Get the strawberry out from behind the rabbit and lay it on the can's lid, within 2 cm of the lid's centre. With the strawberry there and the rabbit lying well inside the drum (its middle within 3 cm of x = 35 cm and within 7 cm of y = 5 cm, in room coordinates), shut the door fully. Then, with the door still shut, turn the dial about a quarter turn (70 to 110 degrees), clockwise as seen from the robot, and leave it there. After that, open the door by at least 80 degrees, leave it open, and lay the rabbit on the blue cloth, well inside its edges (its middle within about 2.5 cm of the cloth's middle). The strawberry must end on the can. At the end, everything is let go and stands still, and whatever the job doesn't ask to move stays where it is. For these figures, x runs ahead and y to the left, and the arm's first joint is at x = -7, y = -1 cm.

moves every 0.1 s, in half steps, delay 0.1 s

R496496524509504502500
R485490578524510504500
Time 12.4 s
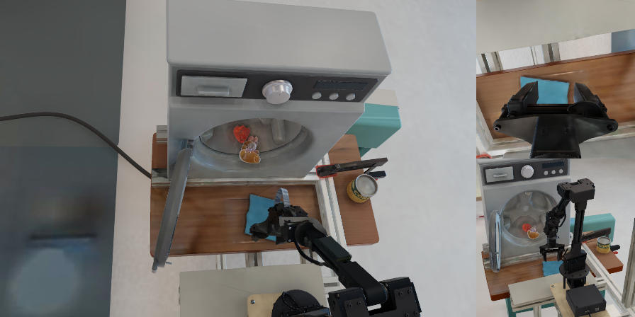C563 R550701298498600499400498506046

R474474649548518509500
R468456694562524515500
R471444695564522517500
R480446664553520515500
R487466602533510510500
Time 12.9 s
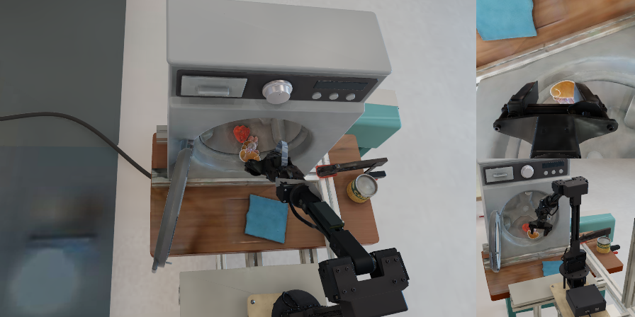C563 R543687342490585551405477520046

R496494540511502503500
R498508507
R498508500
R498508500
R498508500
R498508499
R498510500
R498508500
R498508499
R498510500
R498510500
R498508500
R500508498
R498508499
R498508500
R497518503484496494500
R493526506471494491500
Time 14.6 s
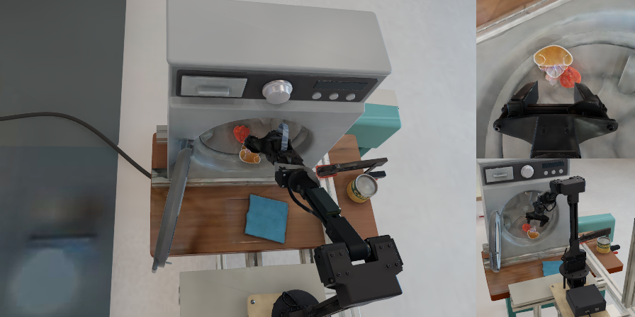C563 R543685348489582556405474519046

R491538506467492490500
R489546507464492488500
R492546508475494492500
R492542508488494495500
R495538503491496496500
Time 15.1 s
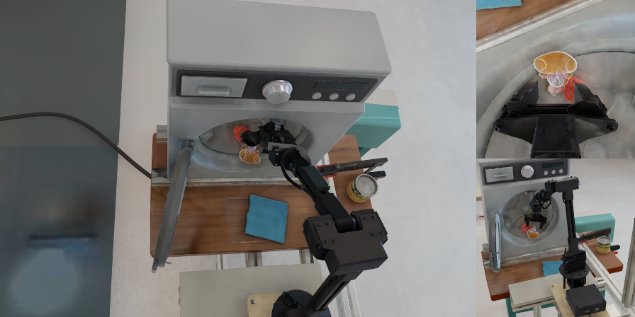C563 R543693351493592538404484523046

R494526501493496498500
R496522501
R494520501
R494522500
R496522501
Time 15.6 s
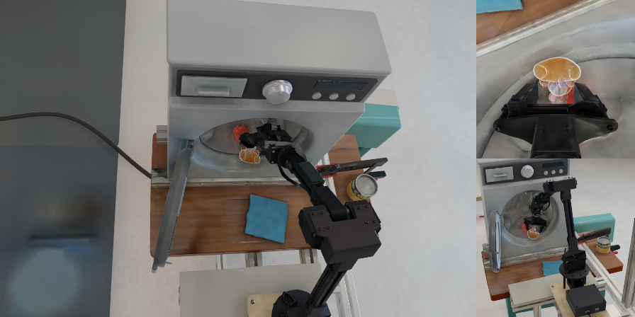C563 R543696351494594535404485523046

R496522501
R494522501
R494518501
R494514501
R494510500
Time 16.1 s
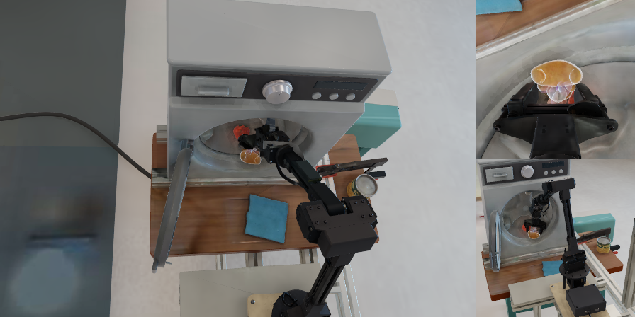C563 R542699352494594534404485524046

R494510500
R495512497
R496510499
R496510499
R495510497
R495512497
R495510497
R495510497
R495512497
R495512497
R495510497
R494510500498498499460
R495510497498498499460
R495510497498496499460
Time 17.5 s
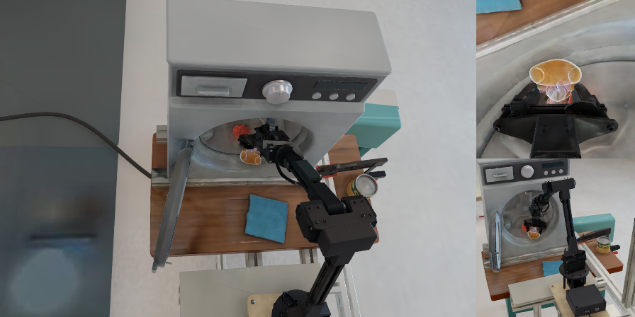C563 R542699352494594534404485524040

R496508499498496499461
R496510499498498499461
R495510497498498499461
R495510497
R495510497
R495510497
R495510497
R495510497
R498506499
R498506499
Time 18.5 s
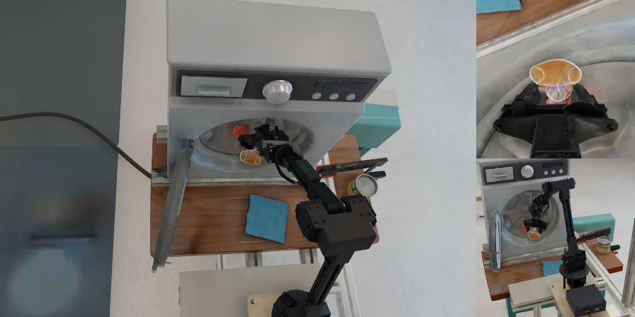C563 R542699352494594534404485523039

R498504499
R498504499
R497506497
R499506496
R497504497
R497504497
R497504497
R497506497
R501486479498496499490
R505466464495494497490
R511476444493492496490
R517488428491490496490
R521502420486490495490
R513502447491496496490
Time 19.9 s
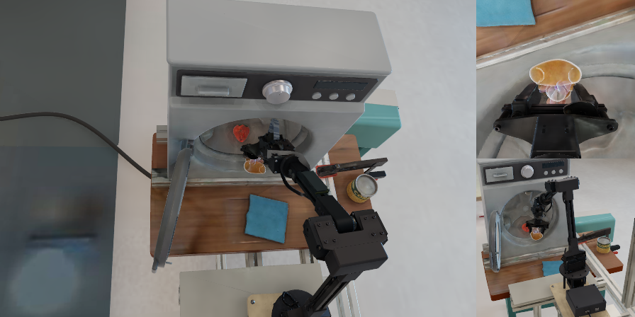C563 R544696341495595530402489516039

R519510452491494496490
R526522438487490497490
R532528430486492495490
R524516457491498498490
R525524469493496498490
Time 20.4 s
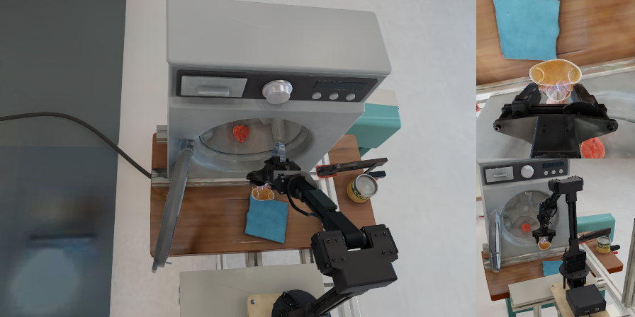C563 R549701328497598519400496508039

R535538466493494498490
R542550454487496497490
R529536468489500499490
R524536471491500498490
R522540474493498498490
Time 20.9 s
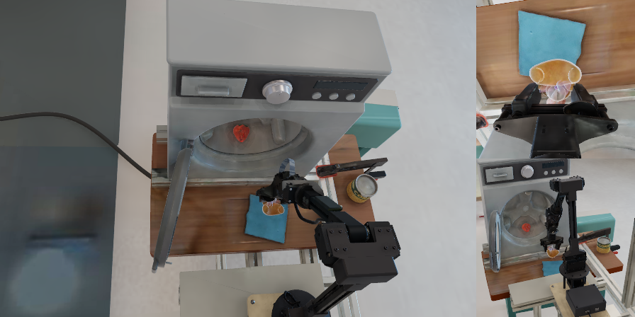C563 R556708323499599517400499501039

R525542469489500499490
R520534472492500500490
R515522480494500500490
R507520486
R504522491
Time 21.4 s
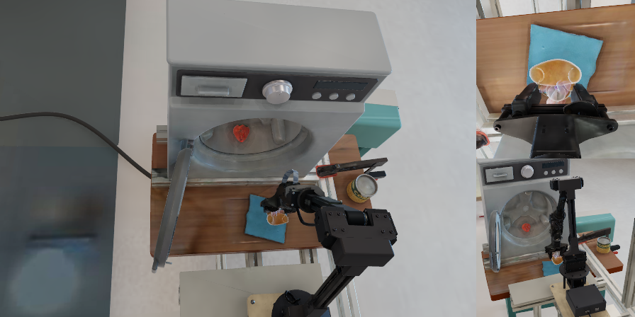C563 R560715319500599513400500499039

R502522491
R502518491
R502514491
R502514491
R502512493
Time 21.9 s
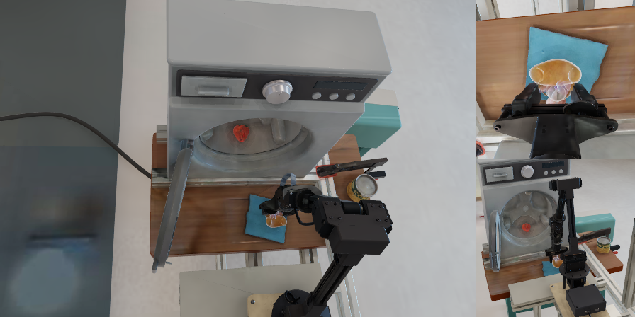C563 R560720319500599512400500498039

R502514491
R502510493
R500504494
R501502496
R502502493
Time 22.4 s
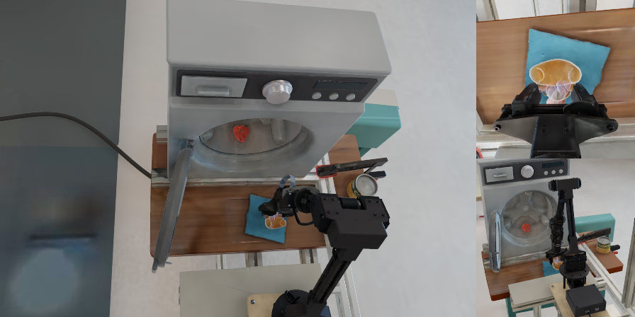C563 R560721319500599511400500498039

R500502494
R501502496
R503502495
R501502496
R500502494
R501500496
R501502496
R500502494
R501500496
R501502496
R500502494498504500514
R501500496498504500508
R501502496498502500507
R503502495
R502502493
R501500496
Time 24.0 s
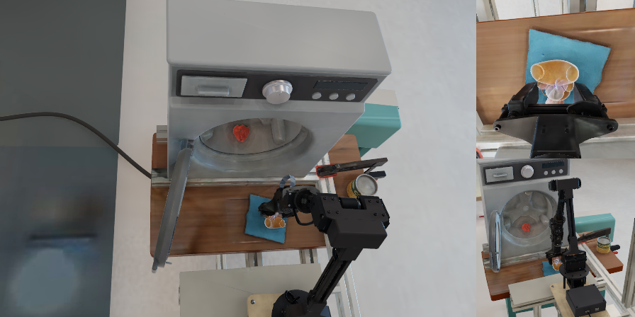C563 R560721319500599511400500498045

R500470492
R499436490
R486416510509498502500
R472414530517494504500
R455422544523490502500
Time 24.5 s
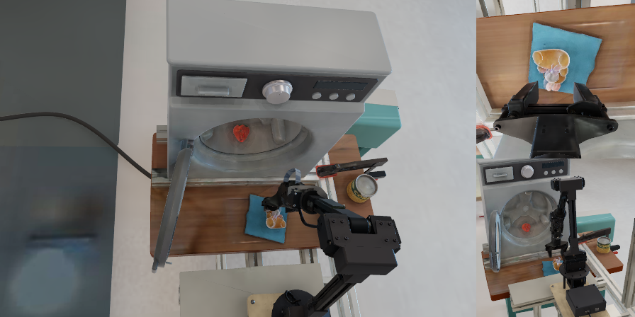C563 R560709320500599515400500497045

R442426556526488504500
R437430568528484505500
R440434571528484503500
R451452568523486502500
R462468561521488503500
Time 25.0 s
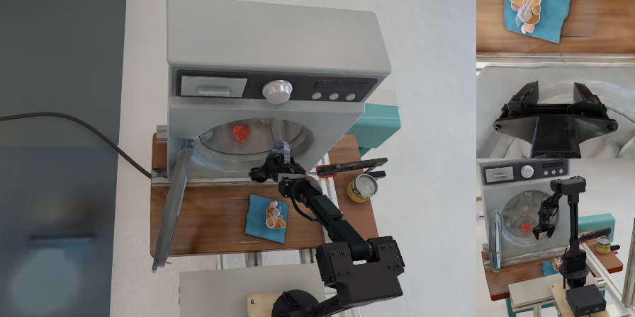C563 R546692337494592538401498487045

R469480555517490502500
R479492532508492500500
R483494529508494500500
R483494531509494502500
R483496531509494502500
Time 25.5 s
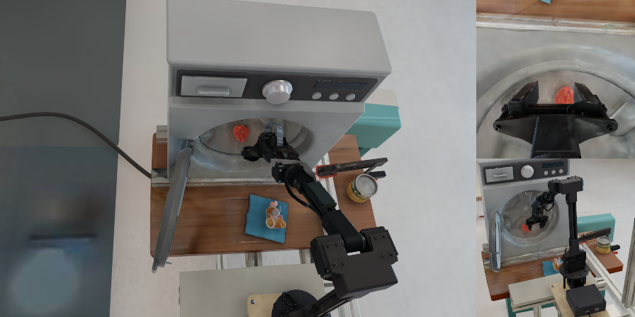C563 R543689346491588546401499483045

R486498524506496500500
R486498520504496501500
R487498516504496501500
R491498513
R490500509502498501500
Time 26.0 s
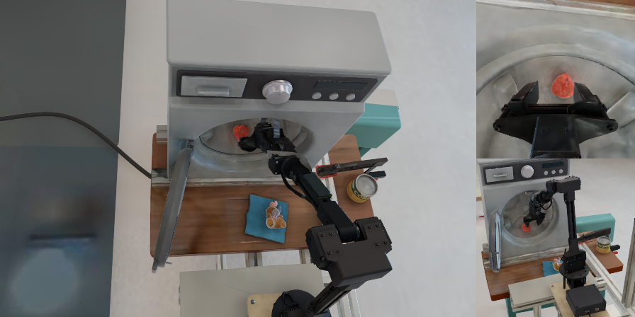C563 R541688352490586550402500480045

R490498511504498501500
R490500511
R488498511503498503500
R493498506
R494500501
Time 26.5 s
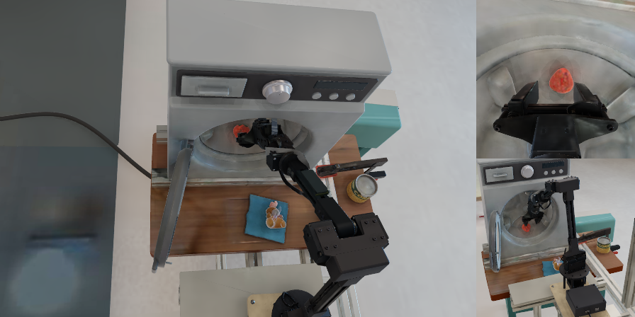C563 R540688354489585552402501478045

R494498501
R496500499
R496500499
R494500500
R496500499
R496500501
R496500499
R496500499
R496500499
R496500499
R496500499
R496500499
R483514515
R473524523
R473528523
R482526517
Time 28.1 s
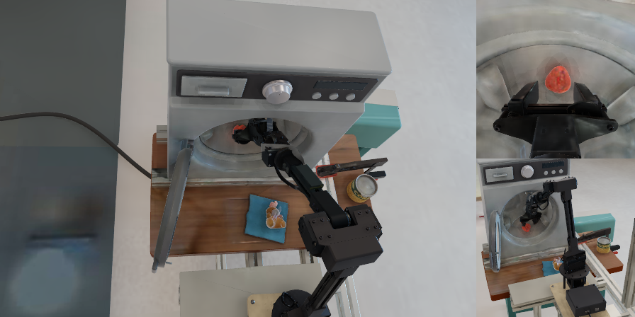C563 R536691358488585552402500478045

R489522515
R492522510
R493512506
R493510506
R493510506
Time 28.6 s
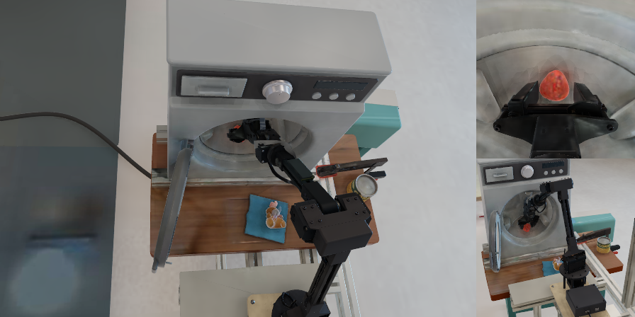C563 R535695361488584552402500478045

R493510506
R493510506
R493508506
R493510506
R495508503
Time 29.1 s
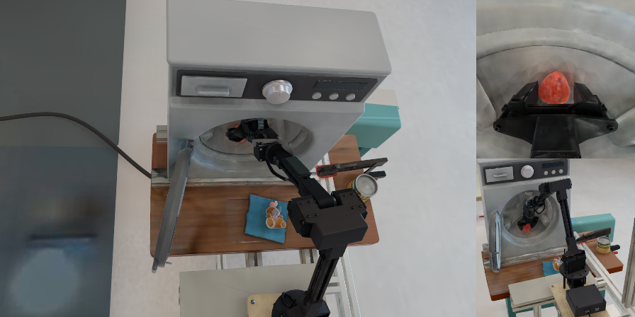C563 R535698362488584552402500478045

R494502501
R496500501
R496500501
R494500500
R494500500
R496498499
R496500499
R496500499
R496500501
R496500499
R494500500
R494500500
R496500499
R496500499500498500460
R494500500500498500460
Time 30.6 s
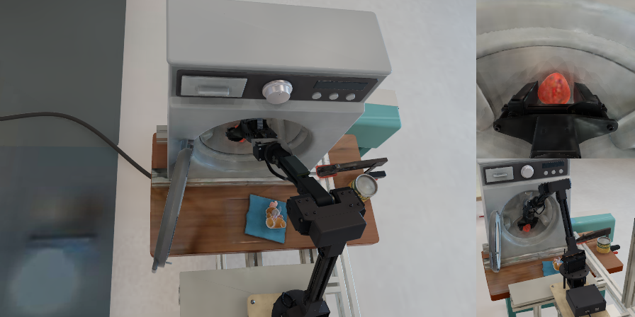C563 R535698362488585552402500478038

R496500499500498500462
R496500499500498500463
R496500499500500502464
R496500499
R496500499
hold
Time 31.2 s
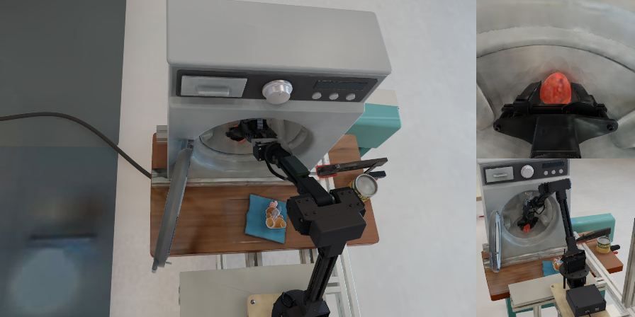C563 R535698363488584553402500478037

R496500499
R496500499
hold
R496500499
R496500499
R495502497
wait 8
R507484480498502499490
R514468459496502499490
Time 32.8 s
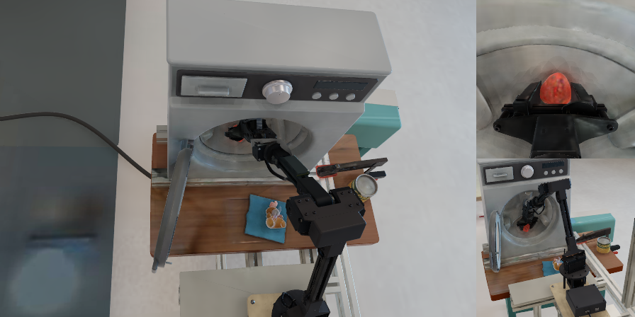C563 R535698362488584553403500478037

R522476441493504498490
R527484435493506498490
R531496426491506496490
R520496456495502497490
R525494459495504497490
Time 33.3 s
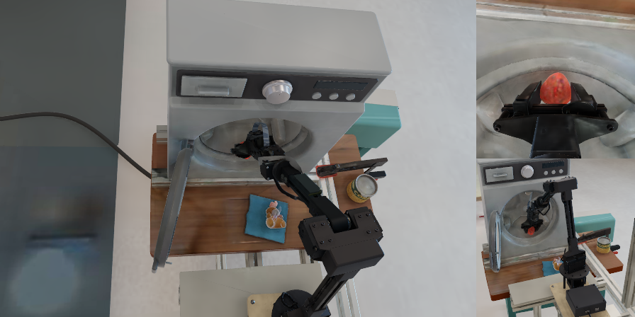C563 R538695348490587549402499481037

R533498442493506498490
R539498432491506498490
R552498446493510498490
R567500456495514497490
R570504460494514500490
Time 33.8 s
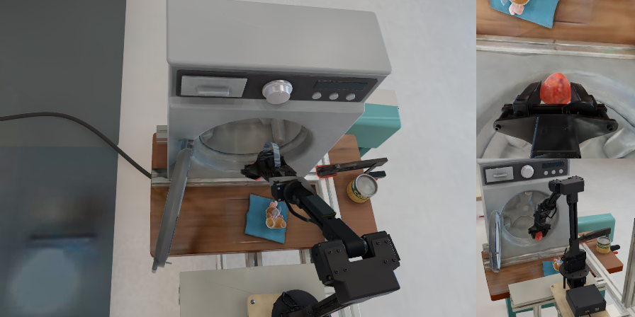C563 R548696335494590543401501485037

R575504477496516501490
R582504492498518500490
R583506495498516500490
R554504495500512500490
R552504495500514500490
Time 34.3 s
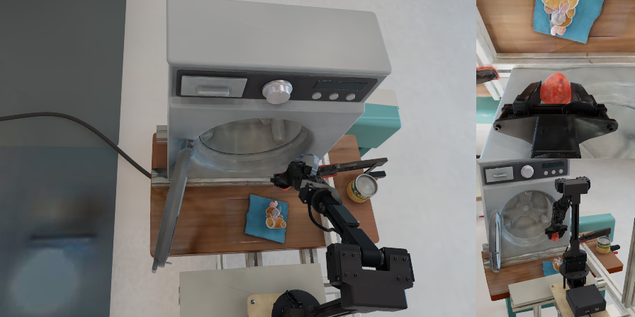C563 R564696332498591542400501494037

R567506497498514500490
R582508498499516502490
R553508497499514502490
R553504499500512500490
R567504504500510500490
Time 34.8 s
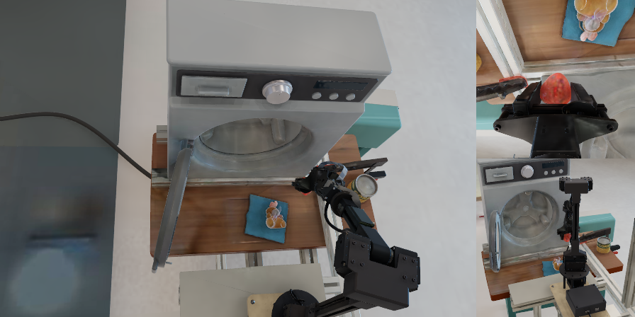C563 R576698331501591542400501501037

R582506504500516502490
R554504501500512502490
R550506504500506502490
R564510507502504501490
R580512507502508501490
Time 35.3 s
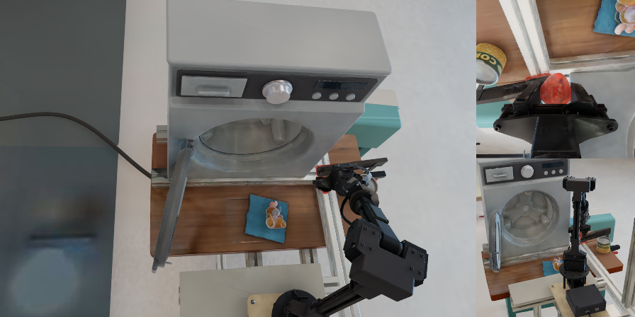C563 R592700333505589544400503506037

R552508501501506504490
R549508504503502503490
R560510510505498503490
R576514514507500502490
R551510506
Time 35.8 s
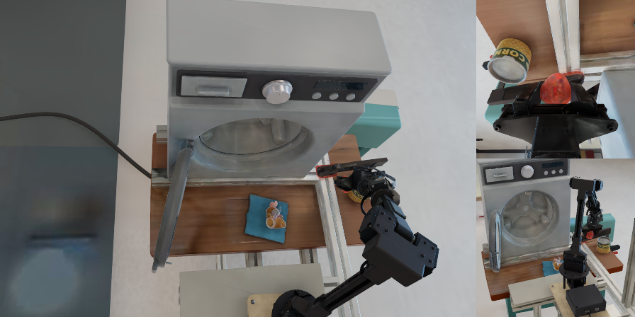C563 R607702336505588547400503505037

R549510506502500501490
R557510512505496503490
R563510511507498502490
R549510504
R535512508
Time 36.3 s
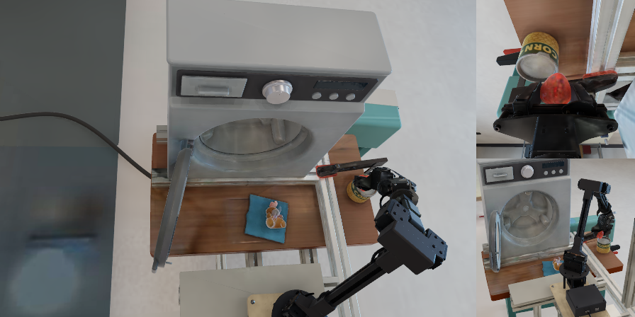C563 R619705338504587550400503503037

R527516508503498503490
R524516506
R521512503
R517508502
R513506501
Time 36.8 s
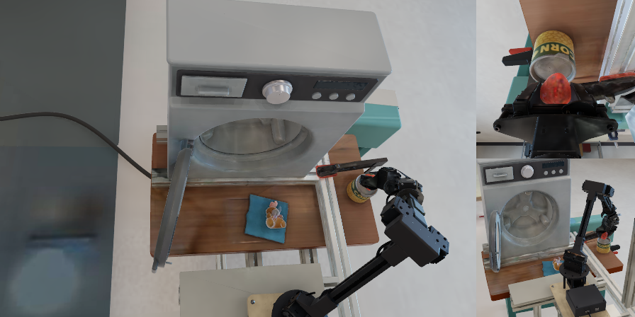C563 R623708341503586551400502502037

R508506500
R506508499
R505510497
R506510499
R506506499
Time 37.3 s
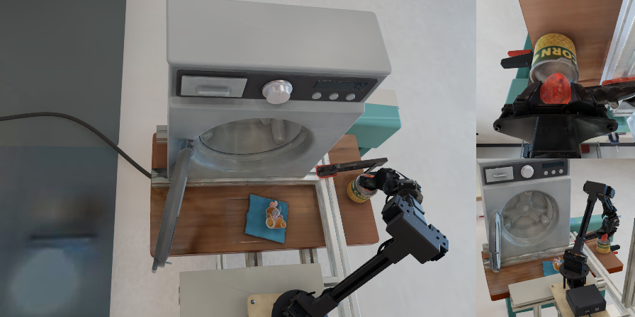C563 R623711341501586550400501501037

R506502499
R508498498
R508496498
R508496498
R506498499
R508496498
R508496498
R508496498
R508498498
R506498499
R506498499
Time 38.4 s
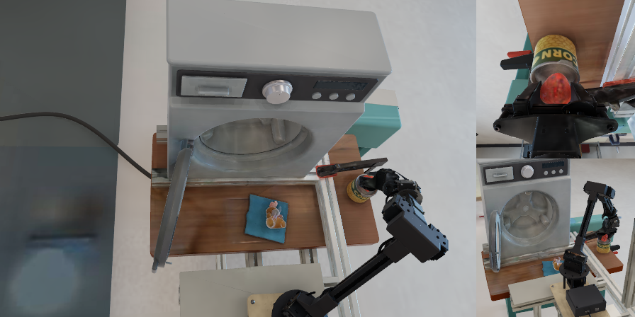C563 R624711341501586550400501501037

hold
hold
hold
hold
hold
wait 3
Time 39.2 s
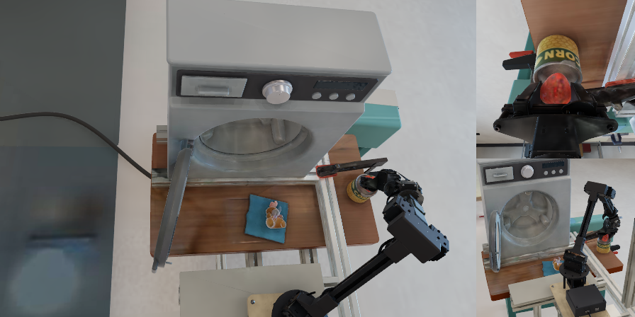C563 R624711341502586551400501502037

R498500500500500500514
R500500500500500500510
R498500500500500500508
hold
hold
hold
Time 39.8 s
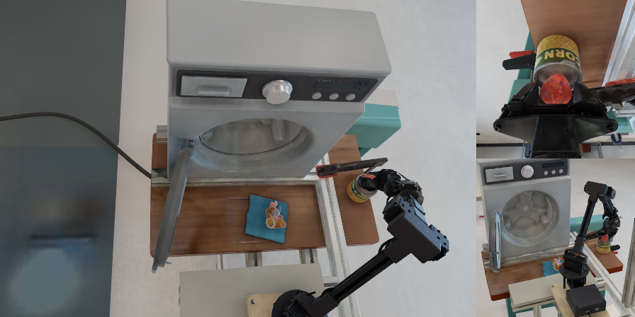C563 R624711341502586551400501502045

R498478482
R499458463
R475458459496498499500
R450468457491498498500
R449482470489496499500
R441490480487496499500
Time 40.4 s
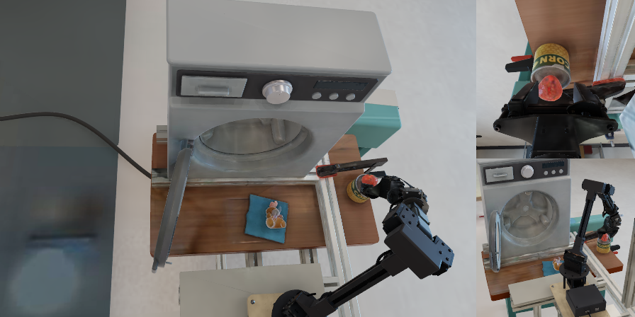C563 R620705332502588548400500503045

R426496484485494500500
R418498486487492497500
R447498493493492498500
R448498490491492498500
R436500483487496497500
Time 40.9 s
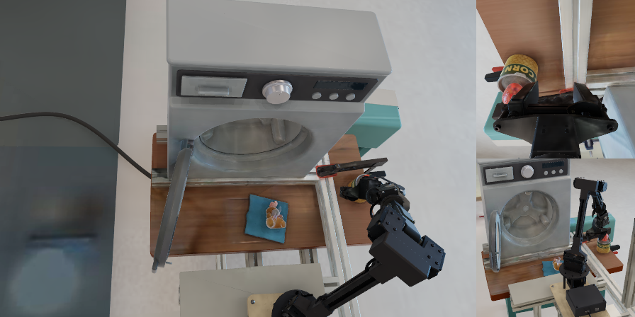C563 R606705329500592539400499502045

R421500483485492498500
R446500491491492498500
R448502490493492498500
R436508483487494497500
R421510481485492498500
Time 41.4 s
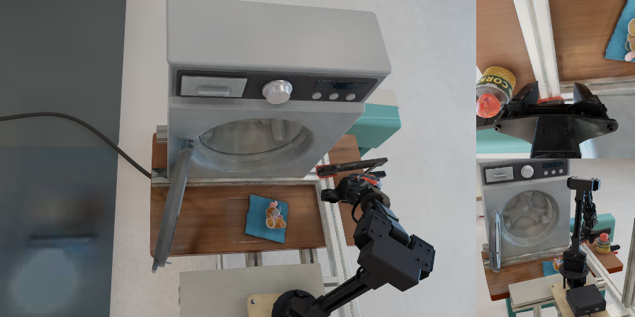C563 R591706325500596528400499502045

R448504490493490498500
R450506490493492498500
R436510485489494499500
R425512482487490499500
R450506488491492498500
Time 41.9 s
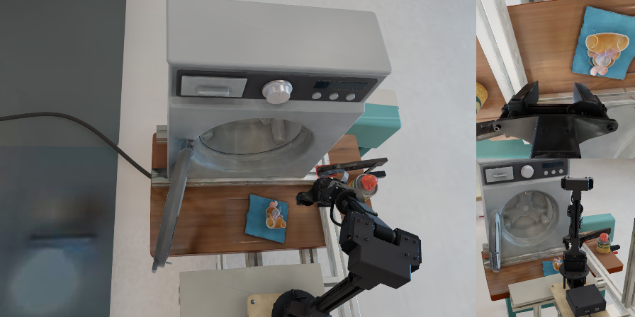C563 R576708323499598519400499501045

R460504487493492498500
R462506487493494498500
R460506487493492498500
R466506488494492500500
R474506488494494500500
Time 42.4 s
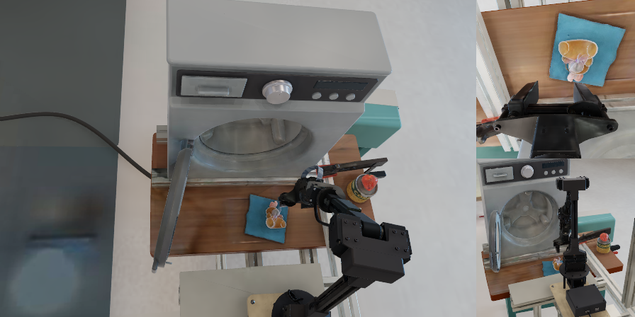C563 R568709322500599516400500498045

R479504489496496499500
R481504490496494499500
R483504490496494499500
R485504489495496497500
R485504489495496497500
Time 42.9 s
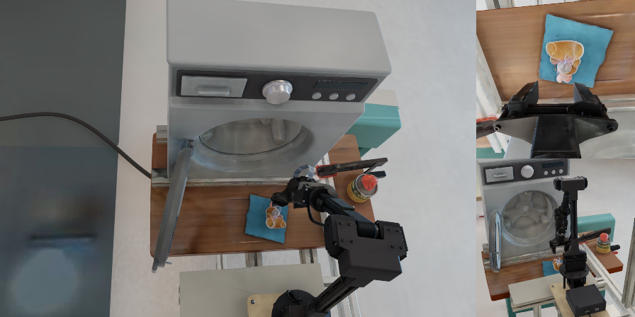C563 R564710322500599516400500499045

R485504489494494500500
R489502490496494499500
R494502491
R496502491
R496500493
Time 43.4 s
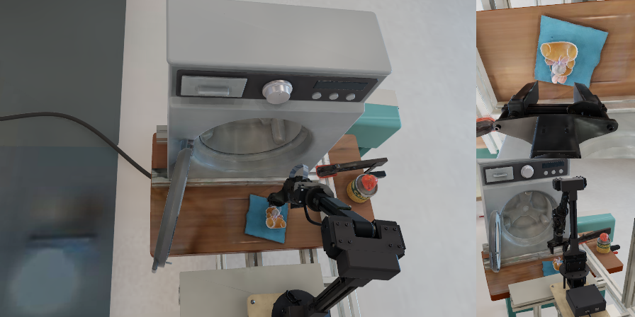C563 R563710321500599515400500497045

R496502493
R496502493
R498502490
R498502490
R496502493
R498502490
R498502490
R496500493
R496500493
R496502493
R493524487496496499500
R488540485493494498500
R487540483491494498500
R491534490496494499500
R496528493
R496526493
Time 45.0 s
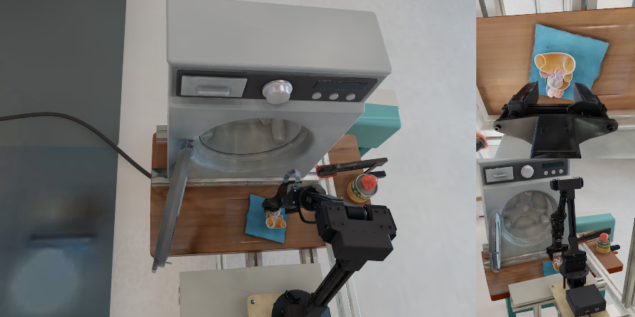C563 R561718319500600510400500496045

R495516495
R497514495
R495512497
R496512499
R496512499
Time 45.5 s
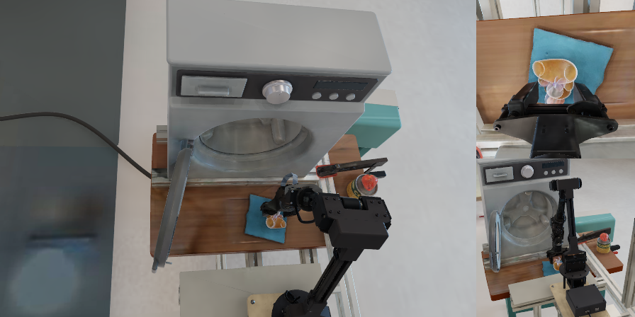C563 R561721319500600509400500496045

R498514499
R496514499
R496508499
R496502499
hold
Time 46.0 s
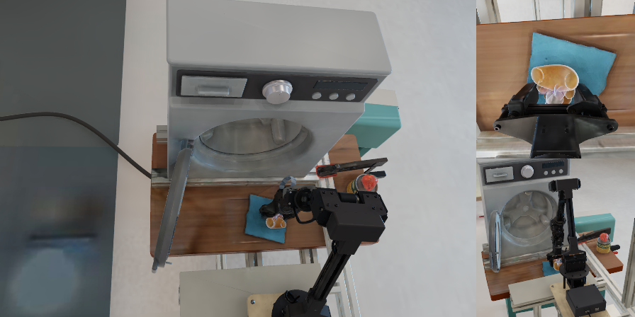C563 R561724318500600508400500496045

hold
hold
hold
hold
hold
hold
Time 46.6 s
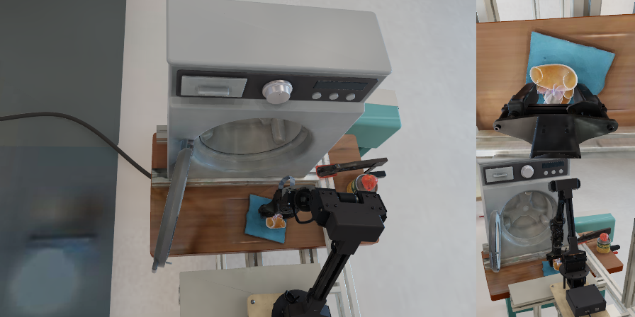C563 R561724318500600508400500495045

R500500500500498500460
R500500500500498500460
R500500500500500500461
R500500500500500500462
R500502498500500500462
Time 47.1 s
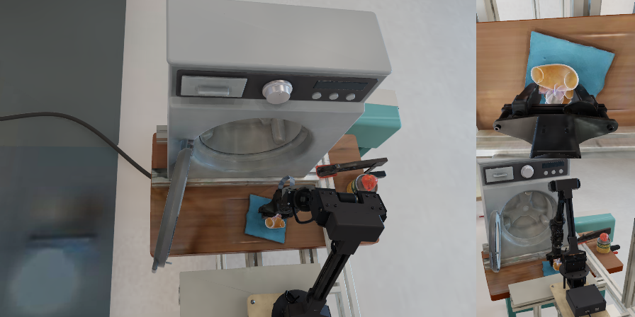C563 R561724318500600508400500495038

R502502500500502500463
hold
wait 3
R498466500
R495430503
R477408522511496501490
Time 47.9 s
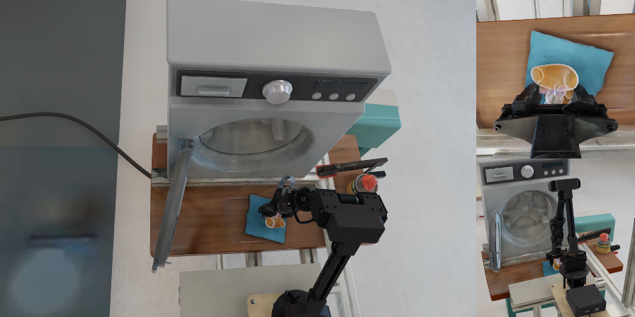C563 R561719318500600508400500495038

R458402539519494501490
R445408543519492503490
R440408550521490503490
R451430558519492503490
R460454564517492504490
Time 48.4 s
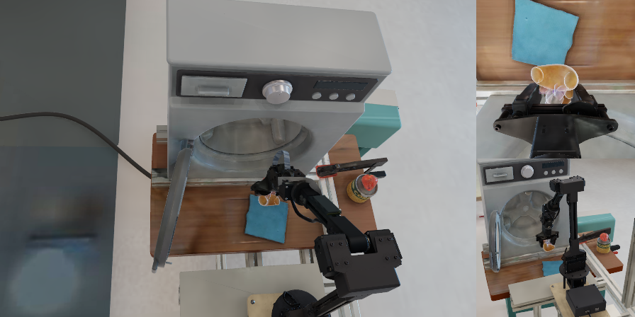C563 R549698329497597523401499489038

R468470560513496503490
R472480563511496503490
R475494564509494502490
R476500568509496502490
R484500541
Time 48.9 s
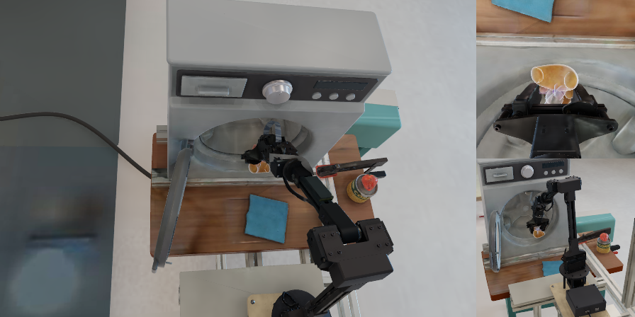C563 R543693346493594534401498487038

R487500536504498501490
R484498543507498502490
R484500543507498502490
R486502534
R488500528504498501490
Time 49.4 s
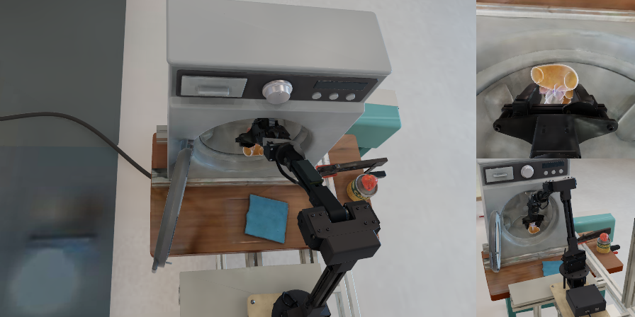C563 R540693355492592538401498486038

R491500523
R493504514
R495506512
R496508509
R496508507
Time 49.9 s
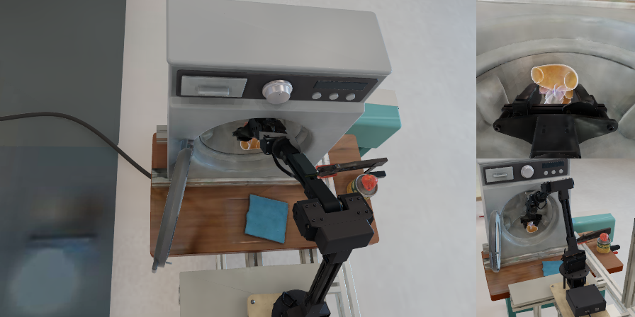C563 R539695358492592539401497485038

R496508507
R496508507502498501490
R496504507
R497502505
hold
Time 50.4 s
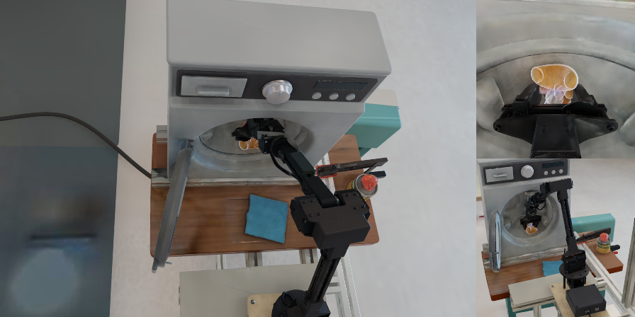C563 R539697359492592539401498484037

R499498504
R499498504
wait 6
R502500500500502500514
R500500500500500500510
R500500500500500500507
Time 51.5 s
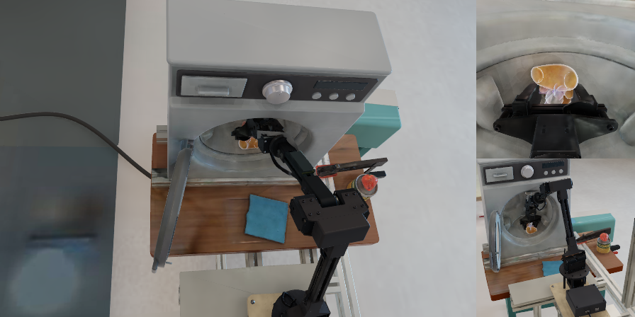C563 R538697360492592539401498483045

hold
hold
hold
R503464487515500502500
R502426477530500505500
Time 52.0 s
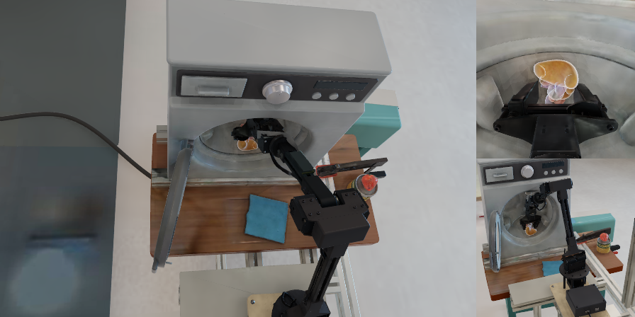C563 R538696360491590543401498483045

R508438449521500503500
R511466429511500501500
R511488423
R507488422
R503482423501496498500
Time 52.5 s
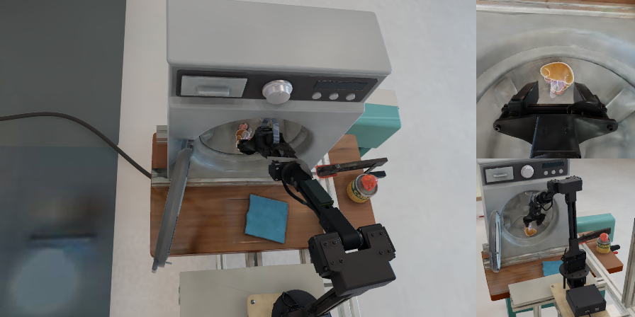C563 R541686345489585552401497485045

R503482421501494498500
R502488452
R487464448500492498500
R471440427497488497500
R462422415497486495500
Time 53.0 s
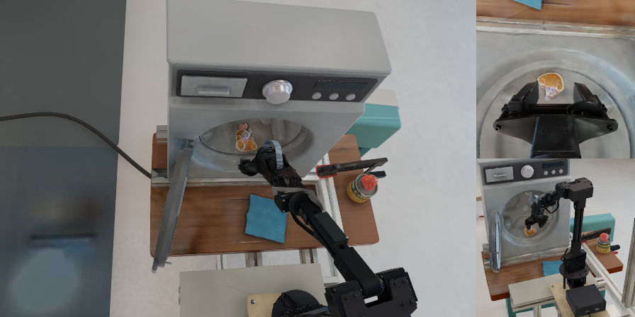C563 R538678331487584552402497480045

R461420419497484495500
R459420420497484497500
R458418422497484497500
R458414424499482496500
R458414424500482498500
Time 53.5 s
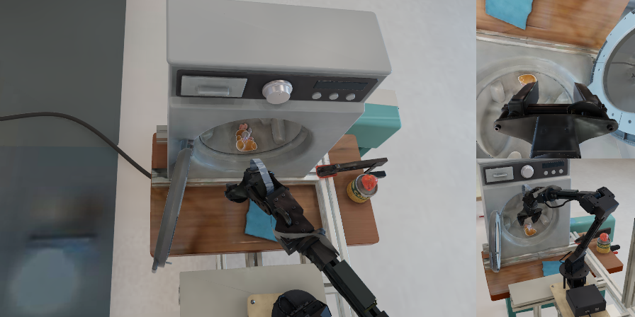C563 R528660310485589544405499469045

R458416424500484498500
R458416424500484498500
R476448453500488498500
R492482484502494500500
R505498497
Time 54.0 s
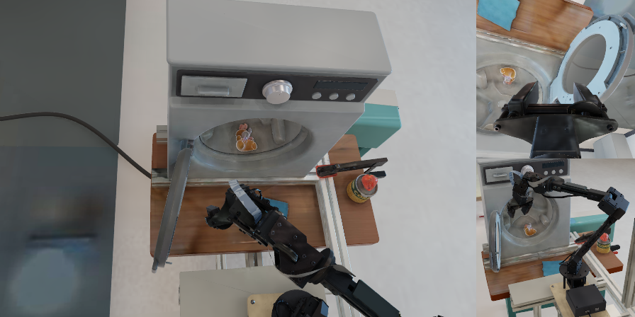C563 R519646297481589541408498461045

R506498499
R506498499
R508500498
R506498499
R506498499
R508498498
R506498499
R506498500
R506498499
R506498499
R478492502
R448486505
R433486505
R453498502500498494500
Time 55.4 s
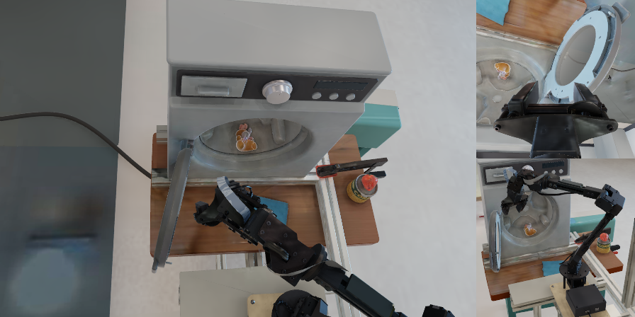C563 R511642298479588542408497461045

R453500504
R442500506
R430502507
R454502505
R454502505
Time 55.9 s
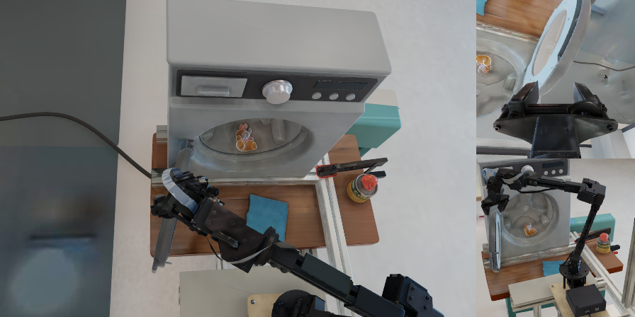C563 R497642300479589542408497460045

R442502508
R428506510
R454508505
R478534503
R490558502
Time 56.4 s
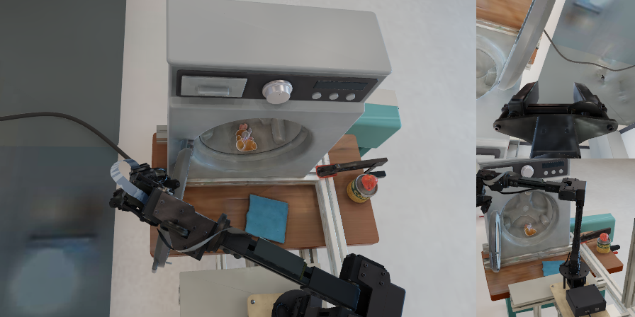C563 R484643302480589541408497461045

R493562504
R529546493500500494500
R562522484501502496500
R572508482
R577498487504508501500
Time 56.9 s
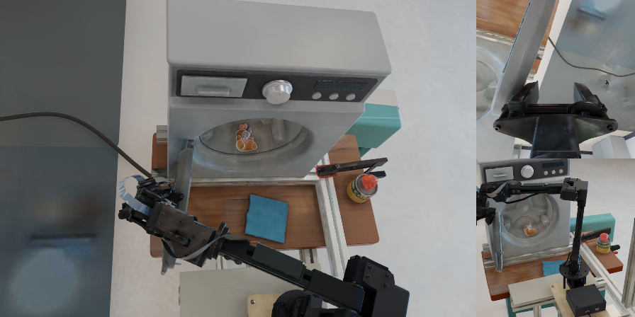C563 R491653299482590541408499461045

R579498493506510500500
R579498494504510499500
R579498503504512499500
R583500510506512499500
R582500512506512499500
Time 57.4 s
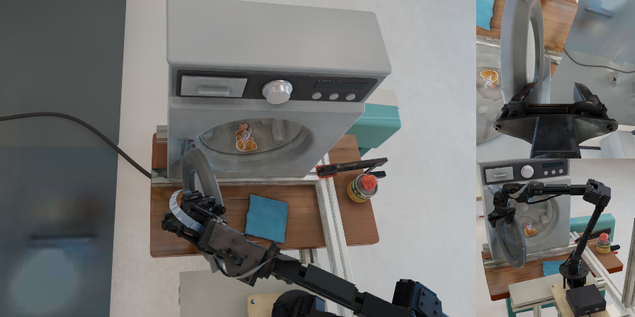C563 R507653297484588544405498468045

R582500523506514500500
R580500531504514501500
R578502532502514500500
R574500539504516499500
R569502544504516501500
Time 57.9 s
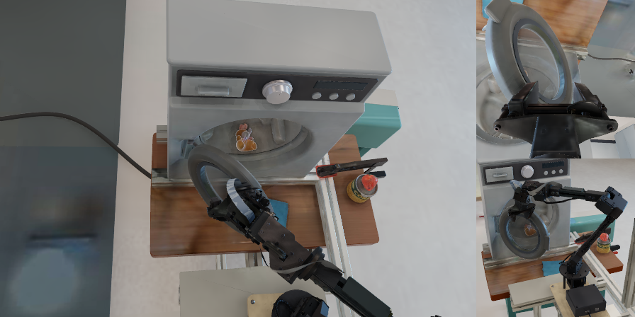C563 R525652304488586549403500475045

R565504545502514501500
R560506551500516500500
R556504558502516500500
R550502558502514500500
R542506562500514498500
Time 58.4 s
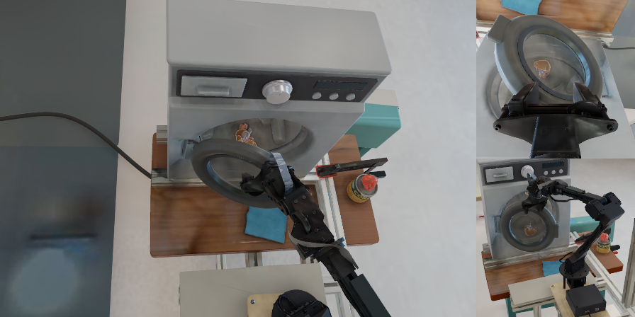C563 R538653317492585552401501483045

R532504562500512500500
R523504552500510500500
R517504541500508500500
R511504534
R508504531
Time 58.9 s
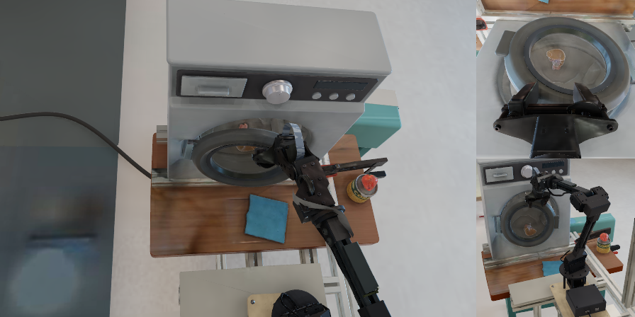C563 R542653329494584553401501489045

R507502519
R506502515500504500500
R506502515
R506502515
R506500515
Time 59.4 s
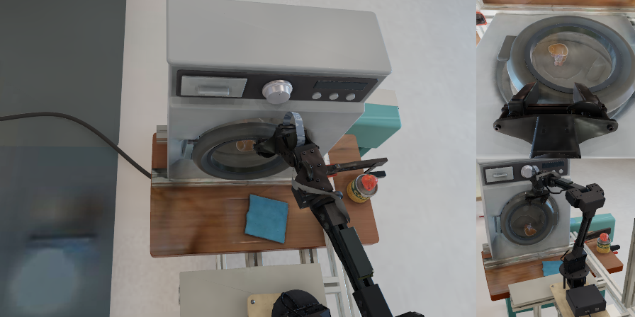C563 R542654333495585553401501490045

R505500513
R505500513502504500500
R506500517
R506500517
R506500515
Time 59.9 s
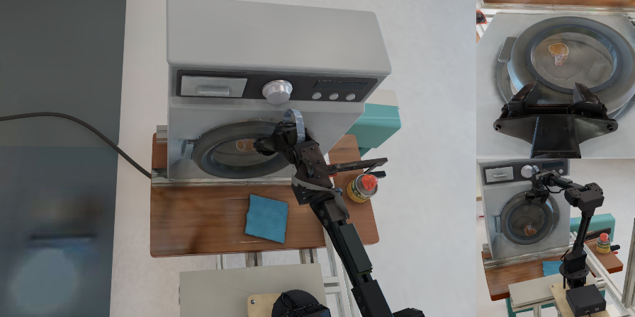C563 R542654333495585552401501489045

R506500515
R506500515
R506500515
R505500513
R506500515
R506500515
R506500515
R506498515
R506500515
R506500515
R506500515
R506500515
R504486501518502499500
R505470488534498497500
R503458479544496495500
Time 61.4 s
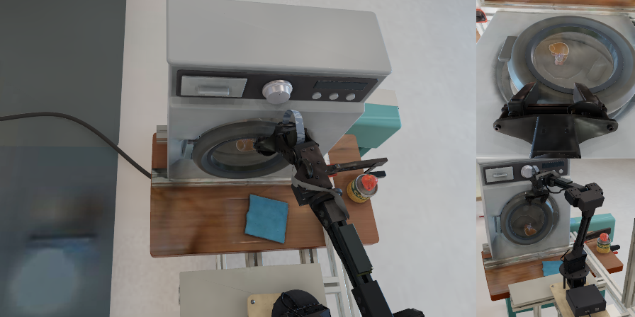C563 R542654333495583556401503488046

R501452473546496493500
R495448472544494495500
R491458471537490493500
R488456478537492493500
R487454483538492495500
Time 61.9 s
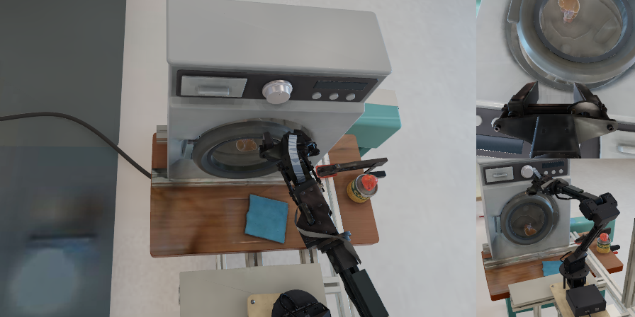C563 R543638330498551586401512490046

R485454483537490493500
R487456483537492493500
R485454483537492493500
R487454483537492493500
R488460501530492495500
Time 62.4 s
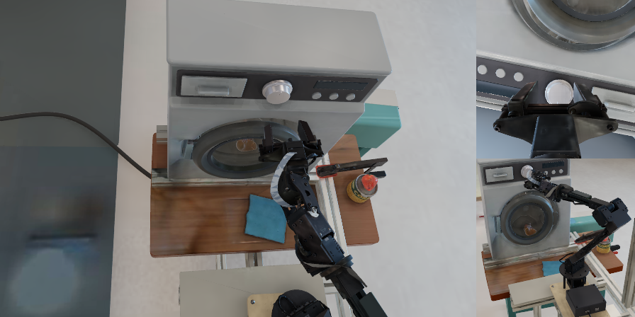C563 R540625327496519598403522491046

R488468519521494495500
R496484516511498495500
R500498506
R504498501
R504500501
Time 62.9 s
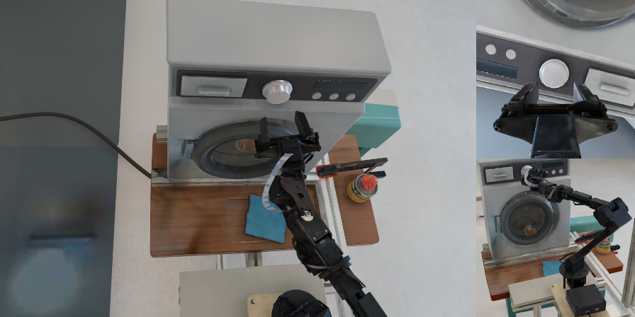C563 R537622328491510599404525489046

R506498500
R504498501
R504498501
R504500501
R504498501
R504498501
R504498501
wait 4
R503502520
R503506534502502500500
R502508531
R500508525
R500504523
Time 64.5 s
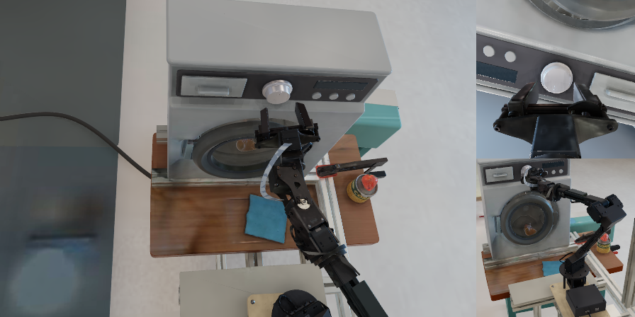C563 R538622333492508599404525490046

R500504523
R501504518
R500502515
R499502513
R499502513
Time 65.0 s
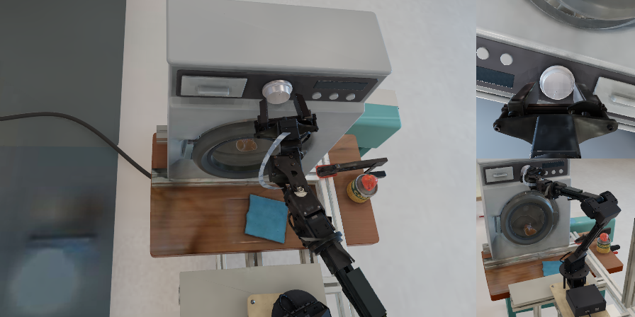C563 R537623338492509599404526490046

R499502513
R499502513
R499502511
R500502506
hold
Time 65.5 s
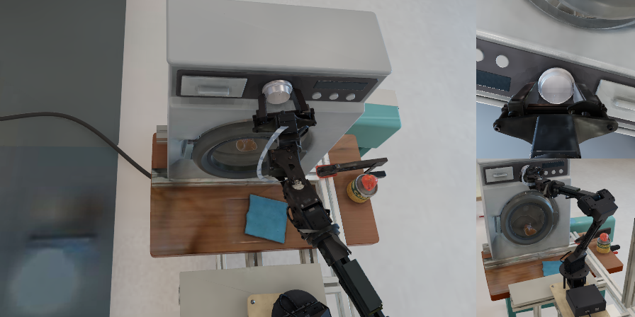C563 R537623340492509599404526490046

hold
hold
R502498501500502500460
R500500500500502500460
R502500500500502502460
R500500500500500500460
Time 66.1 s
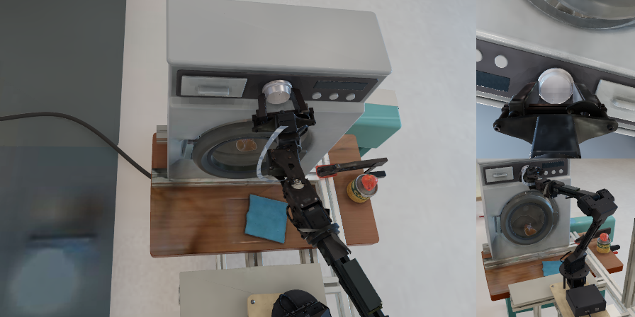C563 R537623340491509599404525489044

R500500500500500500460
R500498500497506546490
R500500500492510591490
R500500500492510601490
R500500502491512603490
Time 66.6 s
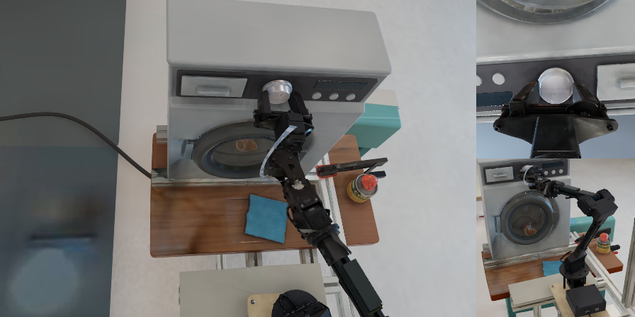C563 R537624340492508599404473494043

R500500500491512601490
R500500502490512606490
R499500502491512603490
R500500502490512606490
R499500502494506559490
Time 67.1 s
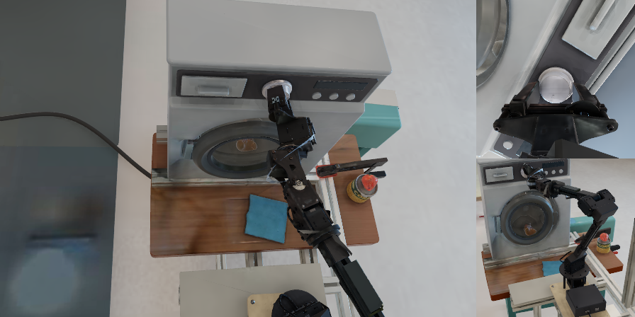C563 R537624339493509599467406506042

R500500502498502515490
hold
R501502504
hold
R500500502500502502514
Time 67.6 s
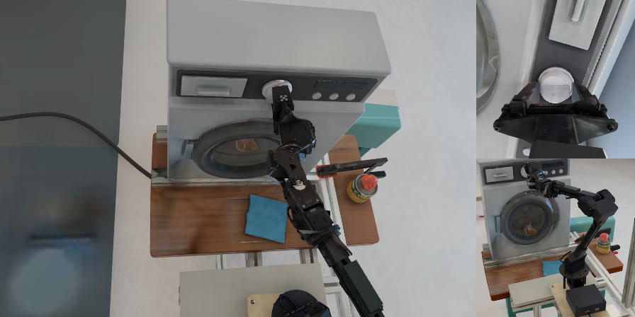C563 R537624339493509599473404507042

hold
hold
hold
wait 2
R503504479497496495500
R506504457494494491500
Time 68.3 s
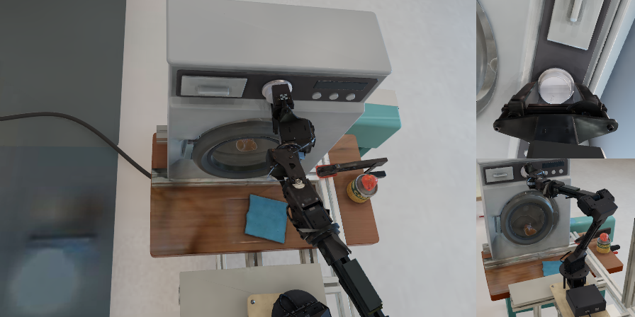C563 R537624340493510599473404508045

R511512462488490486500
R512522474486482479500
R515528484485482475500
R519526487485486475500
R517526487484484477500
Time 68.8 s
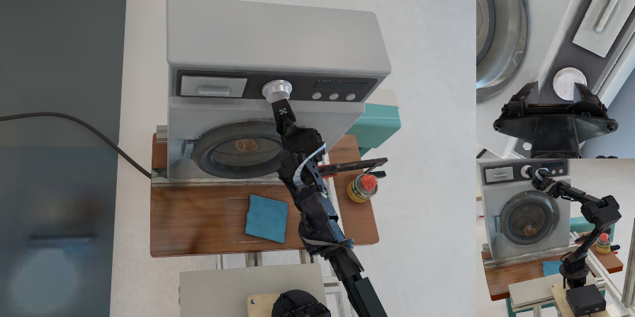C563 R539629334483526595451414515045

R519526487484484477500
R522528488486484477500
R522530488486482477500
R524532490488482476500
R526534489488480476500
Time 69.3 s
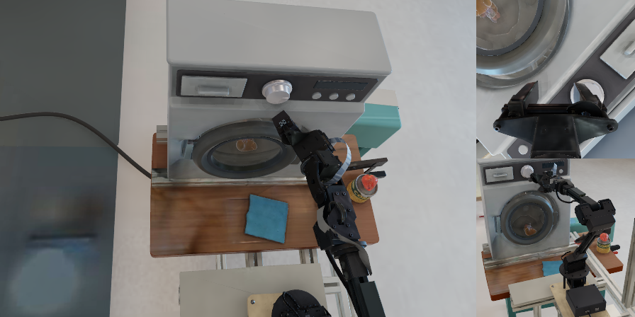C563 R544635332475540588429431511045

R526538489490478478500
R527540491492478477500
R529540493495476479500
R527544493496474483500
R532546494496474484500
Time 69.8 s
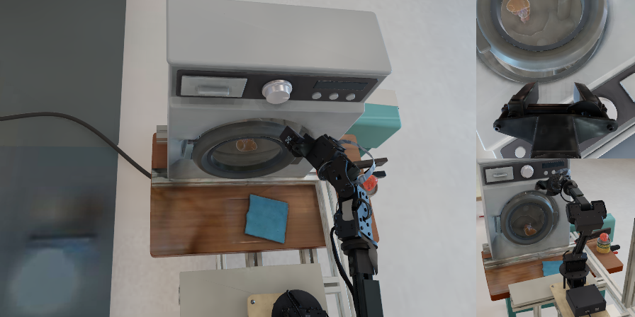C563 R550642330466550580413452493045

R534544496500472485500
R532544496500472485500
R532544496501474487500
R532544496501472487500
R532544494501472487500
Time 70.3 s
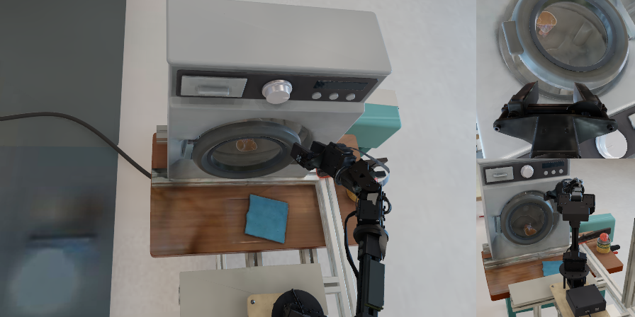C563 R558652330455556570411470467045

R530542497503472489500
R526538498503470489500
R525540500503470487500
R523540500503470487500
R520540505505470486500
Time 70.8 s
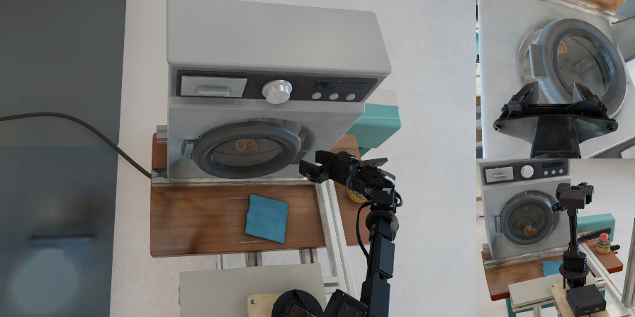C563 R564663329445561557420483442045

R518542506504468484500
R512540505503470487500
R506534507503474489500
R503526505504480491500
R500514502501488496500
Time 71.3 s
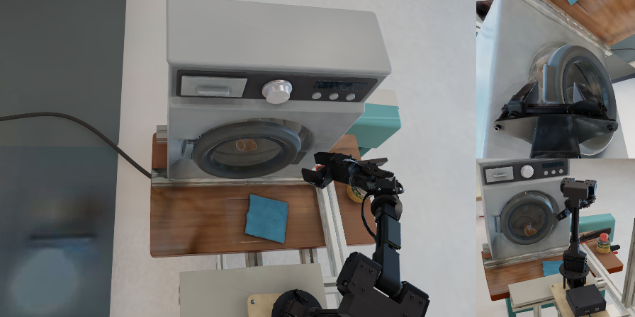C563 R567672331442566547433494426045

R498512500501488496500
R497514503503486495500
R497514503501488496500
R496512501501490496500
R499510502503490495500
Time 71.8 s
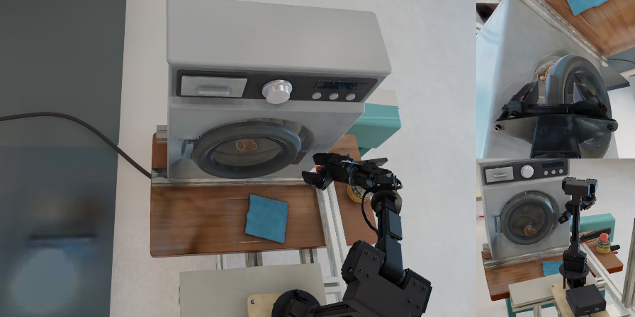C563 R568676332441569543440498420045

R499510502501490496500
R499512502501490496500
R497508503503492497500
R494502501502494500500
R494500501
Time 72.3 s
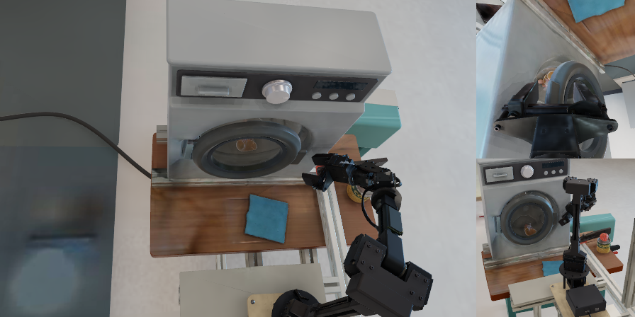C563 R569678332441570540444500417045

R496500501
R494500500
R494500501
R494500501
R494500500
R496500499
R494498501
R494498500
R494500500
R494498501
R494498500
R481500507
R469498514
R460498514500494500500
R460498512502494500500
R468498506
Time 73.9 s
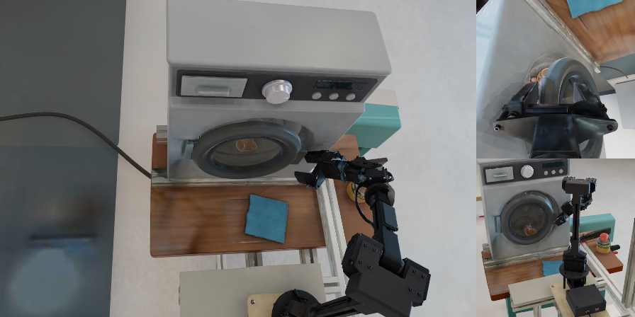C563 R563678334440571537448501415045

R472498497500498500500
R479496474497498497500
R487498456496496493500
R484496436495494489500
R481498426493496487500
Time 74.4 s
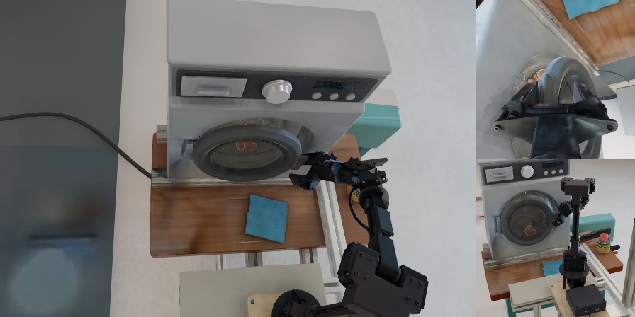C563 R561678328444575536447502415046

R484498438496496491500
R480498437496494491500
R476500428493496487500
R474500437493494489500
R470498439493492489500
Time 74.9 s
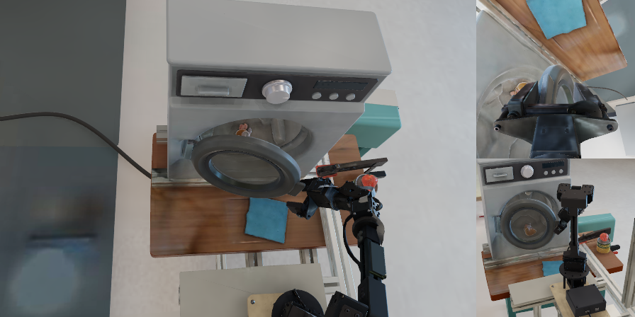C563 R559678313454583532447503415046

R468498430493492487500
R470498437496492491500
R506484466497494497500
R540472486
R546476493498502500500
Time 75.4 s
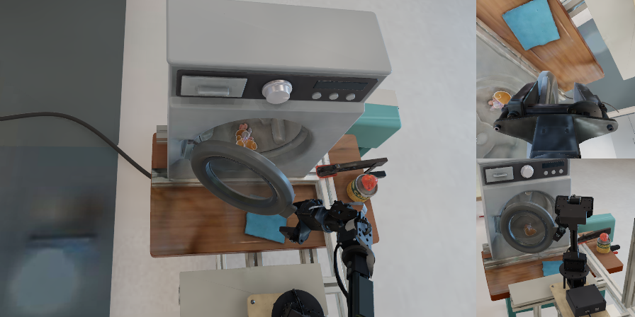C563 R558676301457587523451499413046

R545460538501508498500
R537450573500506498500
R524454579
R508464566498500499500
R501466560498500499500
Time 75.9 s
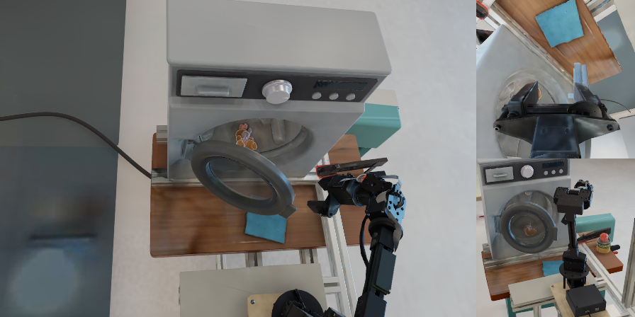C563 R568665316461588528444502417046

R495480536
R470488526498502499500
R443486529495508497500
R431482538499506494500
R427484512499508494500
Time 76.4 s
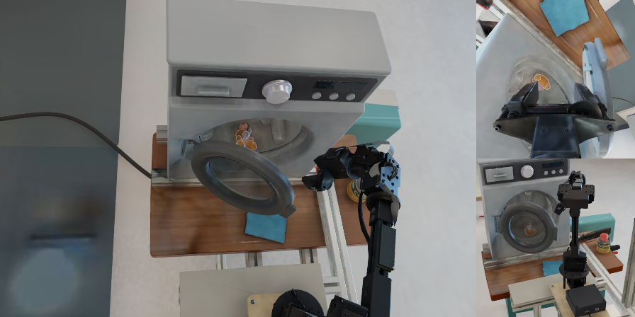C563 R560660324464589527438499421046

R422486487496512493500
R433490480497510495500
R441486461500508494500
R448494443496512493500
R446492433497512495500
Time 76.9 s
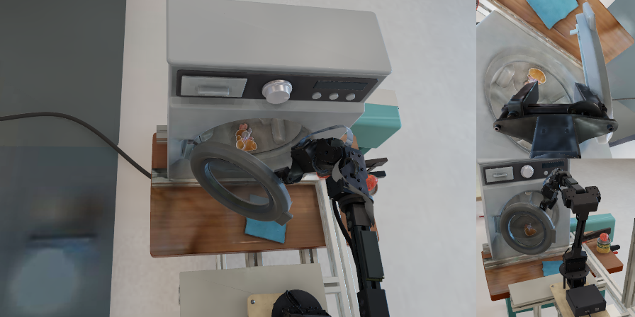C563 R547657320475593528425499434046

R463496458
R457496461497502497500
R449496455493516496500
R434494444493512496500
R430492450493512496500
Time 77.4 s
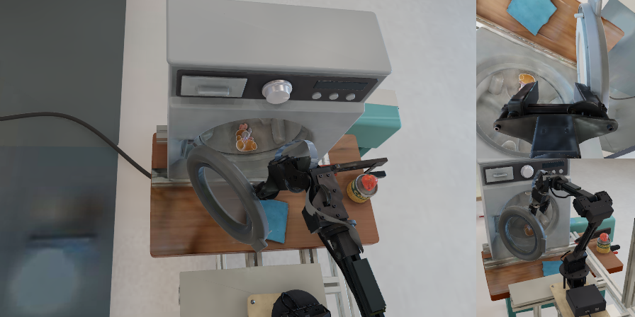C563 R536655311482594529415500448046

R427494455488512495500
R430494460488512495500
R428496467491510496500
R427500473491512496500
R443500477493506496500
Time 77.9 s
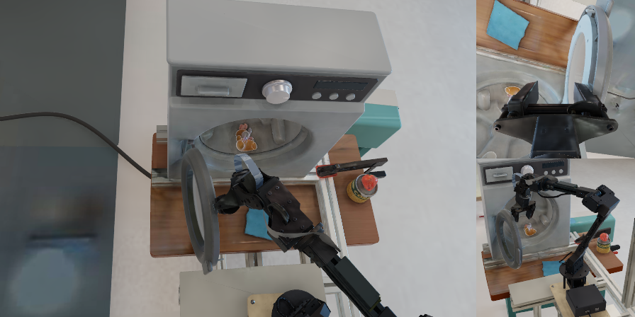C563 R520654302489597523406498465046

R488510485500498498500
R521518493
R530516495502498501500
R526514496
R522510498504500501500
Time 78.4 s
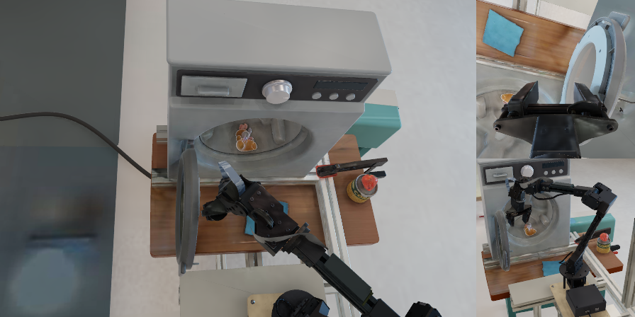C563 R521657300491597522406499465046

R518510498
R516510496
R514508497
R514506497
R512506497503498503500
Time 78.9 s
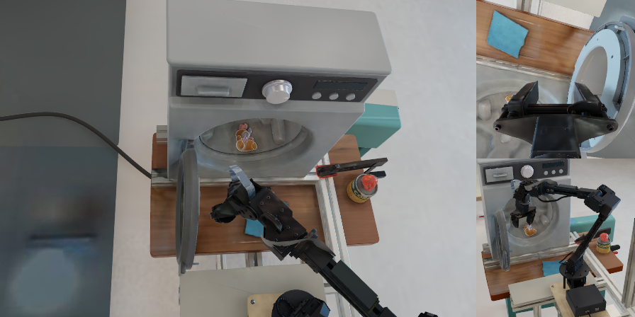C563 R524659300491597523406500465046

R512508497
R510506498
R505504497
R503502497
R501502496
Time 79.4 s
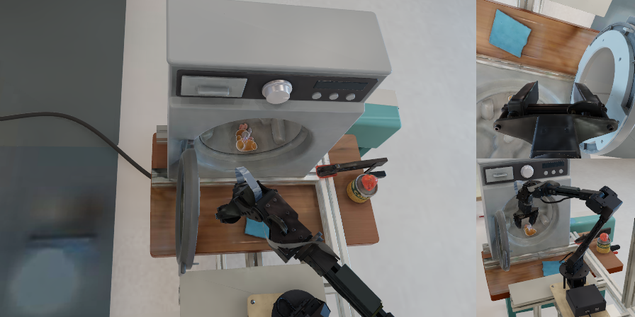C563 R526659301491596525406500465046

R501502496
R501502496
R501502496
R501502496
R501502496
R501502496
R499502496
R501502496
R501502496
R501502496
R499504502
R493512522503502505500
R488524550506506507500
R490534577508510508500
R494546598509514510500
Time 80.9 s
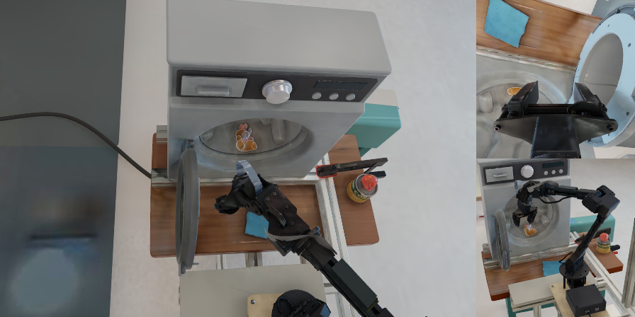C563 R525663310487594532406498467046

R505556610511516512500
R520560619513518511500
R538566618515520509500
R551566613517522508500
R558564599514522507500
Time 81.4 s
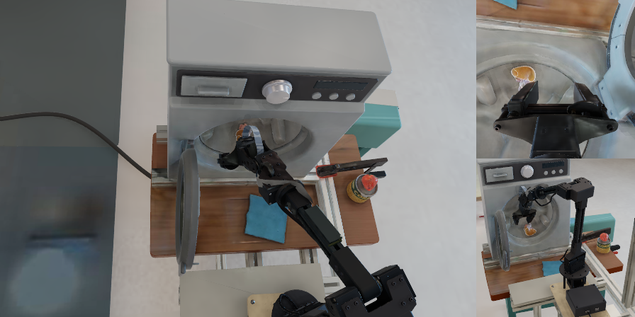C563 R530677338484587547402493479046

R559558580511520503500
R552544559509516502500
R531528533506510500500
R512510515502506501500
R501502506
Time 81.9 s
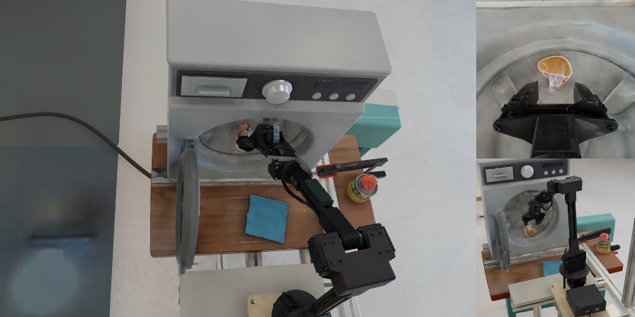C563 R540686351488583555401493489046

hold
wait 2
R490518519489500499500
R483534529478498495500
R482534525480498495500
R485532516489498497500
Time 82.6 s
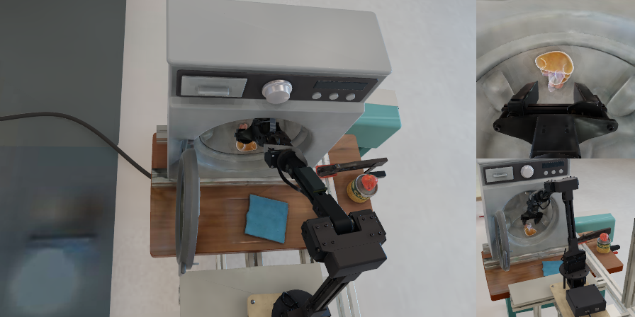C563 R538690356489587549401493490046

R489528513493498498500
R492528508494498500500
R493520504
R495516503
R493512504
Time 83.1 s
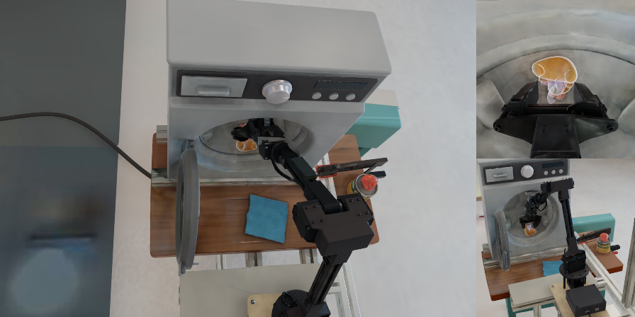C563 R538695359490588546401494491046

R493512504
R495510503
R493512504
R493512504
R495512503
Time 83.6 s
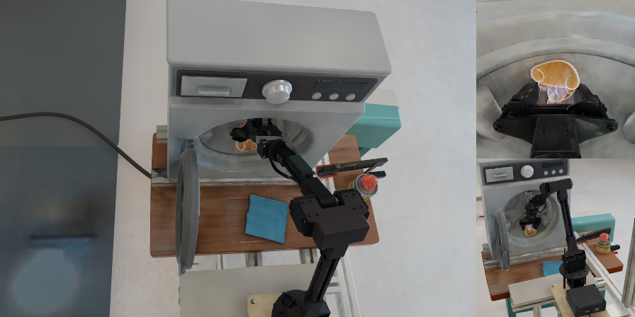C563 R538699360491589544401494491046

R494504501
R494500501
R494500501
R494500501
R494498500
R494498501
R494500501
R494498500
R494498501
R494500501
R494500500
R494498500
R494498501
R494500501502498500460
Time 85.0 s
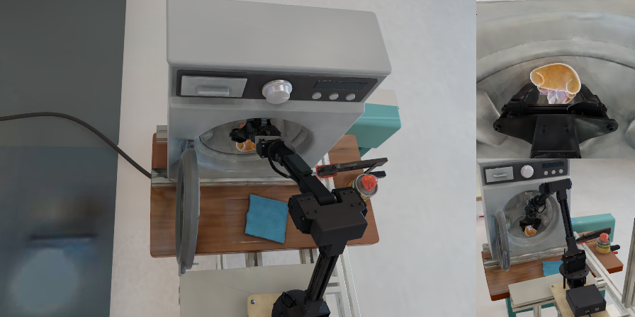C563 R538699360491590544401494491046

R494500500502500500460
R494500500500500500461
R494500500500498500462
R494500500500496500462
R494500500500498500462
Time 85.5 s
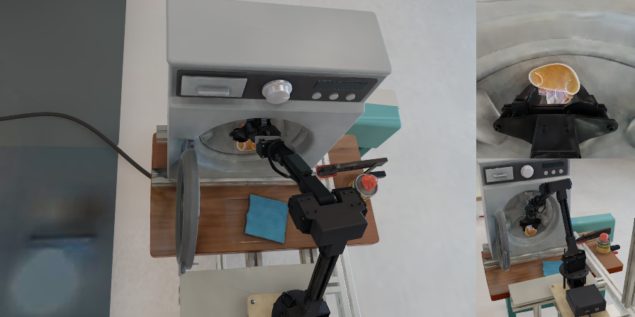C563 R538699360491589544401494491038

R494500500
R494500500
R494500500
R494498500
R494500500
R494500500
R493500498
R494500500
R494500500
R493500498
R493500498
R494500500
R496500499
R494500500
R496478484498498500490
R500462467496500499490
R507472445491500498490
R512486427489500497490
R514502418484500496490
R508500449489498497490
R506500449491500496490
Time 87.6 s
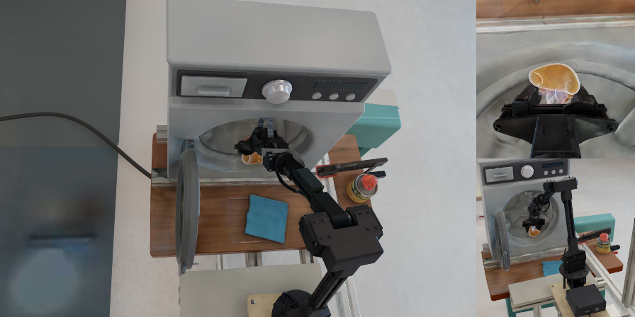C563 R541695348492592539400495493038

R511504431487500497490
R514504418484500496490
R507500447491500498490
R516512457489498499490
R528528448485500498490
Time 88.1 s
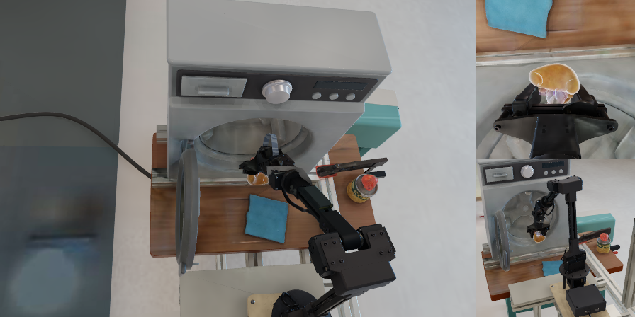C563 R544697335495595531400496494038

R536536439483502496490
R541540448485504498490
R543548456485506498490
R544550460487506497490
R528534470489504499490
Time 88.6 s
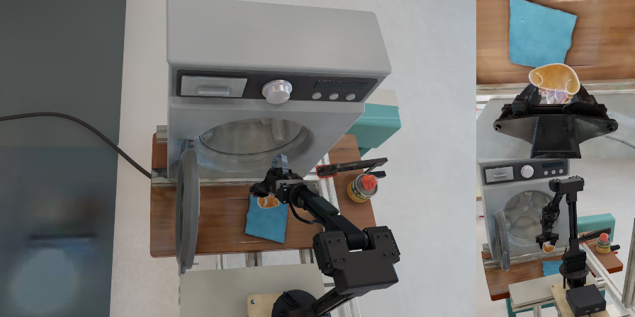C563 R553706324498598519400499495038

R522536474490504501490
R521538476492502500490
R524540471489504499490
R519532477492502500490
R512522483494502500490
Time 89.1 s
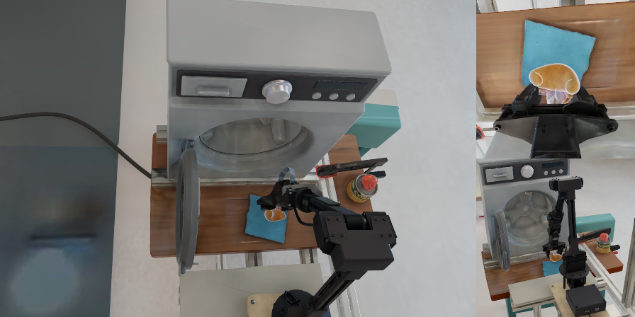C563 R559714320499599513400500496038

R505520488
R502520491
R499520490
R500518492
R500516492
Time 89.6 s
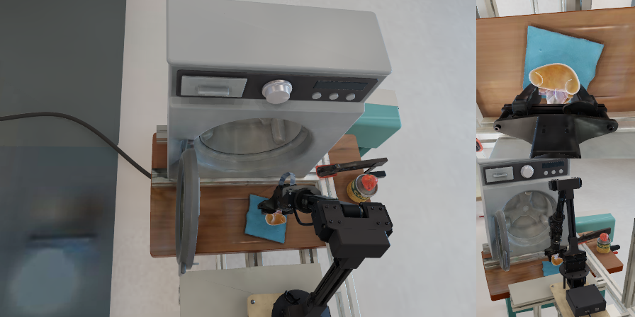C563 R559719319500599512400500497038

R500514492
R500512494
R500514492
R500510494
R500504494
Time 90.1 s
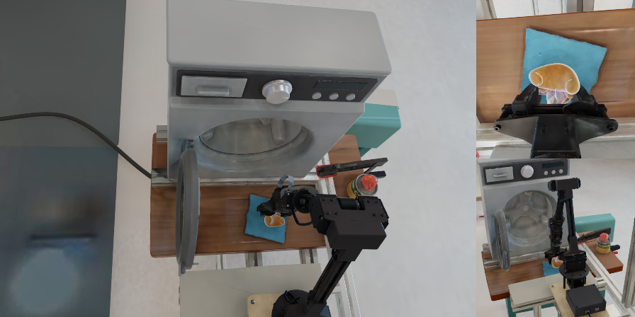C563 R559721318500599512400500497038

R499502496
R500502494
R499502496
R499502496
R499500496
R499500494
R499502494
R499502496
R499502496
R499500494
R499500496
R499502496
R499502494
R499500494498500500514
R499502496498500500509
R499502496500502500507
R499500496
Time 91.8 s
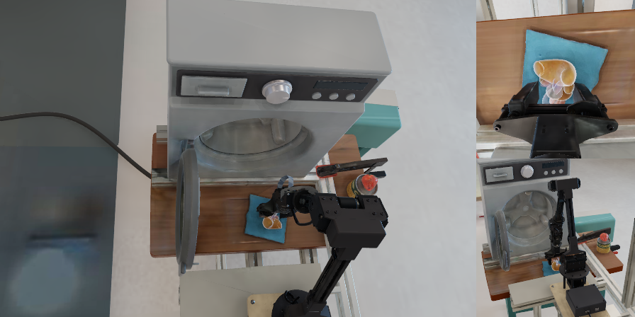C563 R559722318500599511400500497045

R499500496
R499502496
R500474492
R499446490
R498432492
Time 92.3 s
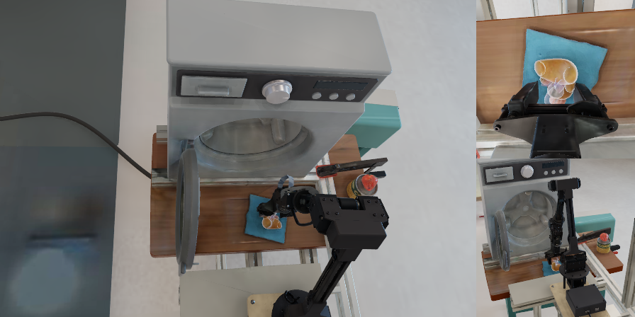C563 R559718318500599512400500497045

R498428492
R500456492
R500484494
R500498492
R501502489
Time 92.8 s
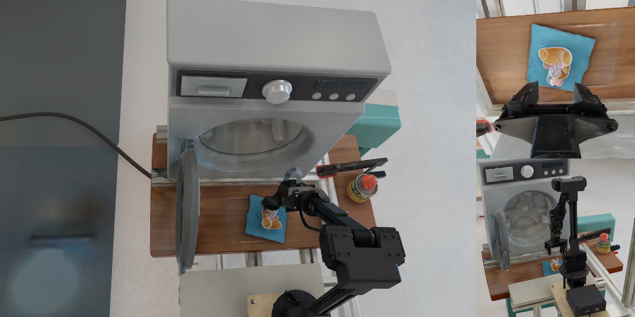C563 R559708318499599514400500497045

R501502489
R500500492
R500500492
R499502490
R500500492
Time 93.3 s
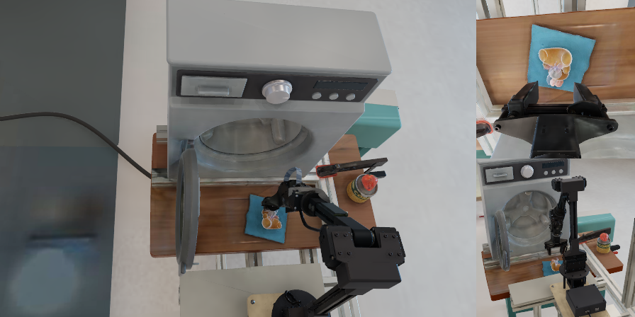C563 R559708318499599514400500497045

R502500491
R499502490
R499502490
R501500489
R499502490
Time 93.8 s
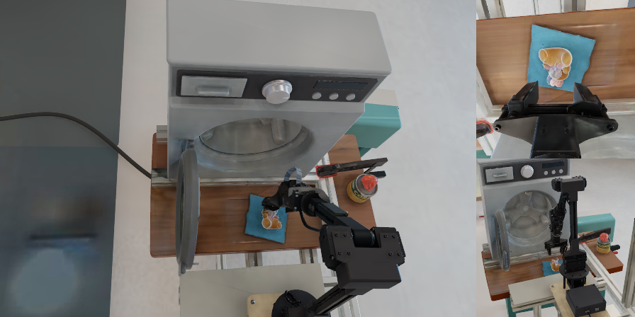C563 R559708318499599514400500497045

R500500492
R499502490
R500500492
R500500492
R499502490
R500500492
R499502490
R500500492
R502500491
done
